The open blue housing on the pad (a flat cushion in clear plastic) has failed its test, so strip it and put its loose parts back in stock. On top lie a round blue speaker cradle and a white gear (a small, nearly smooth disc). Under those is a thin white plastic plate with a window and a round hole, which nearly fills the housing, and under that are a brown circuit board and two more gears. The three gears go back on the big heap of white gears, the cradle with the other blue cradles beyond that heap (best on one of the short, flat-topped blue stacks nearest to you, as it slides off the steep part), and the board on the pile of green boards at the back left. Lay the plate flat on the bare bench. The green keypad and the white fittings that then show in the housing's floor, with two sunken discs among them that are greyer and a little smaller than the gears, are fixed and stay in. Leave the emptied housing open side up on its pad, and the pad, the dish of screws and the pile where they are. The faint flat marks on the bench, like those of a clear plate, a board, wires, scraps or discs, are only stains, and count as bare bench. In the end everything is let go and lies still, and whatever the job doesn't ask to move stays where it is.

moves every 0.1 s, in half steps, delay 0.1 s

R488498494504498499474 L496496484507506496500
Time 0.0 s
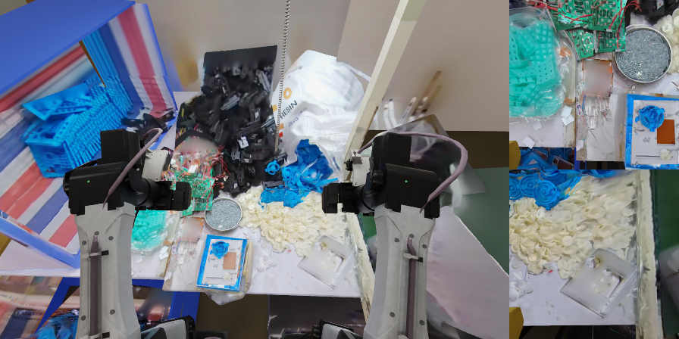C551 R556633327506588547600497492094 L442627332501587550600501496094

R475494489505496497474 L493494469515512492500
R444508490503488497487 L489510445520534481500
R422516493503480495500 L495522433528556469500
R398546501494470493500 L501534451526566463500
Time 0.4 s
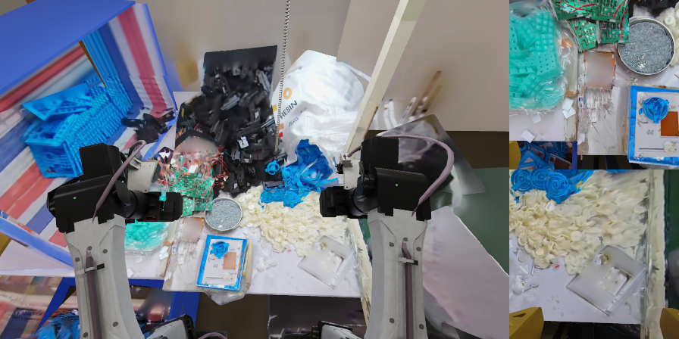C551 R549636326503589546600497499069 L436631325507586551600495495094

R385568508486462491500 L507534476528570463500
R377572508483454490500 L512512499533558474500
R375570509485446487500 L510500506533544484500
R367568504483440490500 L513488511528530498500
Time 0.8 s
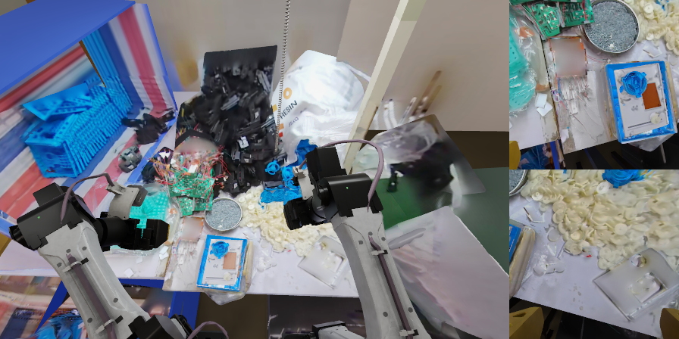C551 R528646326495592538596495526069 L433639318534580549593477473094

R362566499482436494500 L508490517519520504500
R356552507486436495500 L508492515513512501500
R351540514493434497500 L505494513510506500500
R347536515494436499500 L507494511510504498500
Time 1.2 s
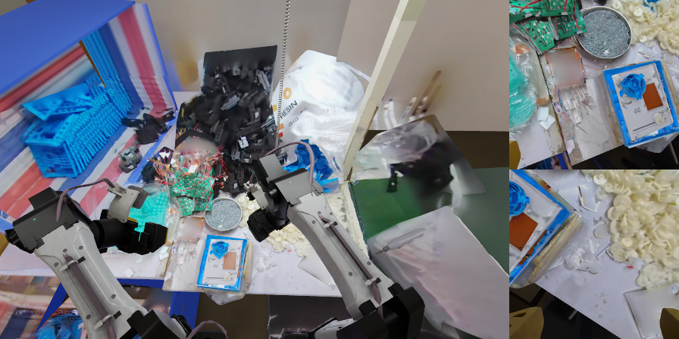C551 R509657325490596525584495554069 L433639318537577551591480464094

R347534515496438501500 L509492510507504496500
R357550511494446501500 L508490508507504496500
R365562509494452501500 L508490508508504498500
R404582504496472499500 L508490508508504498500
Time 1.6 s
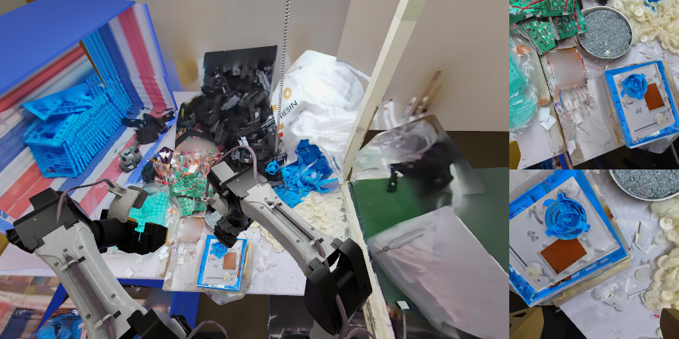C551 R483669326487598512559497581069 L433639318537577551591480464094

R438596500497486495500 L508490508508504498500
R469586497499496494500 L508490508508504498500
R484580493497498495500 L508490508508504498500
R489556496 L508490508508504498500
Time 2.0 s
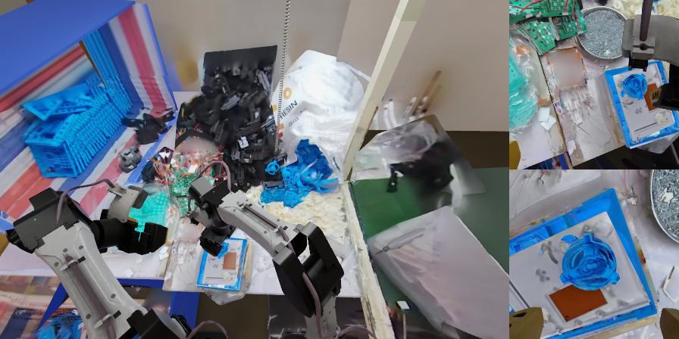C551 R473684326488599509551499586069 L433639319537577552591480463094

R494536499 L508492506508504498500
R494520499 L505494505
R494514499 L503496503
R494510499
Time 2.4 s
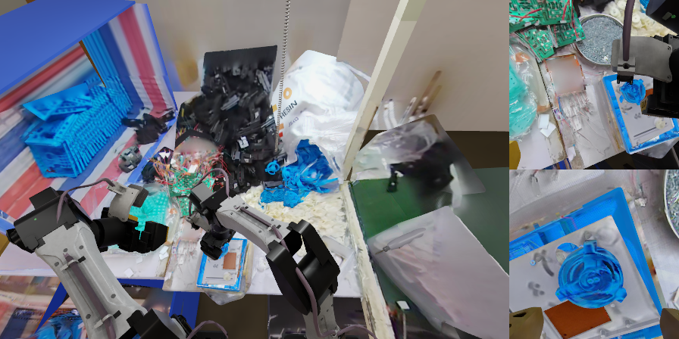C551 R472689326488599509551499586069 L434638320539575553590481462094

R494510501
R494510499
R494510501
R494510501
R494510501
R494508501
R494508501
R496506499
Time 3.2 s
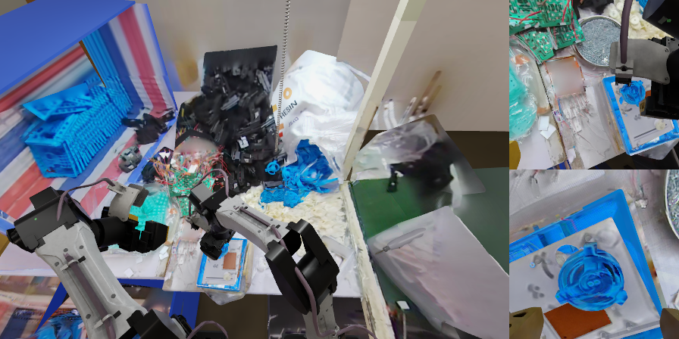C551 R472689326488599509551499586069 L434638320539575554590481461094

R498506499
R496504501
R498504500
R498504500
R498504500
R498504500
R498504500
R498504500
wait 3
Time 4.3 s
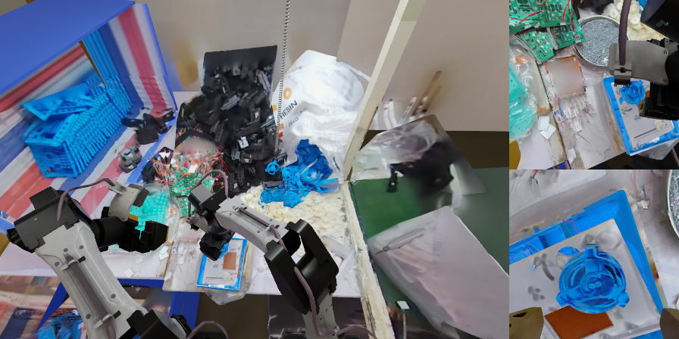C551 R472690326488599509551498586069 L434638320539575554590481461094

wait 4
R496506499
R493514497
R494530493
R496540493
R499540494
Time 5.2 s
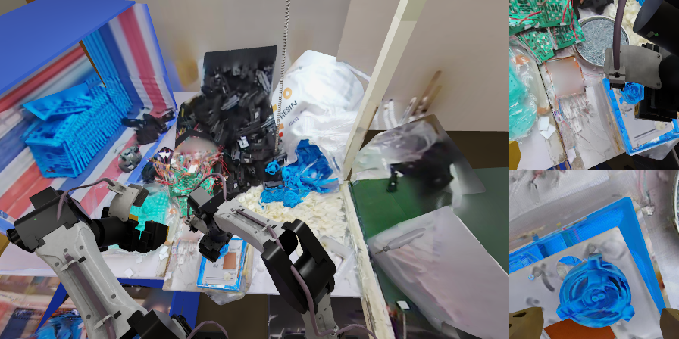C551 R470693326488599509551498586069 L434638320539575554590481461094

R501534496
R501522498
R501514498
R500506500
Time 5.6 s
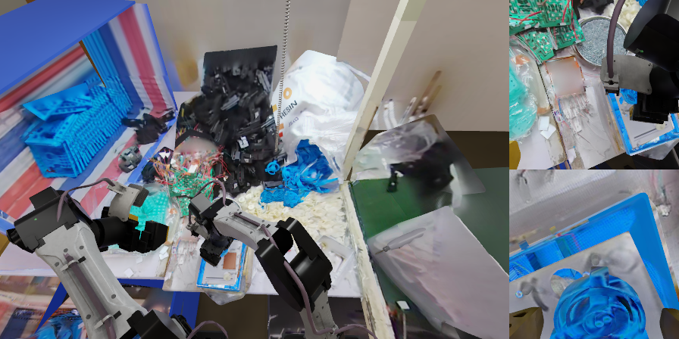C551 R470699325488599509551498586069 L434638320539575554590481461094

hold
hold
hold
hold
R500498500500500500472
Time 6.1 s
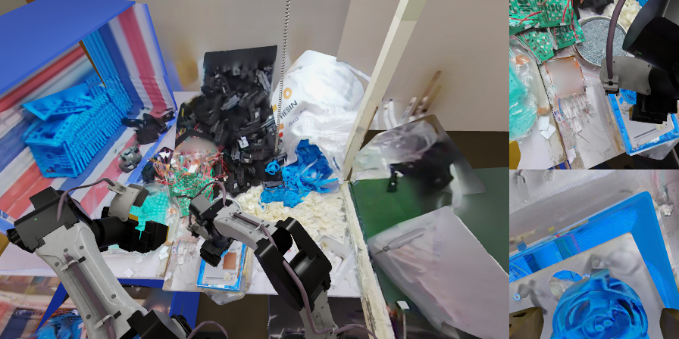C551 R470699325489599509551498586069 L434638320539575554590481461094

R500498500500500500472
R500498500500500500486
R500498500500500500491
R500498500500500500491
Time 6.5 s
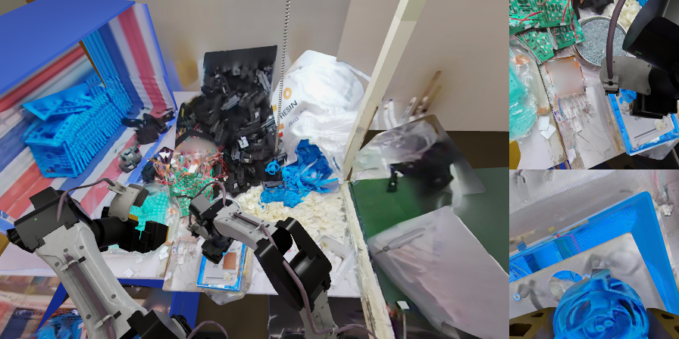C551 R470700325489599509551498586051 L434638320539575554590481461094

R500498500500500500491
hold
R500500500
R493466506505500503490
R488434511508500506490
R496396519510500508490
R501366533513500511490
R538356557514508517490
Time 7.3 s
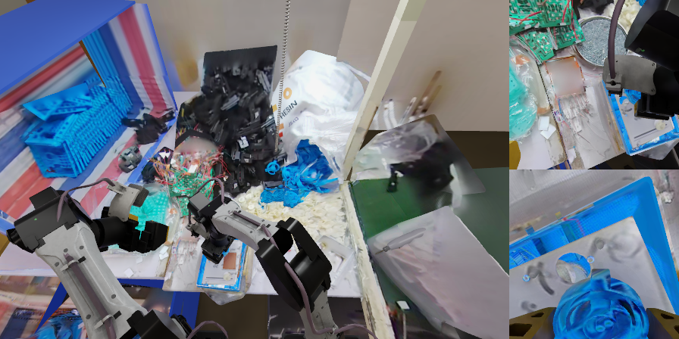C551 R472695324492599506551499586051 L434638320539575554590481461094

R572362578513514520490
R606390594510524518490
R613416595511526514490
R614448591507530511490
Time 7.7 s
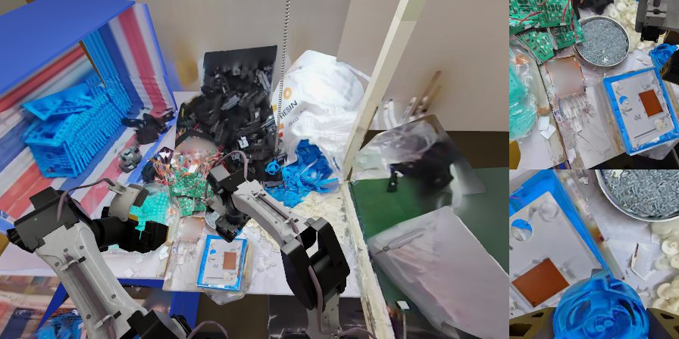C551 R483681333490599509560498580051 L434638320539575554590481461094

R613466589502532508490
R616464590502534508490
R616468592501534506490
R613468589503530505490
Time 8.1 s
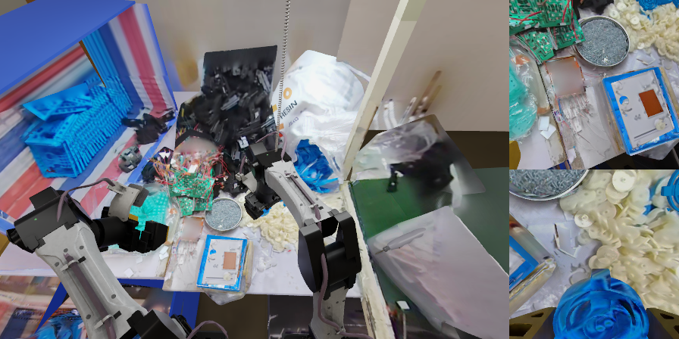C551 R506676350492599511578499563051 L434638320539575554590481461094

R611464589506528507490
R599472580508522506490
R588482570508516506490
R558518548503506505490
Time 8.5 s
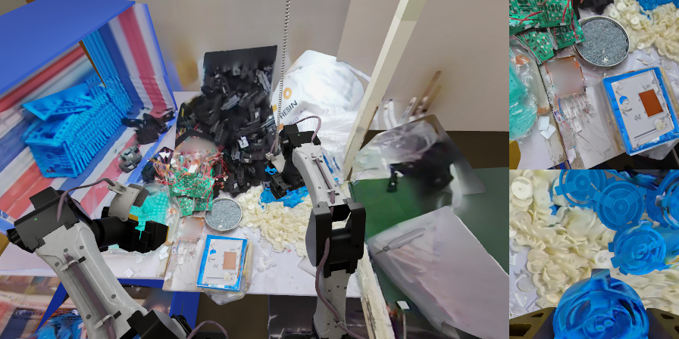C551 R525674363495599514588498547051 L434638320539575554590481461094

R534548533
R508546519500496502490
R496538499496496499490
R495520497
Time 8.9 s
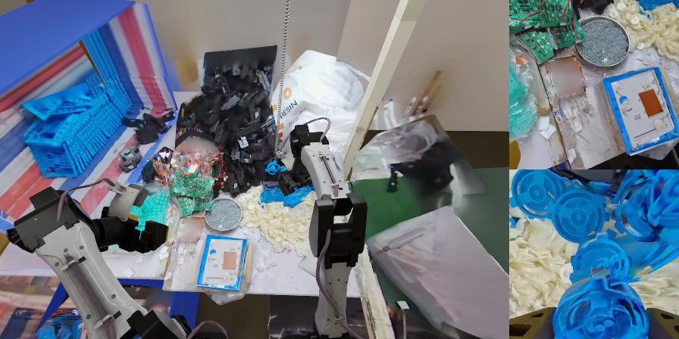C551 R531680368495599514590498544051 L434638320539575554590481461094

R498508500
R498504500
R498504500
R498504500
R498504500
R498504500
hold
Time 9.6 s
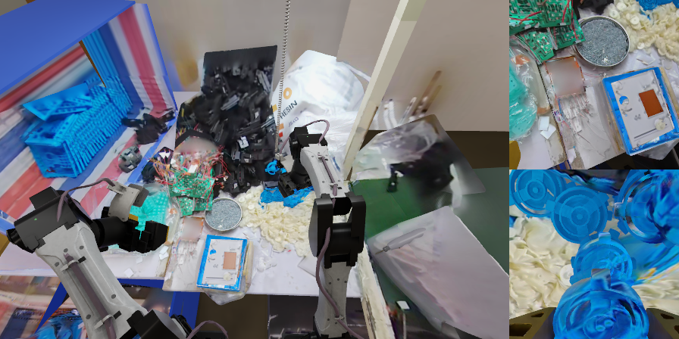C551 R531681368495599513590498544051 L434638320539575554590481461094

hold
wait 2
R498494517506498501490
R493488532510498500490
R491516525504498499490
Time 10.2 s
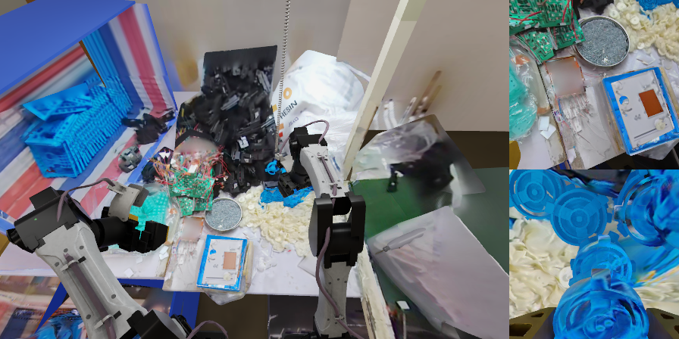C551 R531681368495599514589498545051 L434638320539575554590481461094

R492538516500500500490
R496540507
R499540496
R501528496
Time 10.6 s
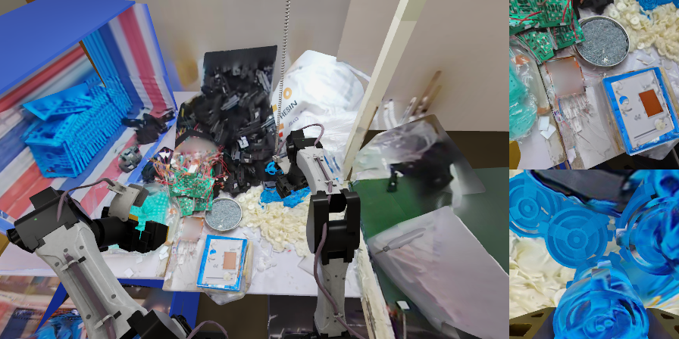C551 R530687372495599515589498546051 L434638320539575554590481461094

R500516498
R500506500498502500516
R500502500500502500516
R500500500500502500511
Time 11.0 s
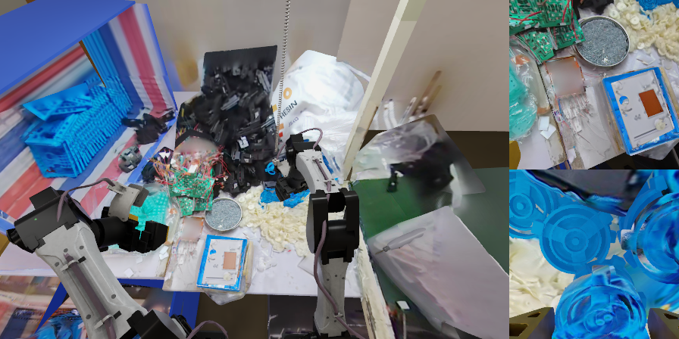C551 R530691371495599514589498546060 L434638320539575554590481461094

hold
hold
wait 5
R501476504
R500454508502500500500
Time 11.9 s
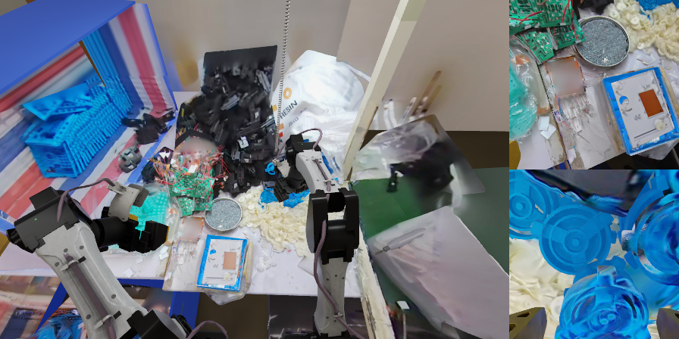C551 R530691371495599513589498546065 L434638320539575554590481461094

R487406497508500500470
R475368489517498502470
R444398443515494501485
R418420414516490500500
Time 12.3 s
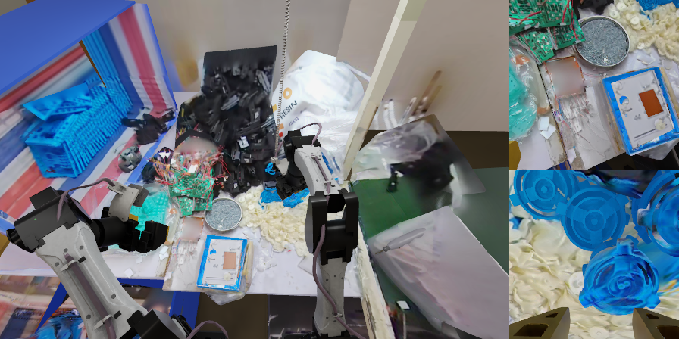C551 R527683367495599509588500547036 L434638320539575554590481461094

R403450383510484498500
R401476375501484498500
R407490376499484496500
R410488379501484496500
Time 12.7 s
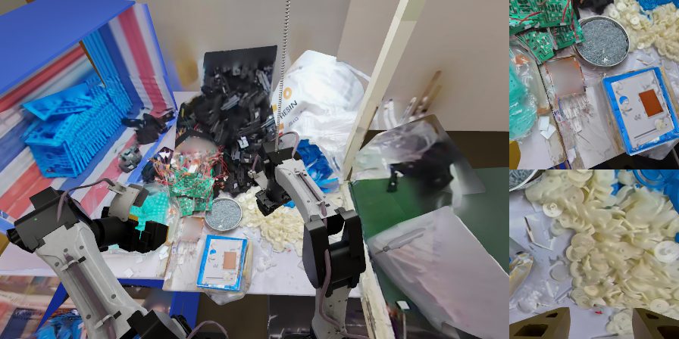C551 R512678350495599510583498556036 L434638320539575554590481461094

R415482374499484494500
R418482369496484493500
R421484373497486495500
R420486377497490497500
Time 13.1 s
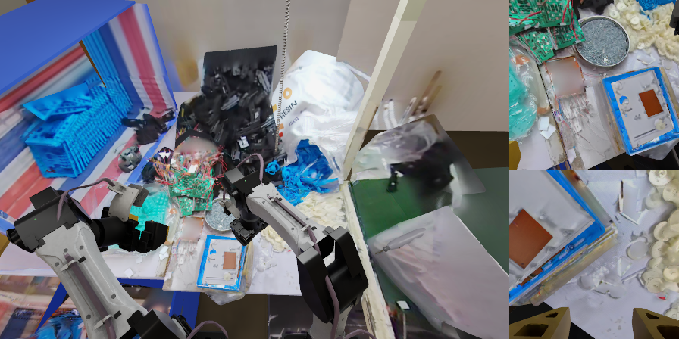C551 R493679324499600504572498569036 L434638320539575554590481461094

R421508401500494498500
R424530421500500498500
R451546450
R472558469500508500500
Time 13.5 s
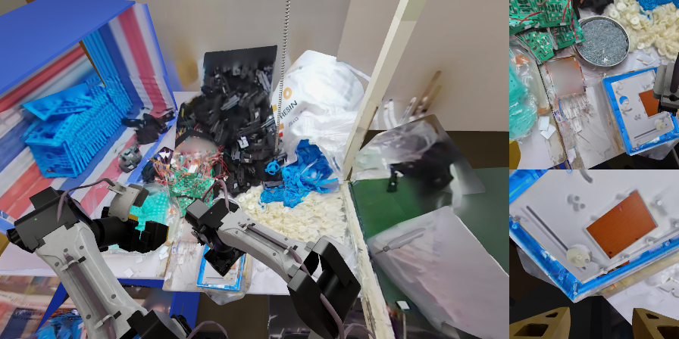C551 R479682307501600502565498576036 L434638320539575554590481461094

R494550485499508496500
R503536493500506498500
R500516500
R502506501
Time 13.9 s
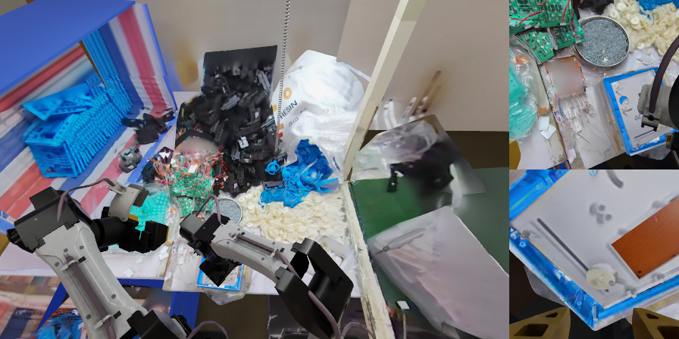C551 R477690304501600502567498574036 L434638320539575554590481461094

hold
hold
R501508504
R499516504
R501528504
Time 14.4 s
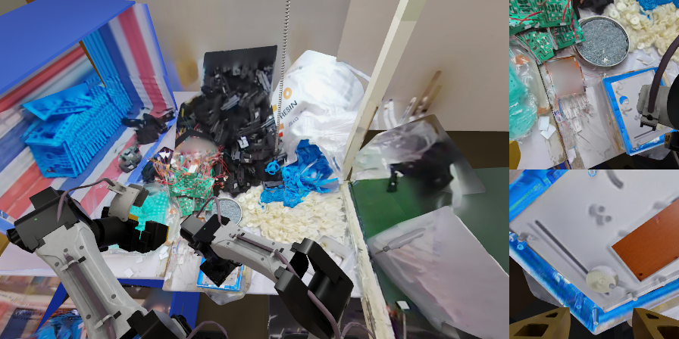C551 R477691304501600502567498574036 L434638320539575554590481461094

R503538503
R504540501
R504534501
R504522501
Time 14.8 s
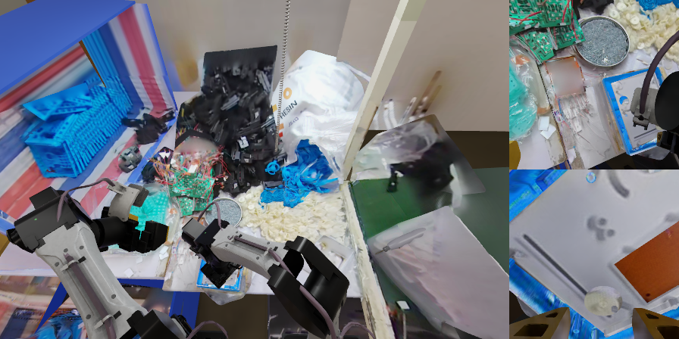C551 R476697304501600502567498574036 L434638320539575554590481461094

R502516501
R503508503
R503506503
R502502501
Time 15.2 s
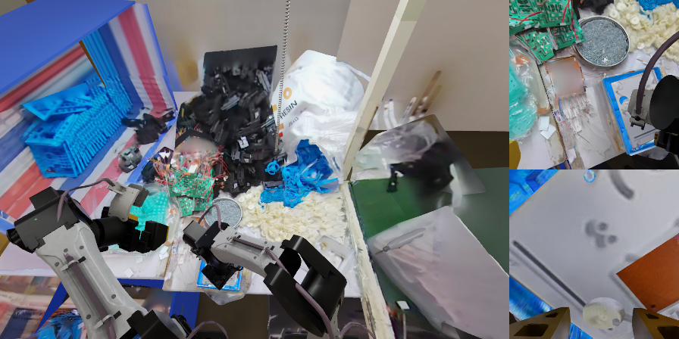C551 R476699304501600502567498574036 L434638320539575554590481461094

R502502501
R503502503
R503502503
R503502503
R503502503
R503502503
R503502503
hold
R500506502500502498493
R500510502500500498493
R500510502500500500481
R500506502500500500484
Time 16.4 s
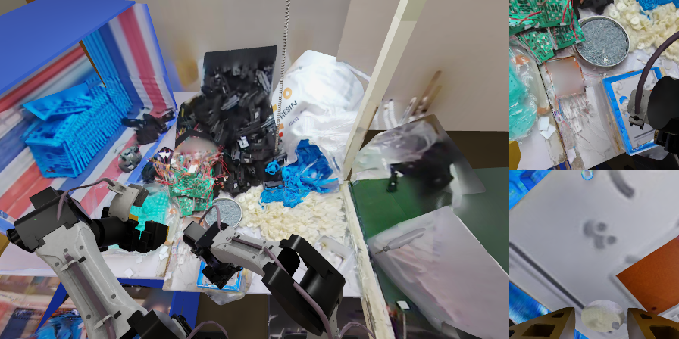C551 R476700304501600502567497574027 L434638320539575554590481461094

R495476503503500503490
R489444507506500507490
R495408515506500509490
R499376529509500510490
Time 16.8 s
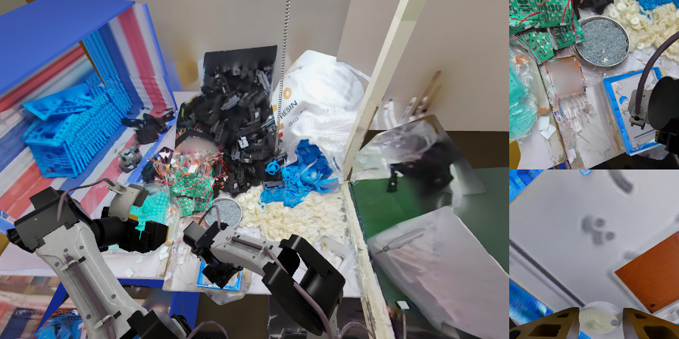C551 R478699303504600501567497574025 L434638320539575554590481461094

R524390575509500512490
R557424614509500510490
R584460632506496507490
R592474629505490503490
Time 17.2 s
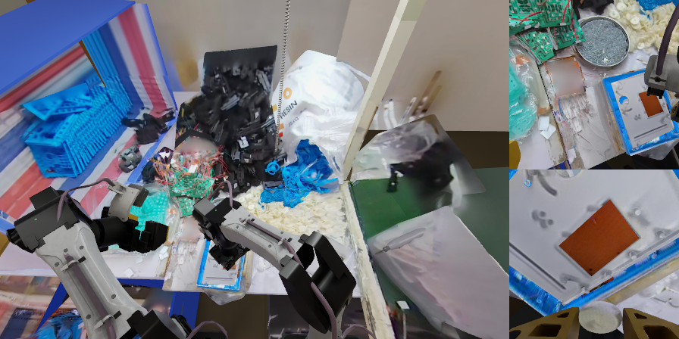C551 R482688312502600502571497571025 L434638320539575554590481461094

R587482627503486503490
R589486625502484501490
R586494624505484503490
R583502618505482503490
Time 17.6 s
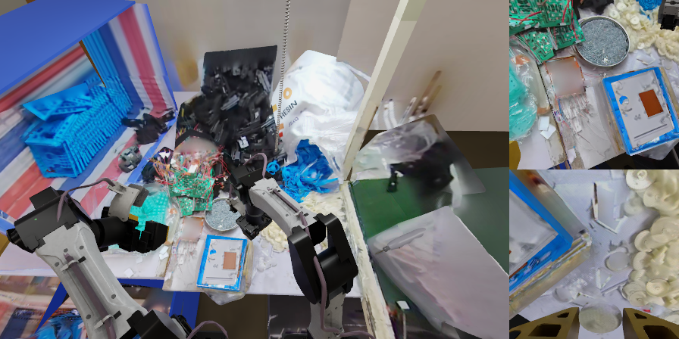C551 R501687336502600502573498568025 L434638320539575554590481461094

R558544583502484501490
R537580553500484502490
R506584519500486500490
R491578490494488499490
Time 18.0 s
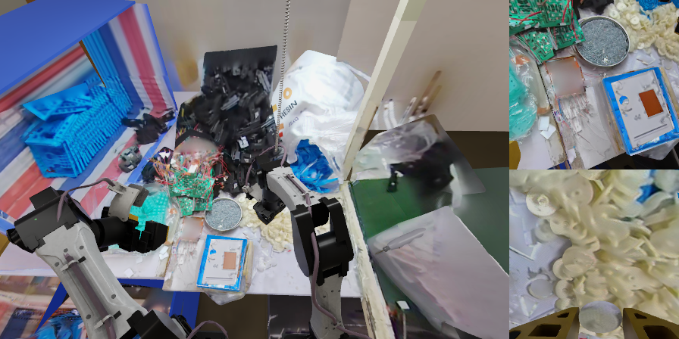C551 R511696350501600504571497571025 L434638320539575554590481461094

R489550486496492499490
R490528492
R493512496498496500514
R495506497500496500511
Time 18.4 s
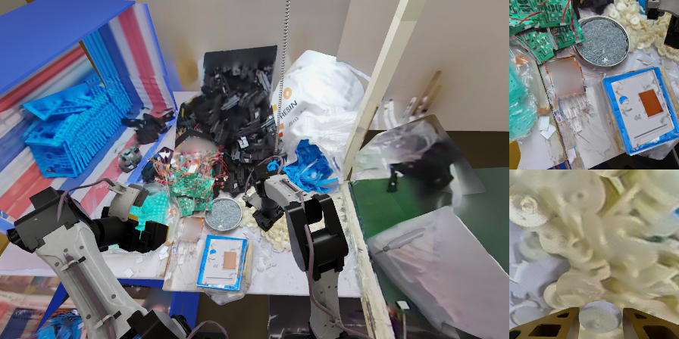C551 R511704349501600502569498572026 L434638320539575554590481461094

R496504499500496502508
R498502499
R496500499
R496498499
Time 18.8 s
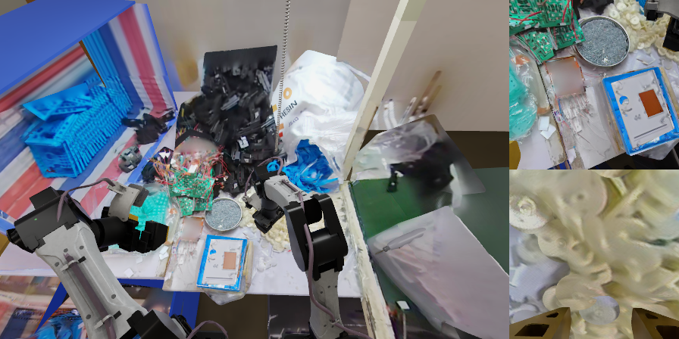C551 R511705348501600502569497572035 L434638320539575554590481461094

R496498499
R496498499
R496498499
R496498499
R496498499
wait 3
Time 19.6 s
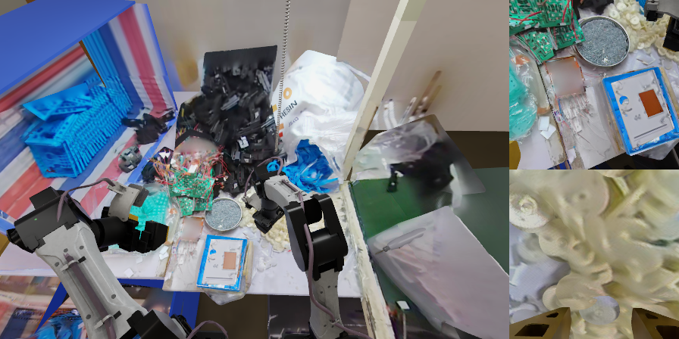C551 R511705348501600502568497573035 L434638320539575554590481461094

R496468507504500501500
R493436516509500504500
R492404516511500504500
R489374523515500505500
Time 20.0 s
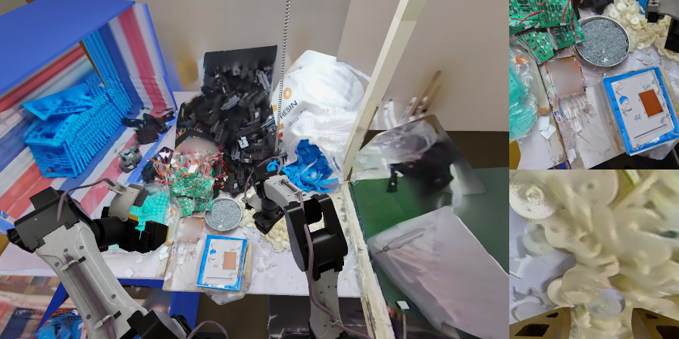C551 R511704347502600500568499574035 L434638320539575554590481461094

R457360502518514508525
R429360478518528508525
R404402440512556506513
R395442420505580503500
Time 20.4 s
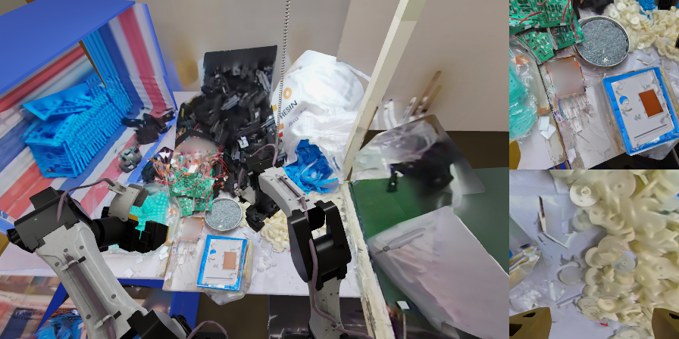C551 R504688343502600501570498571060 L434638320539575554590481461094

R390450423506602507500
R387444430506614509500
R390456433506616507500
R389466438503612503500
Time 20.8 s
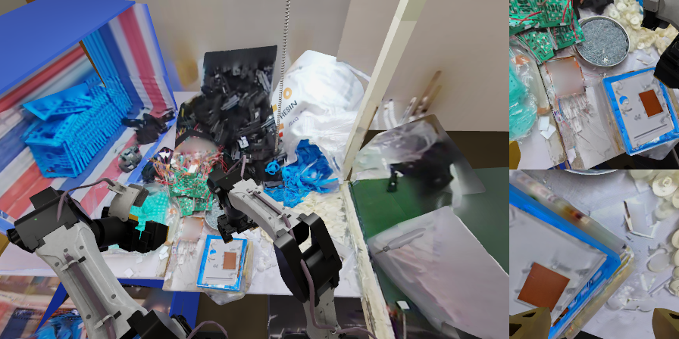C551 R484684329504600501592496540060 L434638320539575554590481461094

R405498446503594503500
R421530453500576502500
R450550471498554500500
R477558479497536497500
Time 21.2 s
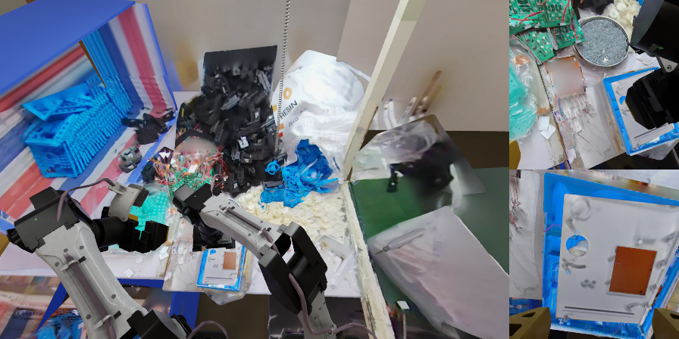C551 R468684319503600502600497503060 L434638320539575554590481461094

R496548491497524497500
R501534496497516497500
R502518500498510499500
R500510500500508498500
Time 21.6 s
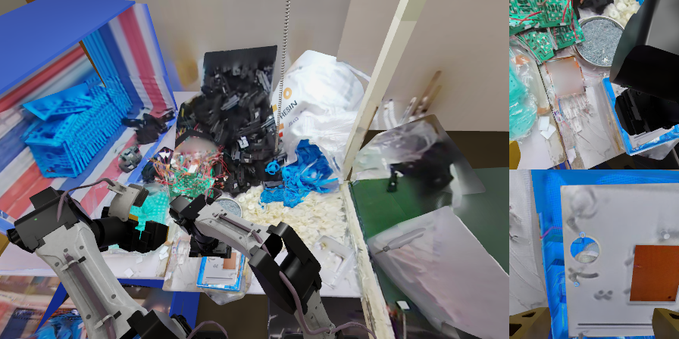C551 R466690318504600501600497493060 L434638320539575554590481461094

R502508500500506498500
R502506500500506498500
R502506501
R500506502
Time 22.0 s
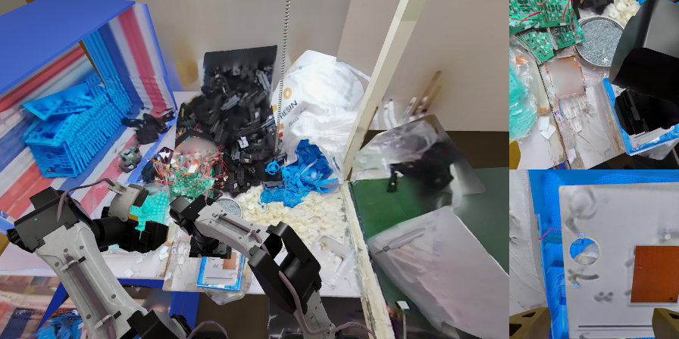C551 R466691318504600501600496492060 L434638320539575554590481461094

R500506502
R500504502
R500504502
R500504502
R500506502
R500504502
R500504502
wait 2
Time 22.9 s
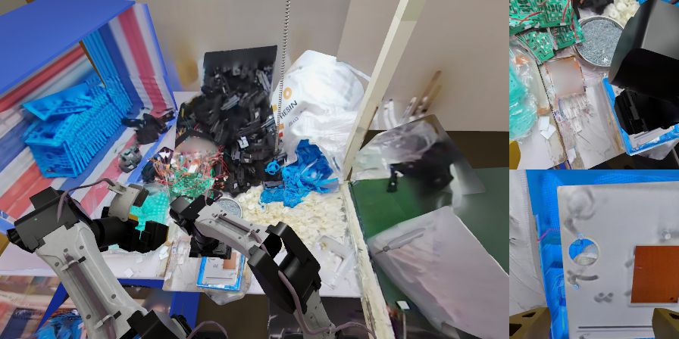C551 R466691318504600501600496492060 L434638320539575554590481461094

R500510502
R500518502
R500534502
R504546499
R506546499
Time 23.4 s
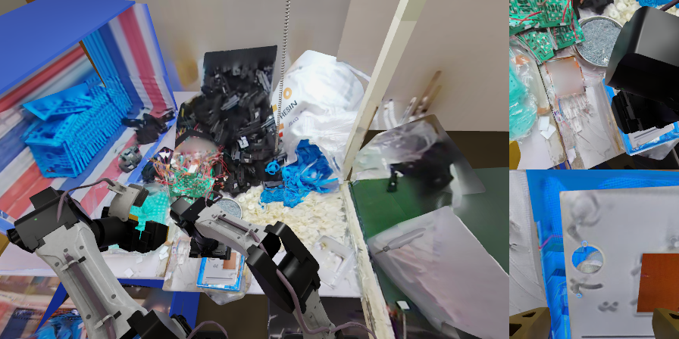C551 R465694318503600501600497491060 L434638320539575554590481461094

R505540497
R504526499498498499500
R504518499500496498500
R504512499500498498500
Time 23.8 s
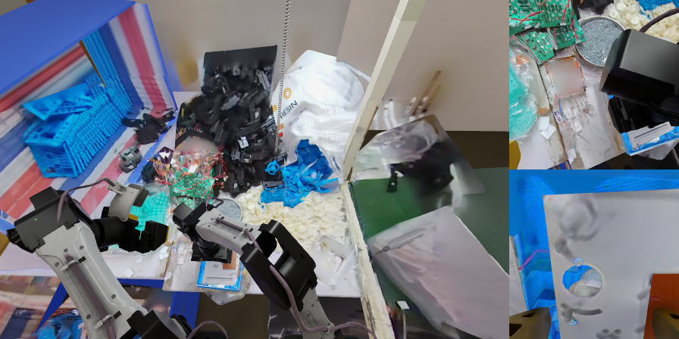C551 R465700318504600501600496491060 L434638320539575554590481461094

R504510499500502498500
R502508500
R502508500
R502508500
R502508500
R502506500
R502508500
R502508500
R502508501
R502508500
R502506500
R502506500
R502506500
R502506500
R502506500
R502506501
R502506501
R502504500
R502504500
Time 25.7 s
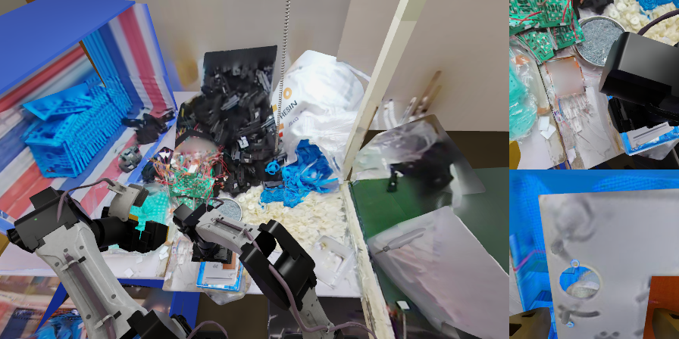C551 R465701318504600500599496491060 L434638320539575554590481461094

R502504501
R502504501
R502504501
R502504501
R502504501
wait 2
R502506500500500500496
R502508501
R504506501
R502506500
R502504500498500500485
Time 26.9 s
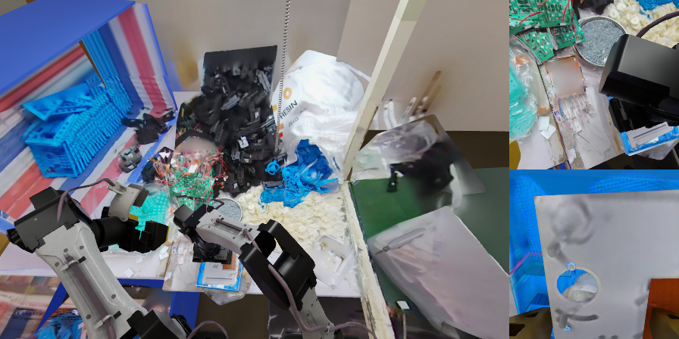C551 R466701318504600501599496491057 L434638320539575554590481461094

R502504500498500500485
R500504500498500500489
R500504500498500500489
R500504500498500500489
R495470503501500504490
R488438509504500509490
R495400514506500509490
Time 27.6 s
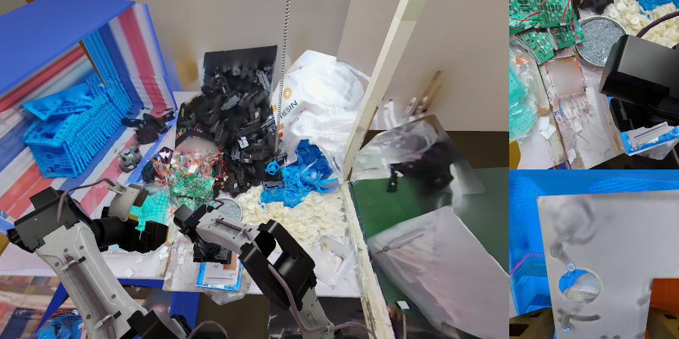C551 R466701318505600501599495491054 L434638320539575554590481461094

R500366518507500511490
R546376520511518514490
R595400521514536517490
R642434510511558514490
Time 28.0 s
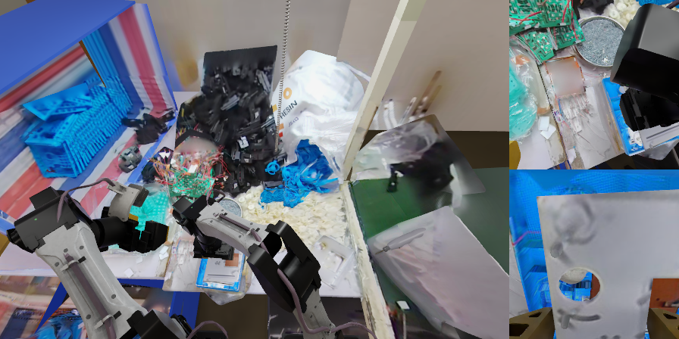C551 R471691317507600499599493487054 L434638320539575554590481461094

R657466502509570510490
R653482495506580507490
R651484496506588507490
R649484496508596508490
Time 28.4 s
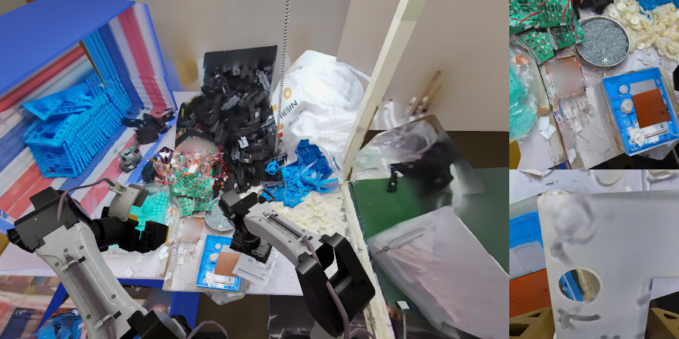C551 R498689318505600498587494451054 L434638320539575554590481461094

R649486498510598508490
R649486496510598506490
R649488496509594504490
R645490495509584504490
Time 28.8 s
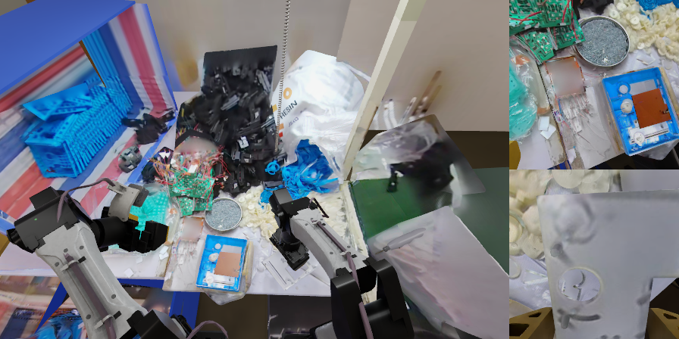C551 R525690317504600497549495413054 L434638320539575554590481461094

R643490495509572502490
R626502493504554501490
R611516492500542502490
R577530494500522502490
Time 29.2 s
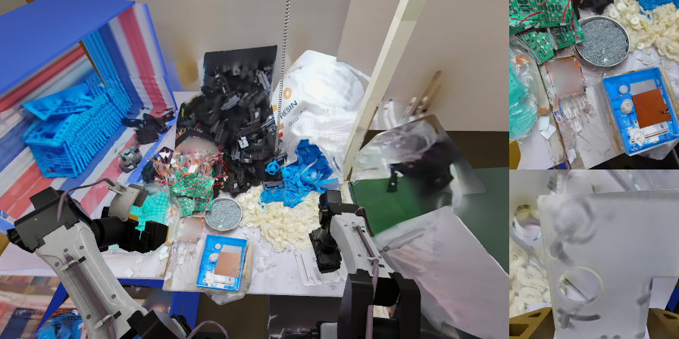C551 R549692317502600496508496400054 L434638320539575554590481461094

R550542494500506502490
R521532495
R509520496
R498504500
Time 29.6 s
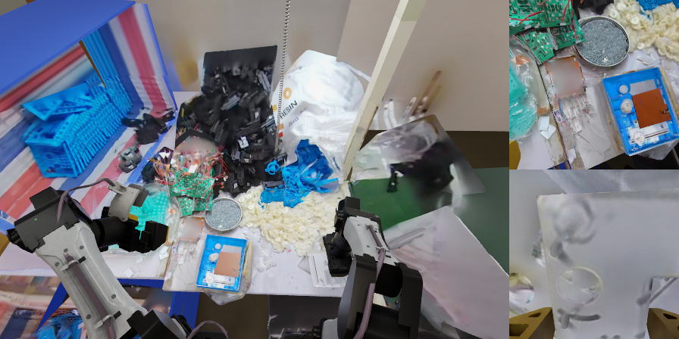C551 R557700316502600495500495400054 L434638320539575554590481461094

R493496504
R493492506
R495490505
R495490505
R495490505
R497490505
R497490505
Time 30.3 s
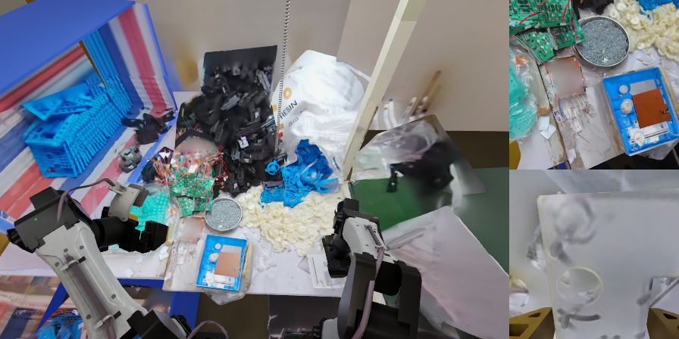C551 R557701316502600494501494400054 L434638320539575554590481461094

R497490505
R497490505
R497490505
R497490505
R497490505
R499492504
R499492504
R501492504
R501492504
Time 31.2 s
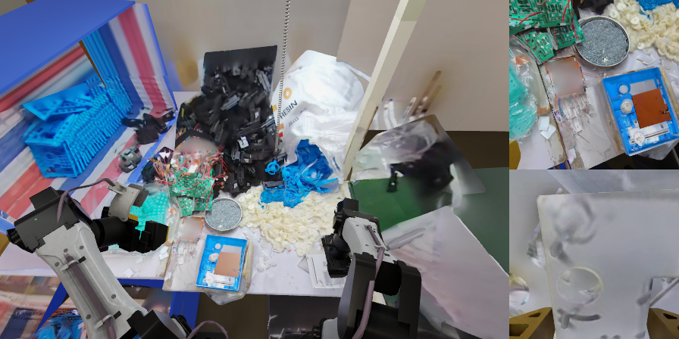C551 R557701316501600495501495400054 L434638320539575554590481461094

R501492504
R501492504
R501492504
R501494504
R501496504
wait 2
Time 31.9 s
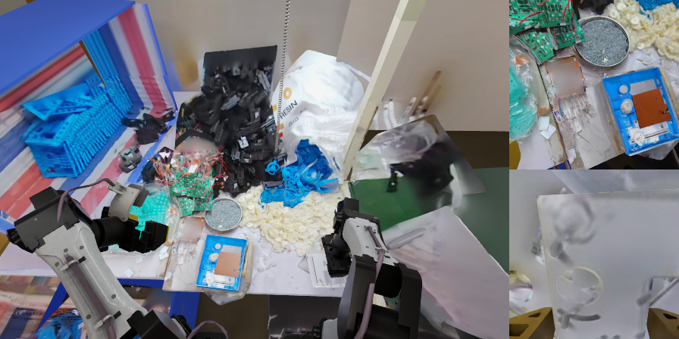C551 R557700316501600496501496400054 L434638320539575554590481461094

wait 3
R500504502
R500512502
R500526500
R500540498
R497546486492500502490
R496548482488500503490
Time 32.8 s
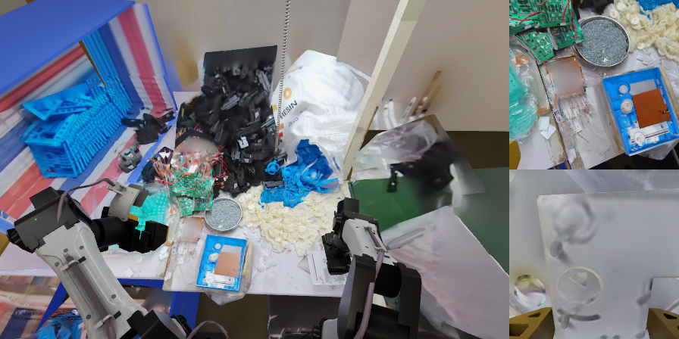C551 R557702319502600500501500400054 L434638320539575554590481461094

R496542482490500502490
R496534482492500502490
R496528482492500502514
R496524482490500502510
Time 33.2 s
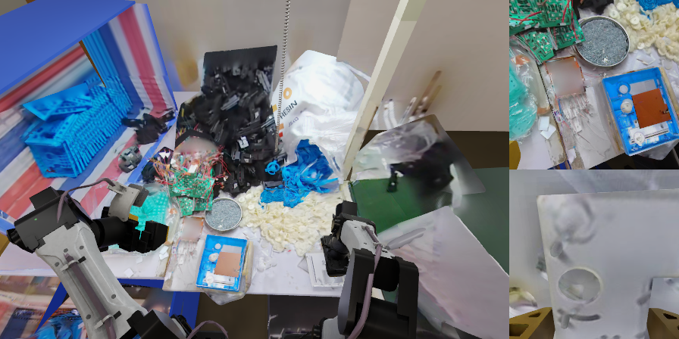C551 R557705319502600499501499400054 L434638320539575554590481461094

R496522484490500502507
R496520484492500502500
R496520484492500502500
R496520484492500502500
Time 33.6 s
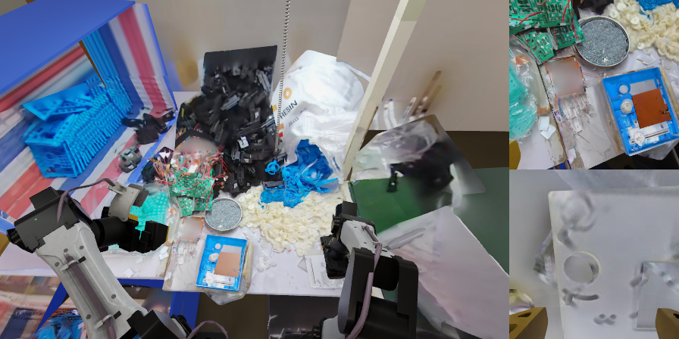C551 R557706318502600499501499400064 L434638320539575554590481461094

R496520484492500502500
R496520484492500502500
R496518484492500502500
R497516486492500502500
R498510492
R499506494
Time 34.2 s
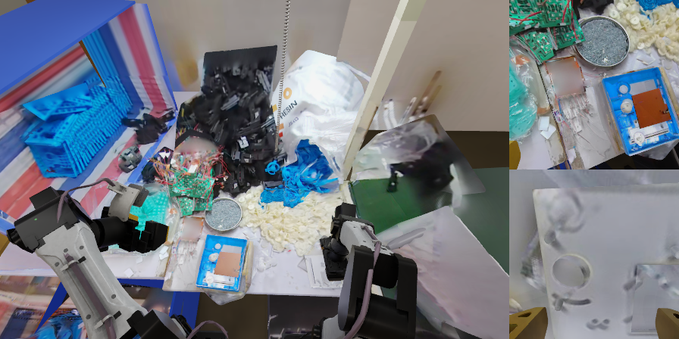C551 R557707317501600497501497400064 L434638320539575554590481461094

R499506496
R499506496
R499506496
R499506496
R499506496
R499504496
hold
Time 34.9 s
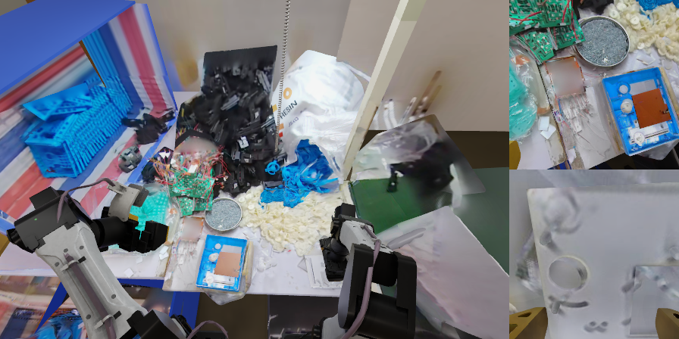C551 R557708317501600496501496400064 L434638320539575554590481461094

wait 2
R502474508506500499500 L487488505506500501500
R506448517510500498500 L472474513513500503500
R506410519512500497500 L462482515510502500500
R508376527515500494500 L456494514506504492500
R484356526519496495471 L454506515504506491500
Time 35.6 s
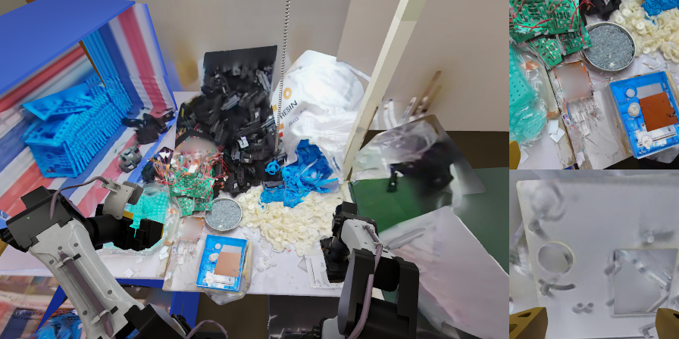C551 R556704315500600493501493400064 L431636321538573556590483461094

R457352518519492495471 L451506520505506495500
R411404498512476497486 L461498517508506498500
R379458485506464499500 L470494513508504500500
R360482488502450500500 L483506508502504501500
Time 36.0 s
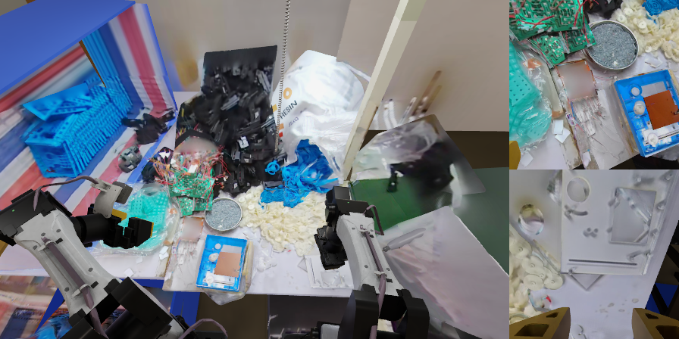C551 R545684315502600497515496401036 L425640323544572554588478459094

R355484495502444500500 L491520506496504501500
R355482493502436501500 L495518503
R353480495504428501500 L494516501
R351478494504424501500 L496516501
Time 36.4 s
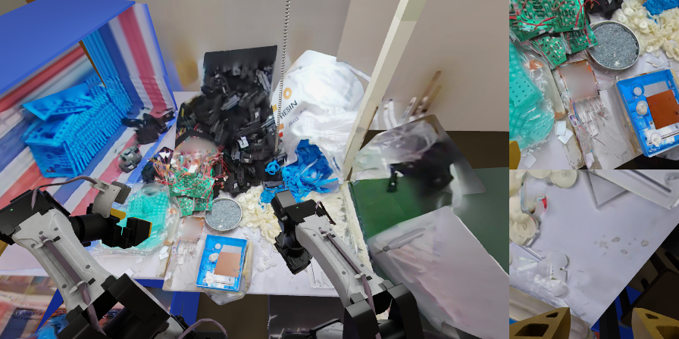C551 R519684311504600496552495415036 L424640324544572554588478458094

R348478492505422503500 L496516501
R348478492505424503500 L496516501
R348480490505424503500 L496516501
R350480492503430503500 L496516501
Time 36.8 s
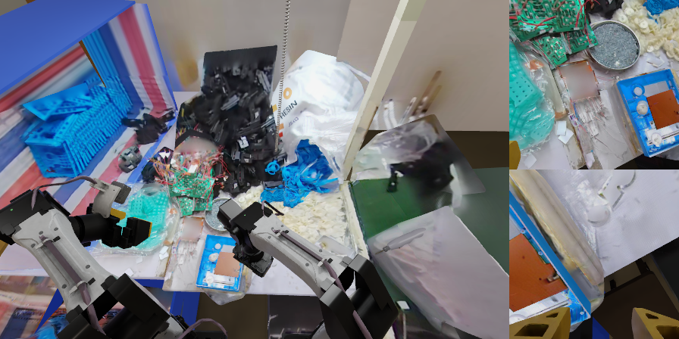C551 R496683308505600498581495441036 L424640324544572554588478458094

R354480491503436503500 L496512499
R366492498506450507500 L498510499
R373506503509462510500 L498510500
R424534501503480505500 L498510500
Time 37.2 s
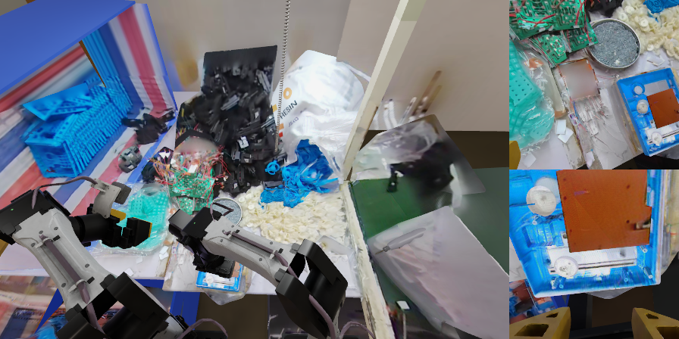C551 R469683304504600500597496476036 L423641324544572554588477458094

R464558496500494498500 L498510500
R493548497 L498510500
R503538497 L498510500
R502518500 L498508500
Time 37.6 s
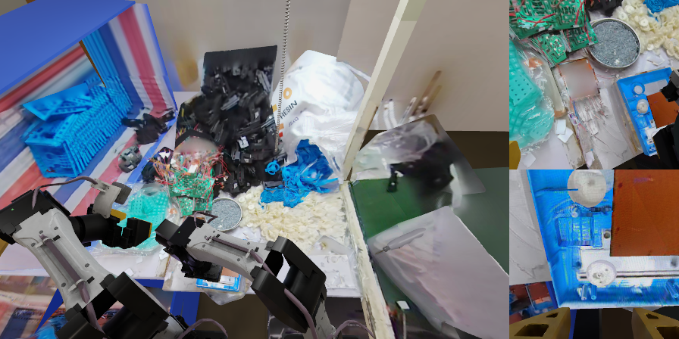C551 R463691303504600500598496482036 L423641324544572553588477458094

R500508502 L498504500
R500504502
R500504502
hold
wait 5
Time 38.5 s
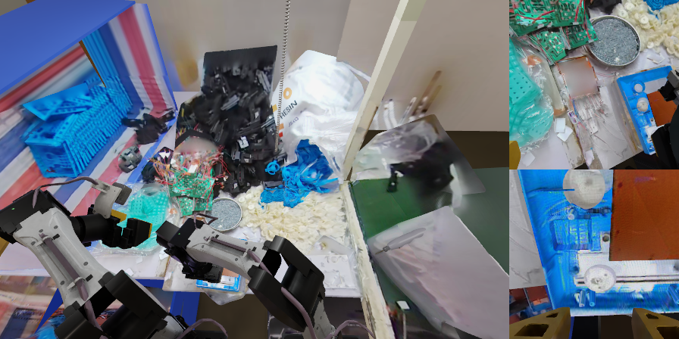C551 R463692303505600500598495482036 L423642324545573552588476458094

hold
hold
hold
R500508502
R500514502
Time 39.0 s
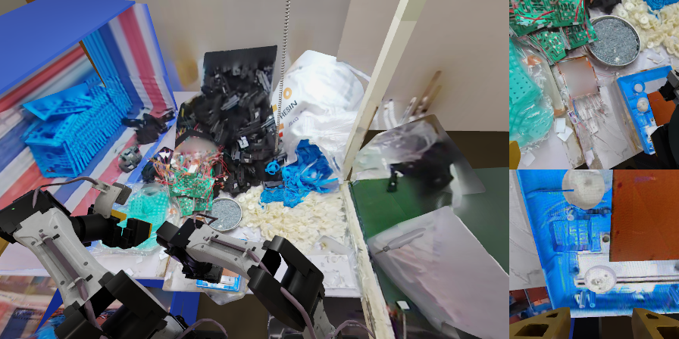C551 R462693303505600500598496481036 L423642324545573552588476458094

R502528500
R504538499
R506538499
R506534499
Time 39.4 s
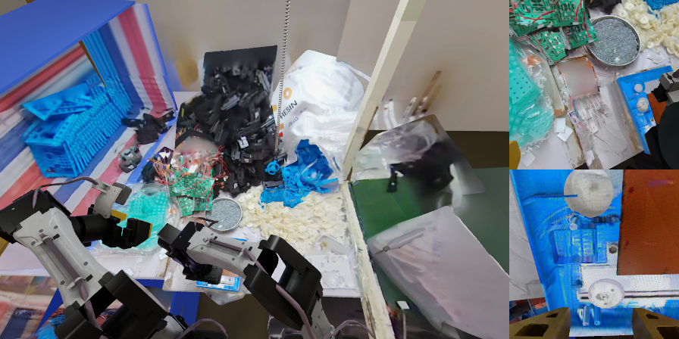C551 R462697303504600500598496481036 L423642324545573552588476458094

R504520499
R504514499
R504506501
R502504501
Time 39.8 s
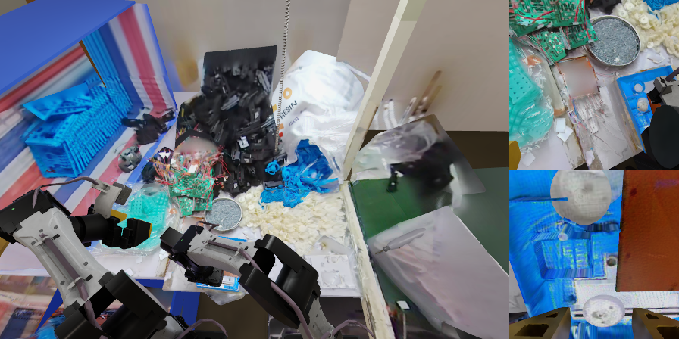C551 R462701303505600500598496481036 L423642324545573552588476458094

hold
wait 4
R502506501500500500494
R502510501500500500494
R504510499500500500481
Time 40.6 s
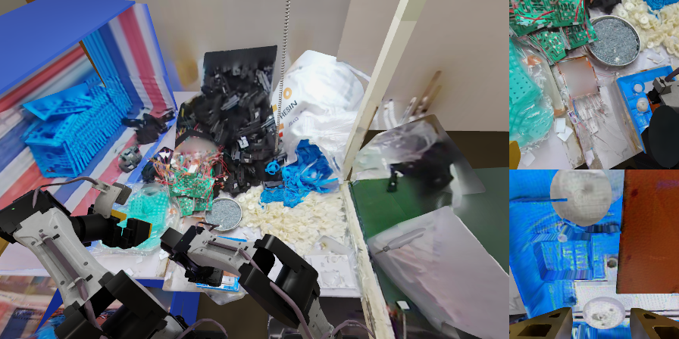C551 R462701303504600500598496481033 L423642324545573552588476458094

R504506499500500498484
R495472503503500503491
R488440509506500509491
R496404517506498509491
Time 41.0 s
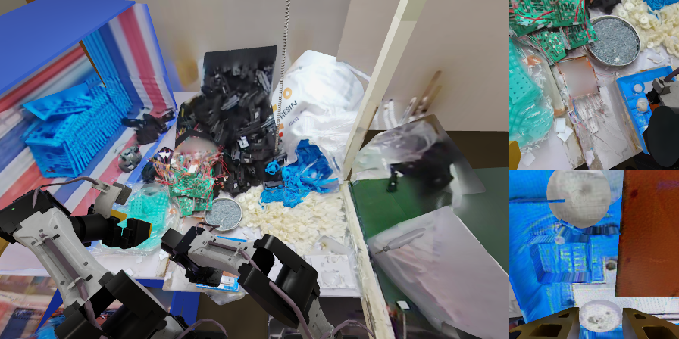C551 R463702303505600500598495481024 L423642324545573552588476458094

R502372526507498511490
R544384555507480513490
R591414581507462511490
R616446602508434508490
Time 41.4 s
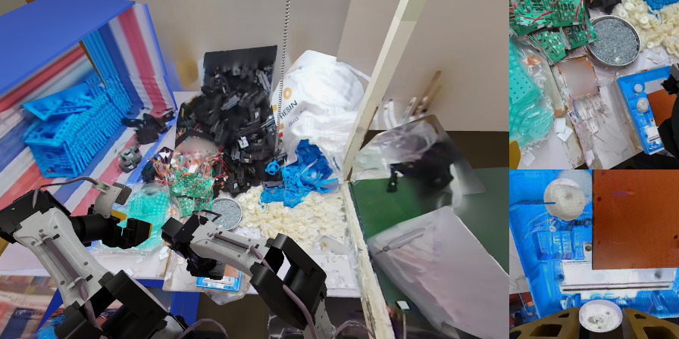C551 R468691307506600499598494483024 L423642324545573552588476458094

R618470602510410508490
R619492595505390503490
R620502593500380500490
R619486595502374501490
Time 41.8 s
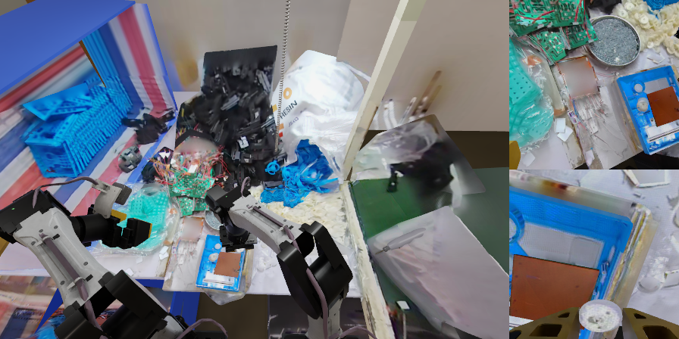C551 R489689324504600500599496517024 L423642324545573552588476458094

R618474600502374501490
R612476601505382503490
R608480602507392504490
R588522576505418503490
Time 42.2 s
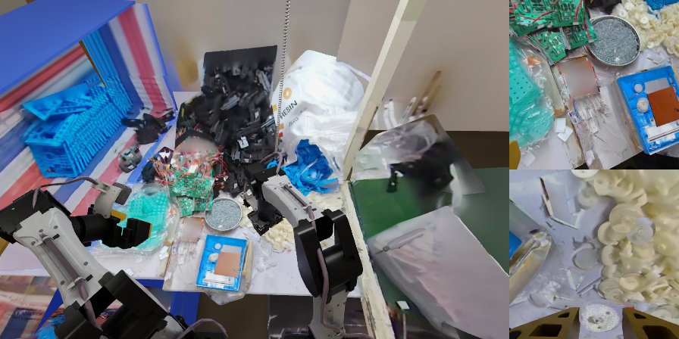C551 R510689339502600501578498563024 L423642324545573552588477458094

R566560552502438501490
R533570527500460500490
R515568501496474499490
R498546492496484501490
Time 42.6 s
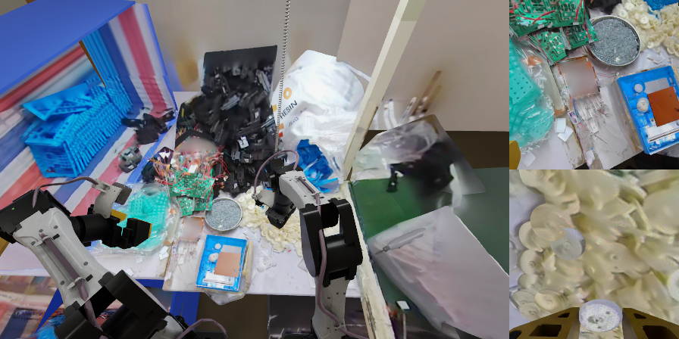C551 R521699348501600503558497581024 L423642324545573552588477458094

R488526493499490502490
R488510494499494502514
R491502496499496502512
R493500496499496502508
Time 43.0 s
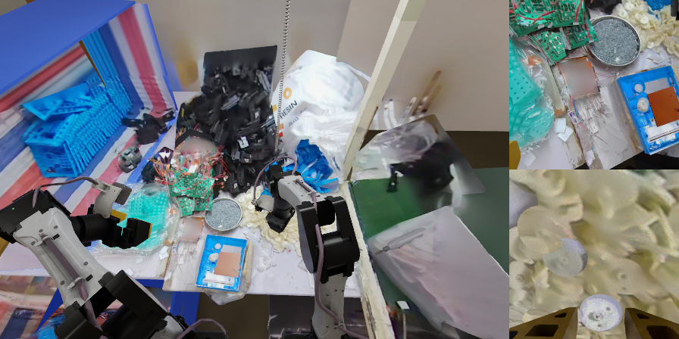C551 R521704348501600502556497583031 L423642324545573552588477458094

R493500496
R493500496
R493500496
R493498496
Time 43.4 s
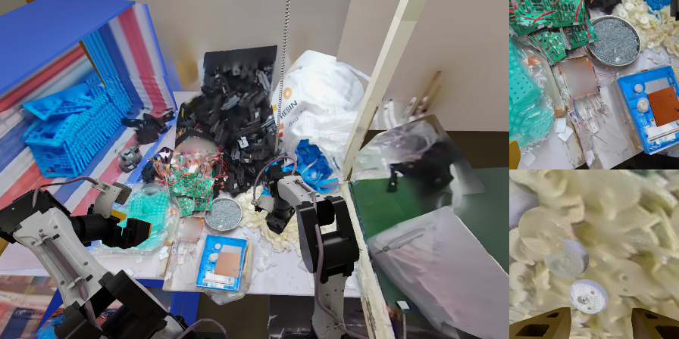C551 R520704348501600502555498583035 L423642324545573552588477458094

R493500496
R495498497
R495498497
R496498499
R496498499
R496498499
R496498499
R496498499
R496498499
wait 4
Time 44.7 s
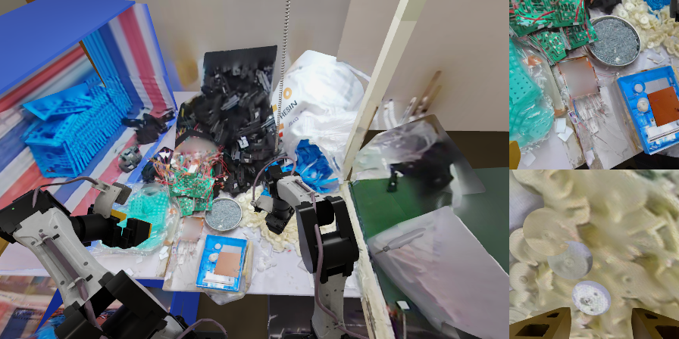C551 R520704347501600502554498584035 L423642324545573552588477458094

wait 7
R498466509506500501500
R496434517511500502500
R494396518513500503500
R490366521517500504500
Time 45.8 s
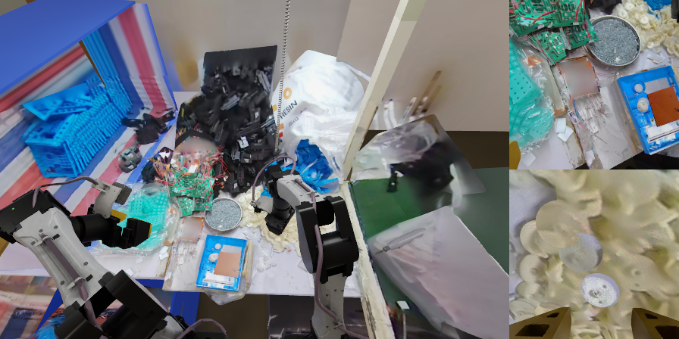C551 R520702346501600499554500584035 L423642324545573552588477458094

R448364498520488506500
R408378476520476506500
R374414451515456505500
R364440444514444505500
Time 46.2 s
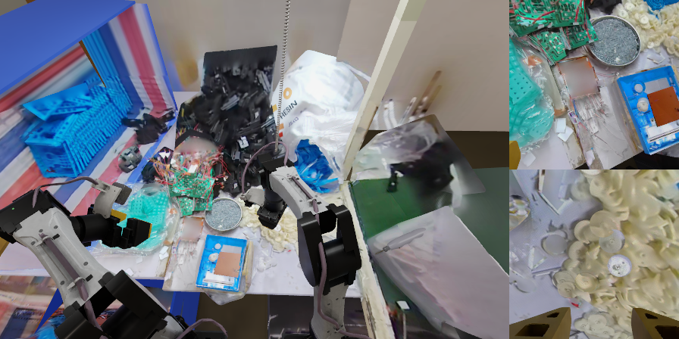C551 R510686342500600502544498590035 L423642324545573552588477458094

R367468441507436503500
R369482438502430501500
R369480442502434501500
R370486444502436500500
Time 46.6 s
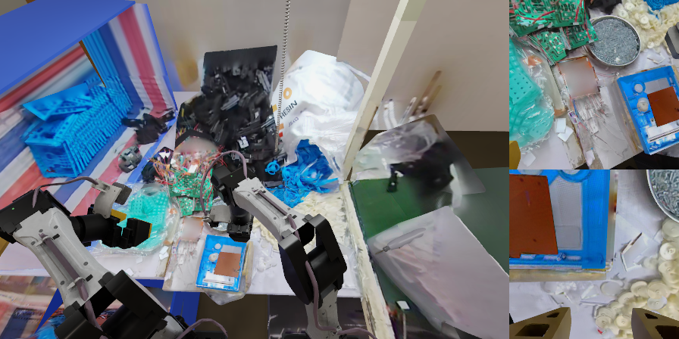C551 R487682330499600503509498600035 L423642324545573552588477458094

R381498456505454503500
R388508471508468508500
R433538479503486503500
R469564483500496498500
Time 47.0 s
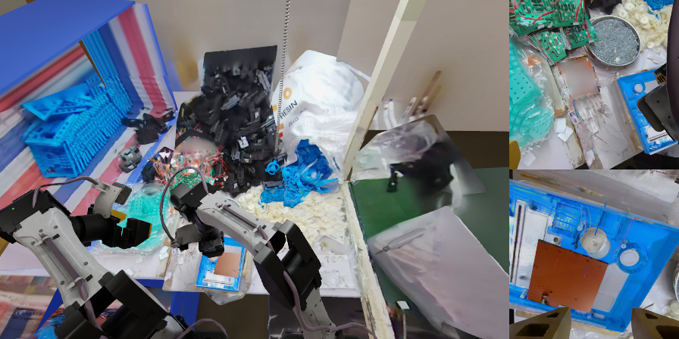C551 R468684321497600502481497598035 L423642324545573552588477458094

R497558488497502495500
R510548491496504493500
R506526499
R504514499
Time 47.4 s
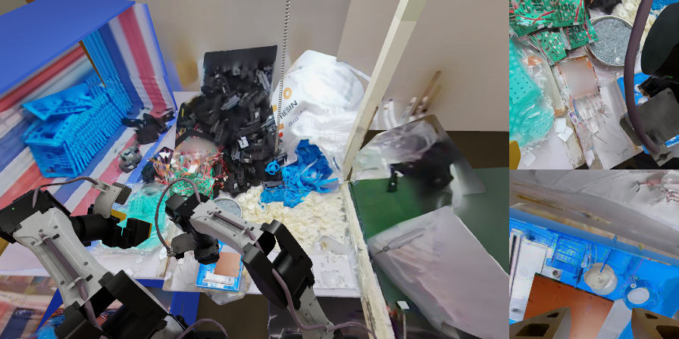C551 R465691320498600502479498598035 L423642324545573552588477458094

R504510499
R504510499
R504510501
R504510501
R506510501
R504510501
R506510501
R506510501
R504508501
R504508501
R504508501
R504508501
R504508501
R504508501
R504508501
R504508501
R504506501
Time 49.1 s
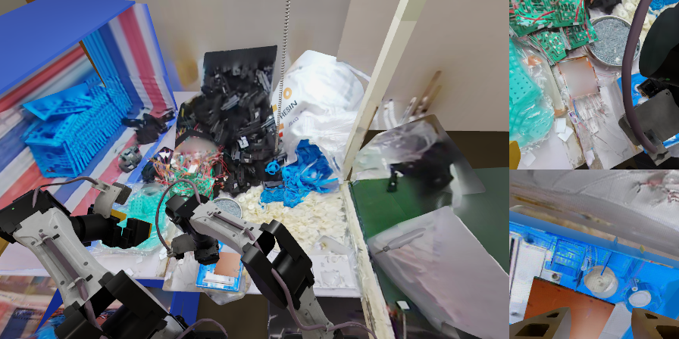C551 R465692319498600501480498598035 L423642324545573552588477458094

R502504501
R502502501
R502502501
R502502501
R502502501
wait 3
R500508502
R500514502
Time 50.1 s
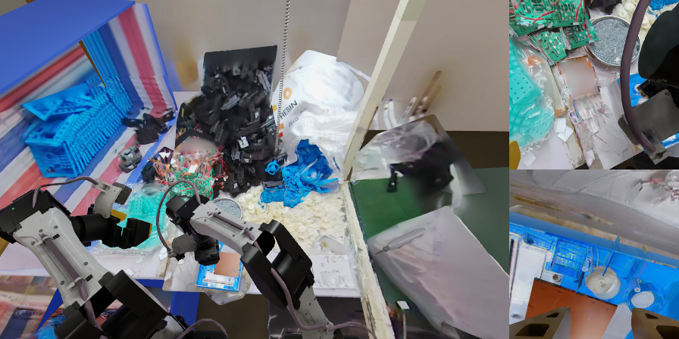C551 R465693319498600501481498598035 L423642324545573552588477458094

R500528500
R502538500
R501538498
R503532497
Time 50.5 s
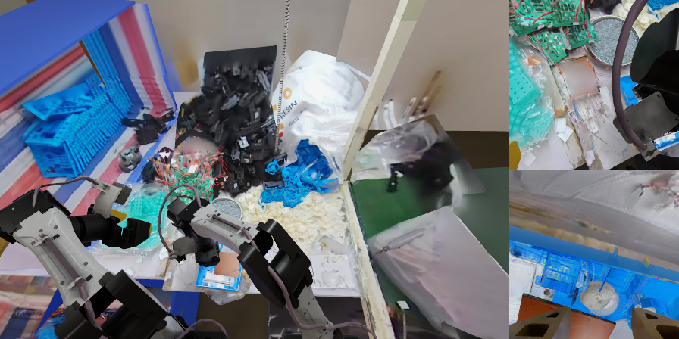C551 R465698320498600502481498598035 L423642324545573552588477458094

R502520500
R502512500
R500504500
hold
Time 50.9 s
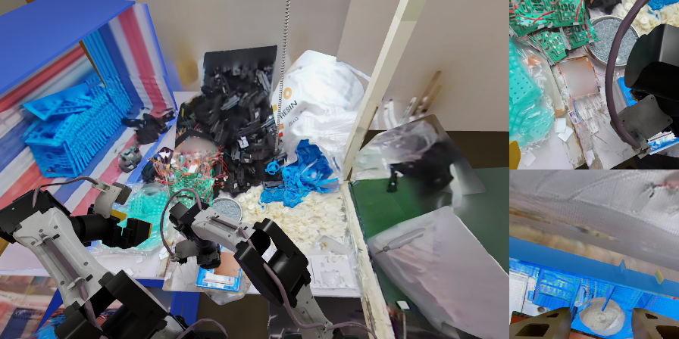C551 R465701319499600501481498598035 L423642324545573552588477458094

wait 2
R500504500500500500494
R500508500500500500494
R500508500500500500482
R502506500500500500484
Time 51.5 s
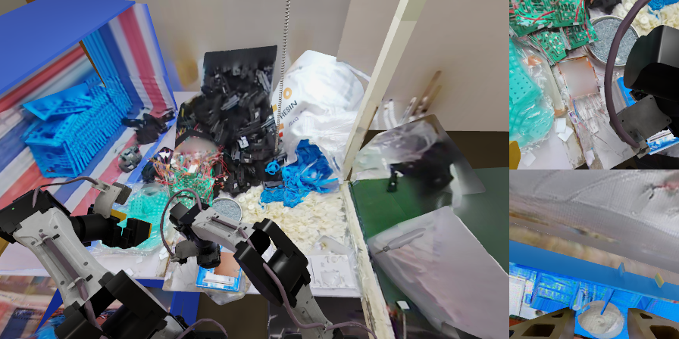C551 R465702320498600502481498598027 L423642324545573552588477458094

R497472503503500503491
R491438506506500507491
R499404515506498509491
R504372524509498510490
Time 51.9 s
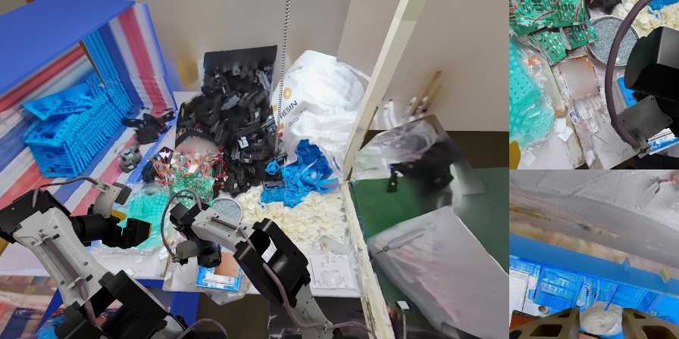C551 R466701319501600500481500598024 L423642324545573552588477458094

R548384546511510514490
R596408566514524515490
R636440573509542512490
R650466563506552507490
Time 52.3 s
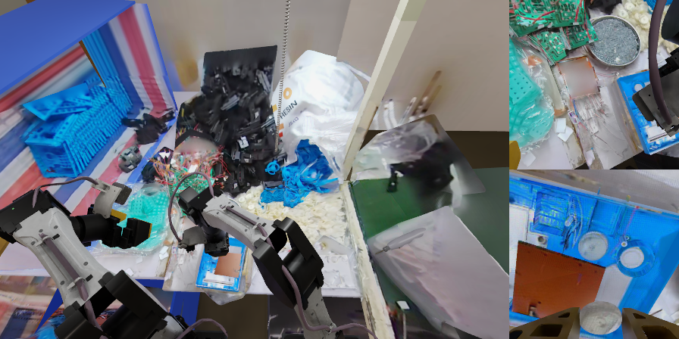C551 R476689324499600502490498600023 L423642324545573552588477458094

R643476557505556505490
R640476556507558504490
R639472558510560506490
R641472559510560506490
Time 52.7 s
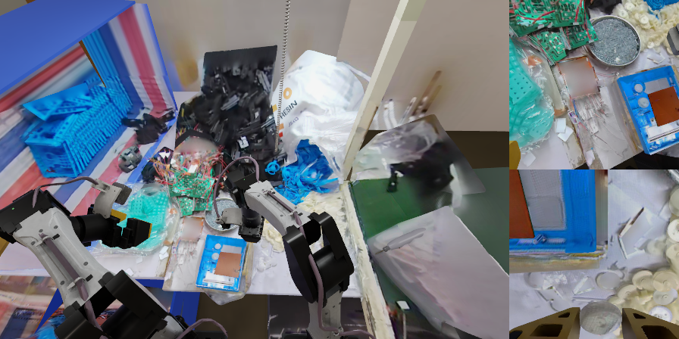C551 R501689334500600502522498598023 L423642324545573552588477458094

R635476567509552504490
R629480577509542504490
R605514554504528501490
R585550531498516500490
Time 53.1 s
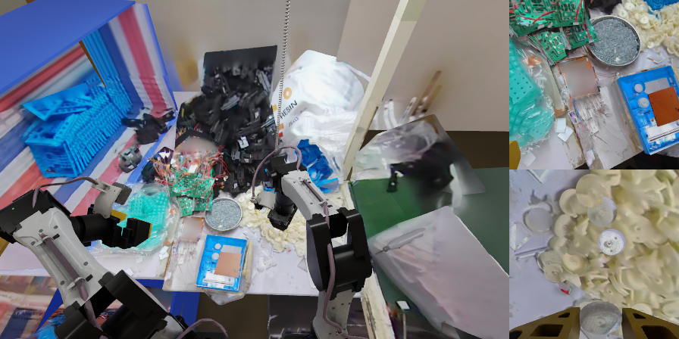C551 R523689344500600503550497586023 L423642324545573552588477458094

R551566509
R528568496494498499490
R503546495
R491526496
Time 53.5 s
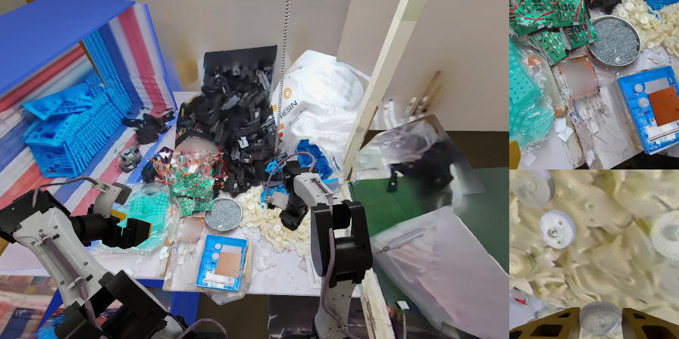C551 R531699347501600502555498583023 L423642324545573552588477458094

R491510496500496502514
R494502499500498502513
R498498499500498500509
hold
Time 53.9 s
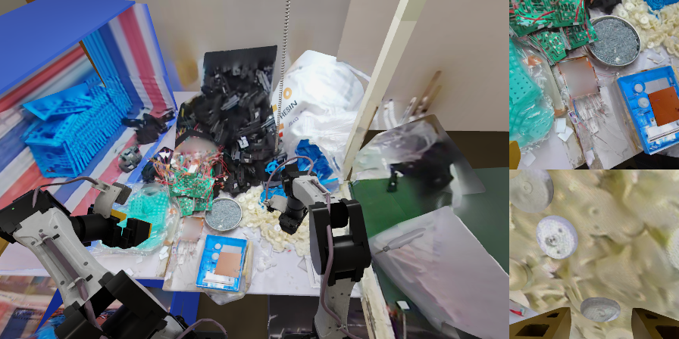C551 R531702346501600502555498584035 L423642324545573552588477458094

hold
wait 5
R498466509507498503500 L515500494503506505492
R498436517511498502500 L529500491507512513492
R498398517513498503500 L560522486506532519495
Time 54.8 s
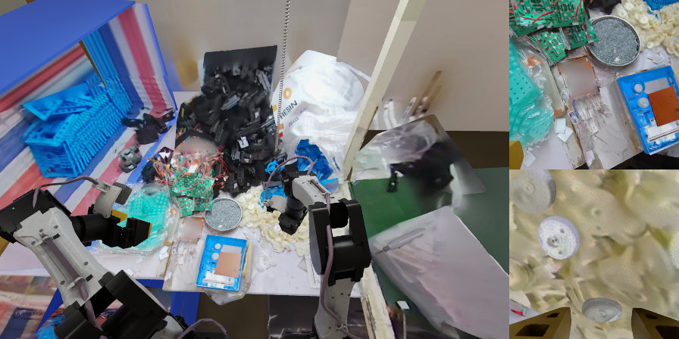C551 R530702345501600500555499584035 L424642324545573552587477457089

R497366523517500504500 L586542480504548526500
R502362510523512511540 L601562476501568533500
R508376492525524519540 L603570474501582539500
R506392490538548532534 L598572471501590541500
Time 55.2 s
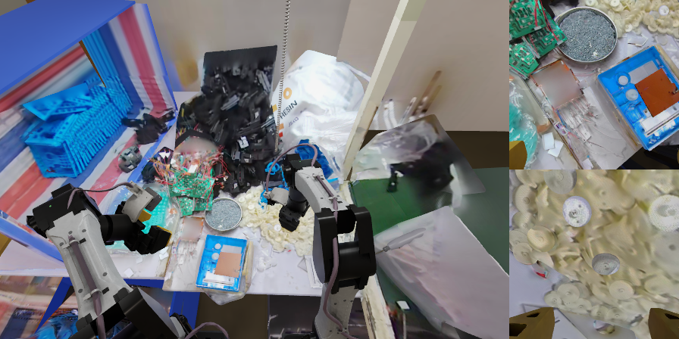C551 R531688344500600502556498583065 L439648323549577541573488433087

R508402500551568542516 L592572472500594543500
R504414491555580549508 L588582473498594544500
R501422479549582552500 L589592475494594543500
R501438467536572547500 L586602474491588541500
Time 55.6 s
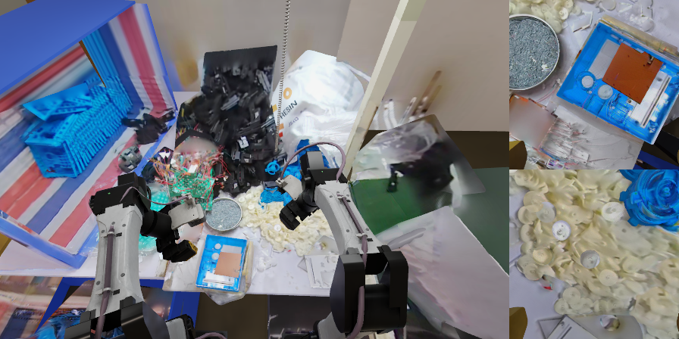C551 R532674344488594533579489560089 L459658321548587515530500404087

R504450466527560543500 L584610474493582541500
R501490479510540526500 L564614475493552530500
R498524492499524513500 L542614476493524522500
R496526499496512507500 L518600479491504514500
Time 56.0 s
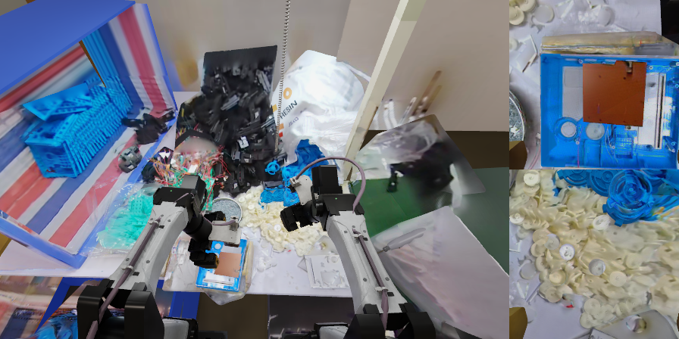C551 R532669341485586549593496536089 L476674319535593497487502401087

R500516498497508505500 L507588478490496511500
L498564482492494508500
L494548483491496506500
L492532485493496506500
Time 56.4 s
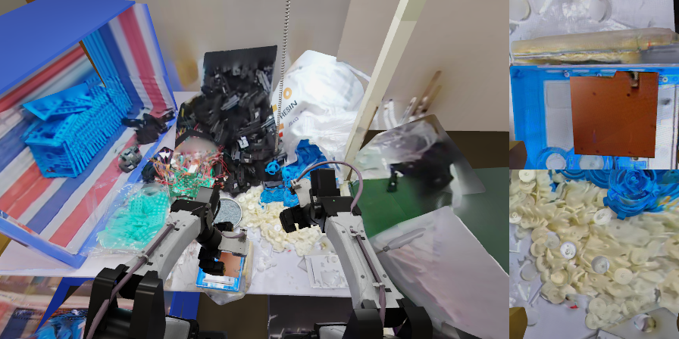C551 R532672340485587547595498533089 L479686318532595495485500401087

L493524487493496506500
L495518487495496503500
L495516487495498503500
R500496502 L495516487495498503500
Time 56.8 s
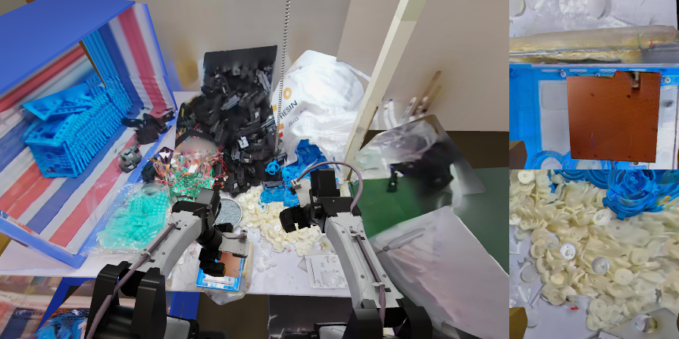C551 R532672340485587548595499532089 L478687318531595495485499401087

R500496502 L495516487495498503500
R500496502 L495516487495498503500
R500496502 L495516487495498503500
R500496502 L495516487495498503500
R500496500 L495512489
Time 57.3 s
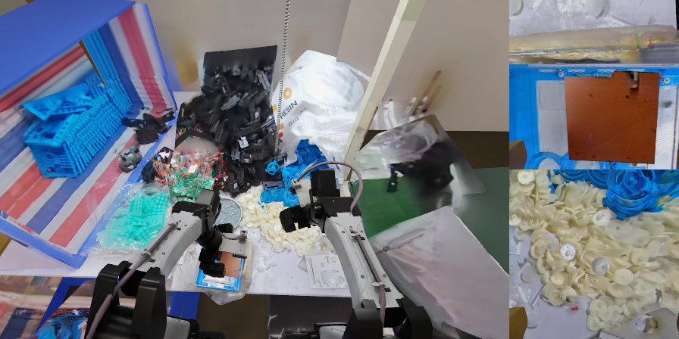C551 R532672340485587548595499531089 L478688317531595494486498401087

L497506495
L498502499
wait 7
L498508499500502500500
L497516497502506500500
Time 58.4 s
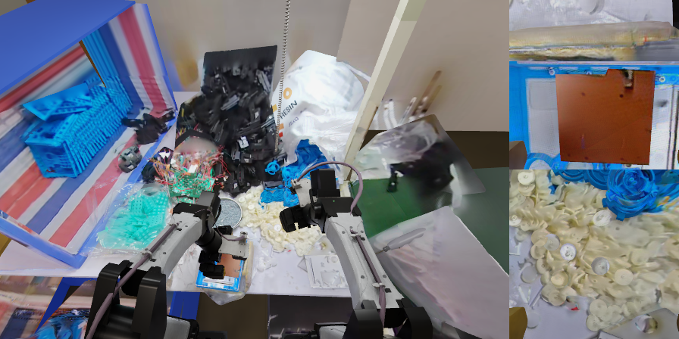C551 R532672340485586548595499531089 L478689317530595493486497401087

L491530498502502500500
L485538499
L491536498
L499532496498500500500
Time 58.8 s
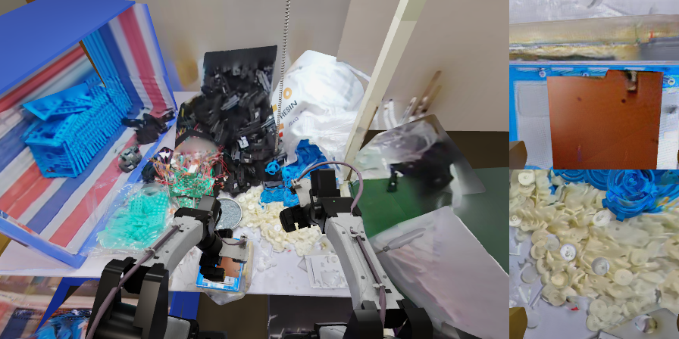C551 R532672340485586548595499531089 L478693316530595494486498401087

L501520498
L498514499
L500508498
L500504500
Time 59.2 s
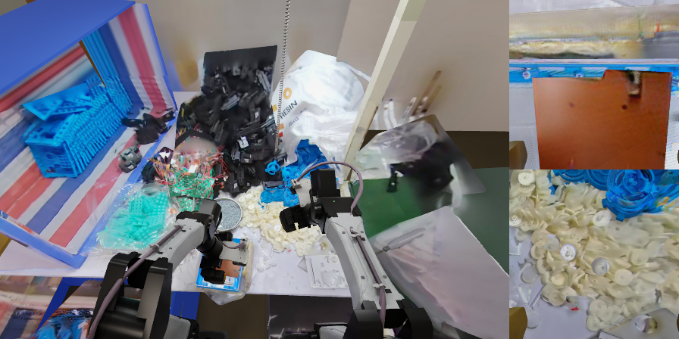C551 R532672340485586548595499531089 L477698316530595493486497401087

hold
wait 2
L499504502500500500491
L498508500500500500491
L500506500500500500480
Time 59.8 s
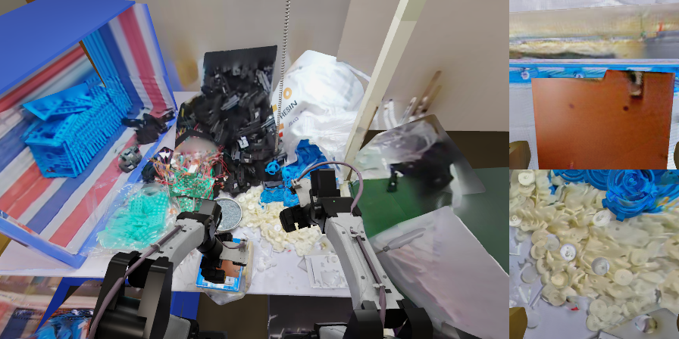C551 R532672340485586548595499531089 L477698316530595493486497401080

L499506496498500500484
L493478506504502499490
L489452515510502498491
L480416521512502499491
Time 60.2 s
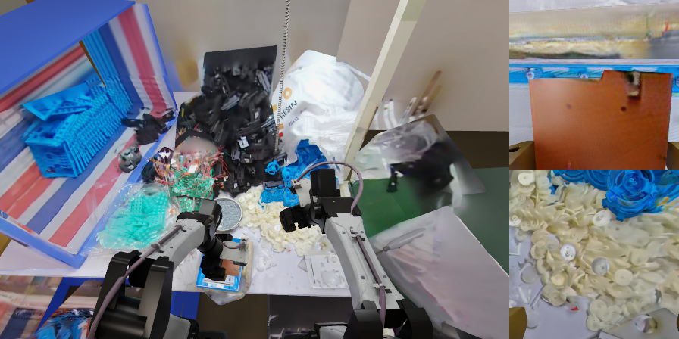C551 R532672340485586548595499531089 L477698316530595493486497401072

L472382531516502498490
L459376571517490494490
L447386599514478489490
L438418638516454488490
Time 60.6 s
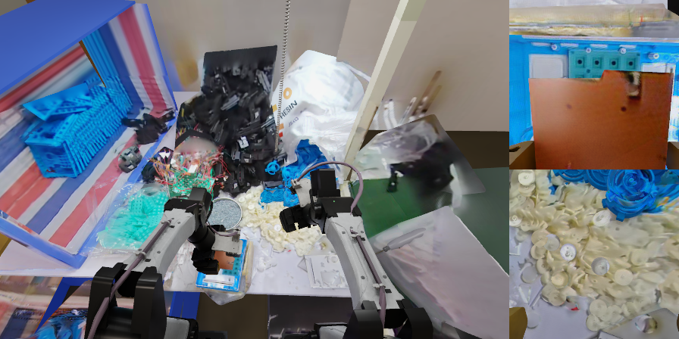C551 R532672340485586548595499531089 L472684319530595494491496400072

L436448657518436488490
L431464654514416489490
L426466649512402491490
L428464638507396488490
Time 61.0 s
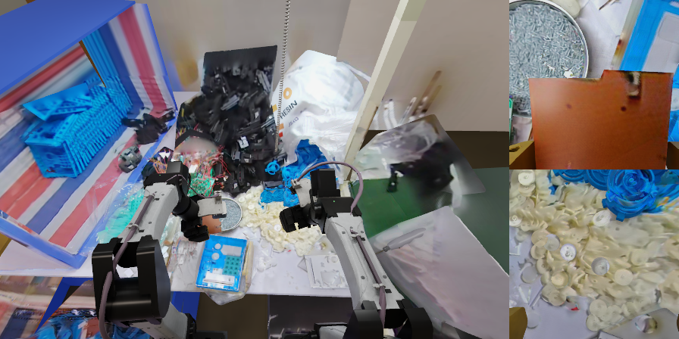C551 R532672340485586548595499531089 L460678343531594511524504403072

L431462633507390486490
L428464630507388486490
L425464628507386486490
L420464632508384484490
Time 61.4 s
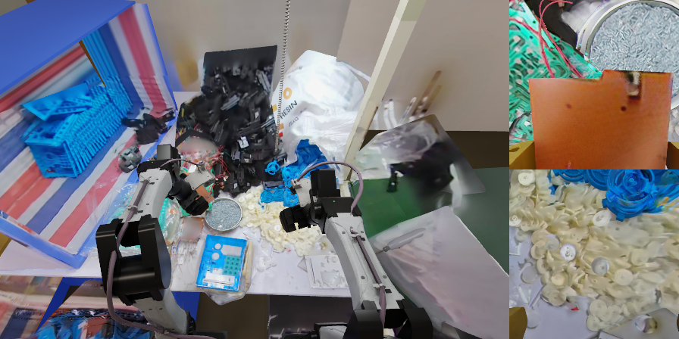C551 R532672340485586548595499531089 L450676365524592531569506428072

L413464637509382486490
L411468630505388486490
L409472620502394489490
L415484604502412491490
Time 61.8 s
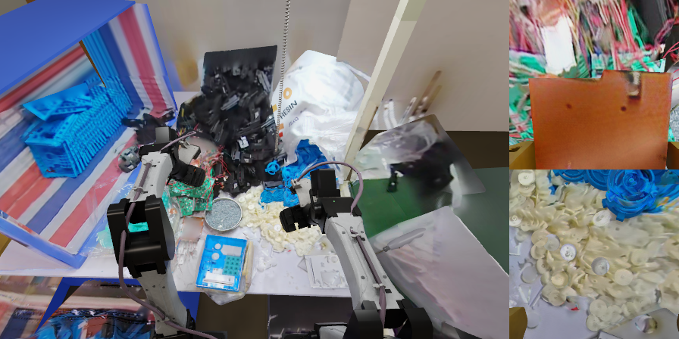C551 R532672340485586548595499531089 L440674386510590542596502473072

L420494599505428495490
L435506581510452498490
L446514568513470501490
L476526536507486503490
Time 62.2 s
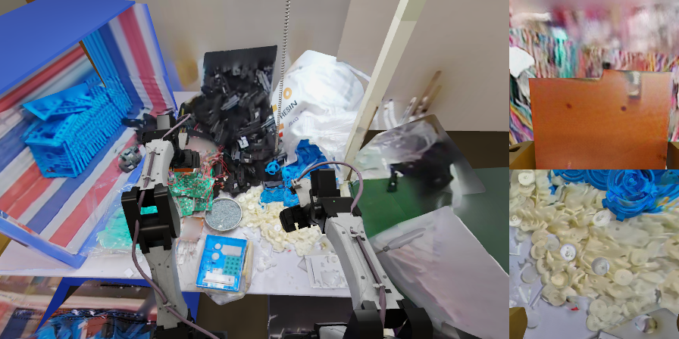C551 R532672340485586548595499531089 L432677401500590543600498504072

L498534517501494504490
L501520504499498502519
L497516497497498503519
L498508499499498502512
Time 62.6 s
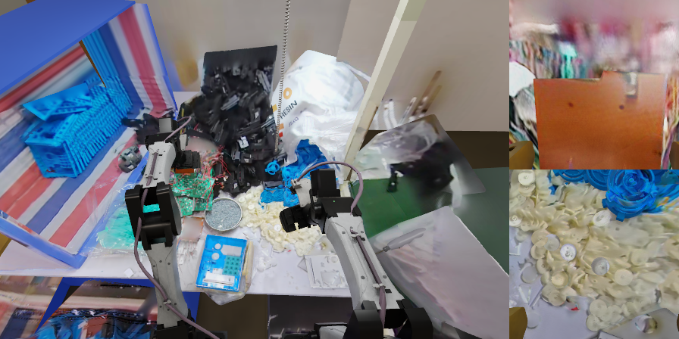C551 R532672340485586548595499531089 L430681404498590544600498508077

L498508499
L498504500
hold
hold
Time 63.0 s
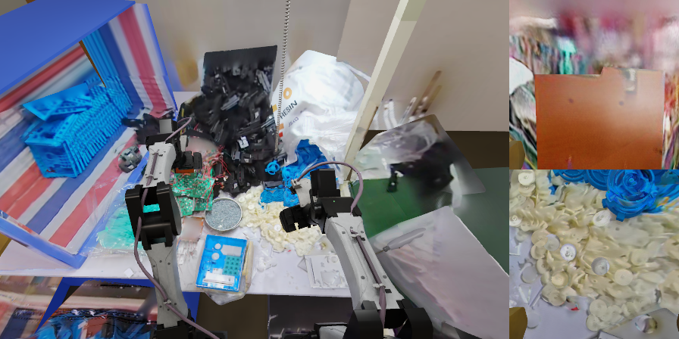C551 R532672340485586548595499531089 L430682403498590543600498508089

hold
L496500501
hold
hold
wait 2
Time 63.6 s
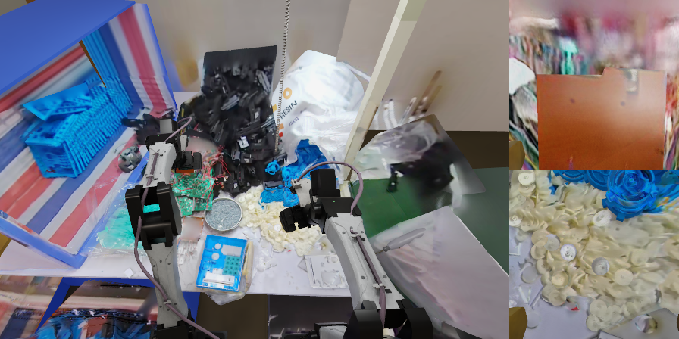C551 R532672340485586548595499531089 L430682403498590543600499509089

L498462500505500503500
L498424500511500502500
L491394488511502504500
L483362481514502505500
L482346457523504503500
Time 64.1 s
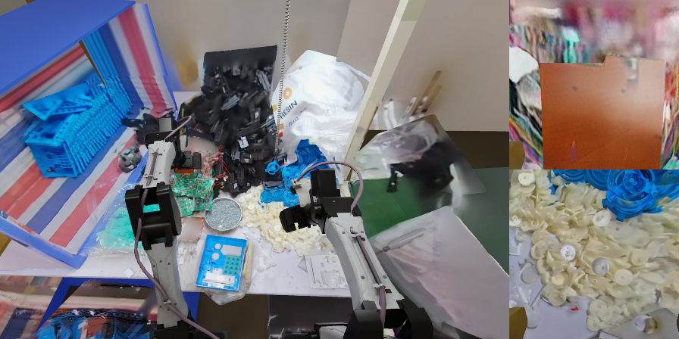C551 R532672340485586548595499531089 L430680401498592540600499509089

L480332441533506501500
L477342421537508502500
L475368418537508502500
L482410424527510500500
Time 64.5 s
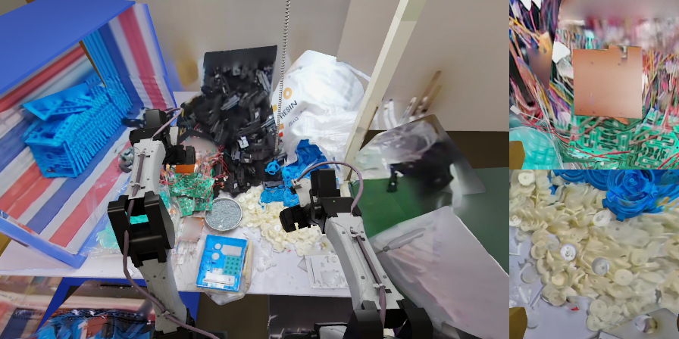C551 R532672340485586548595499531089 L428661392496585552600500508089

L490438432516510500500
L496464456512508499500
L496476474510508500500
L502496489504504499500
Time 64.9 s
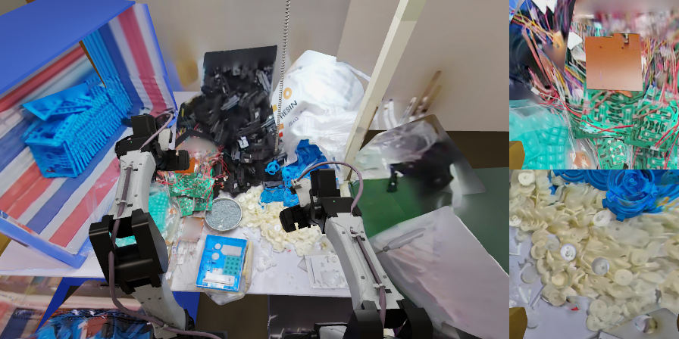C551 R532672340485586548595499531089 L427655384497582557600500506089

L505510497498502499500
L504502499
hold
hold
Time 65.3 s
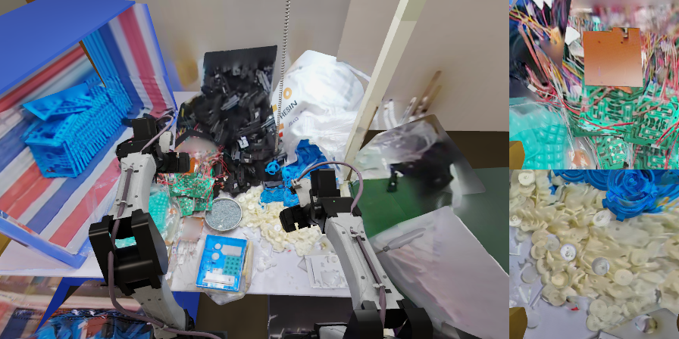C551 R532672340485586548595499531089 L427657383497582557600499506089

hold
hold
hold
hold
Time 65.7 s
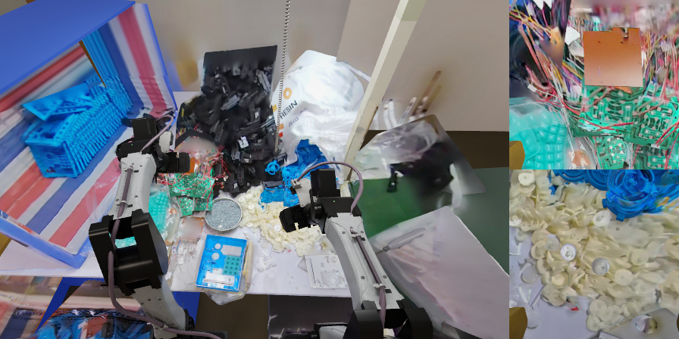C551 R532672340485586548595499531089 L427657383497582557600499506089

hold
hold
hold
hold
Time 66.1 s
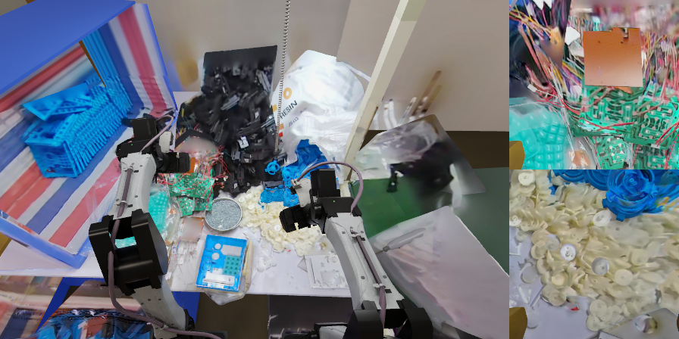C551 R532672340485586548595499531089 L427657383497582557600499506089

hold
hold
hold
hold
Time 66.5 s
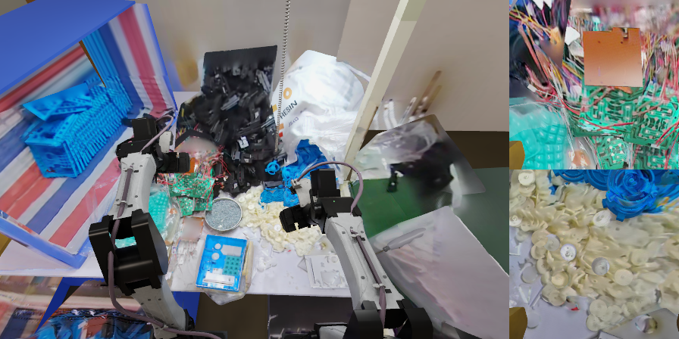C551 R532672340485586548595499531089 L427657383497582557600499506089

done
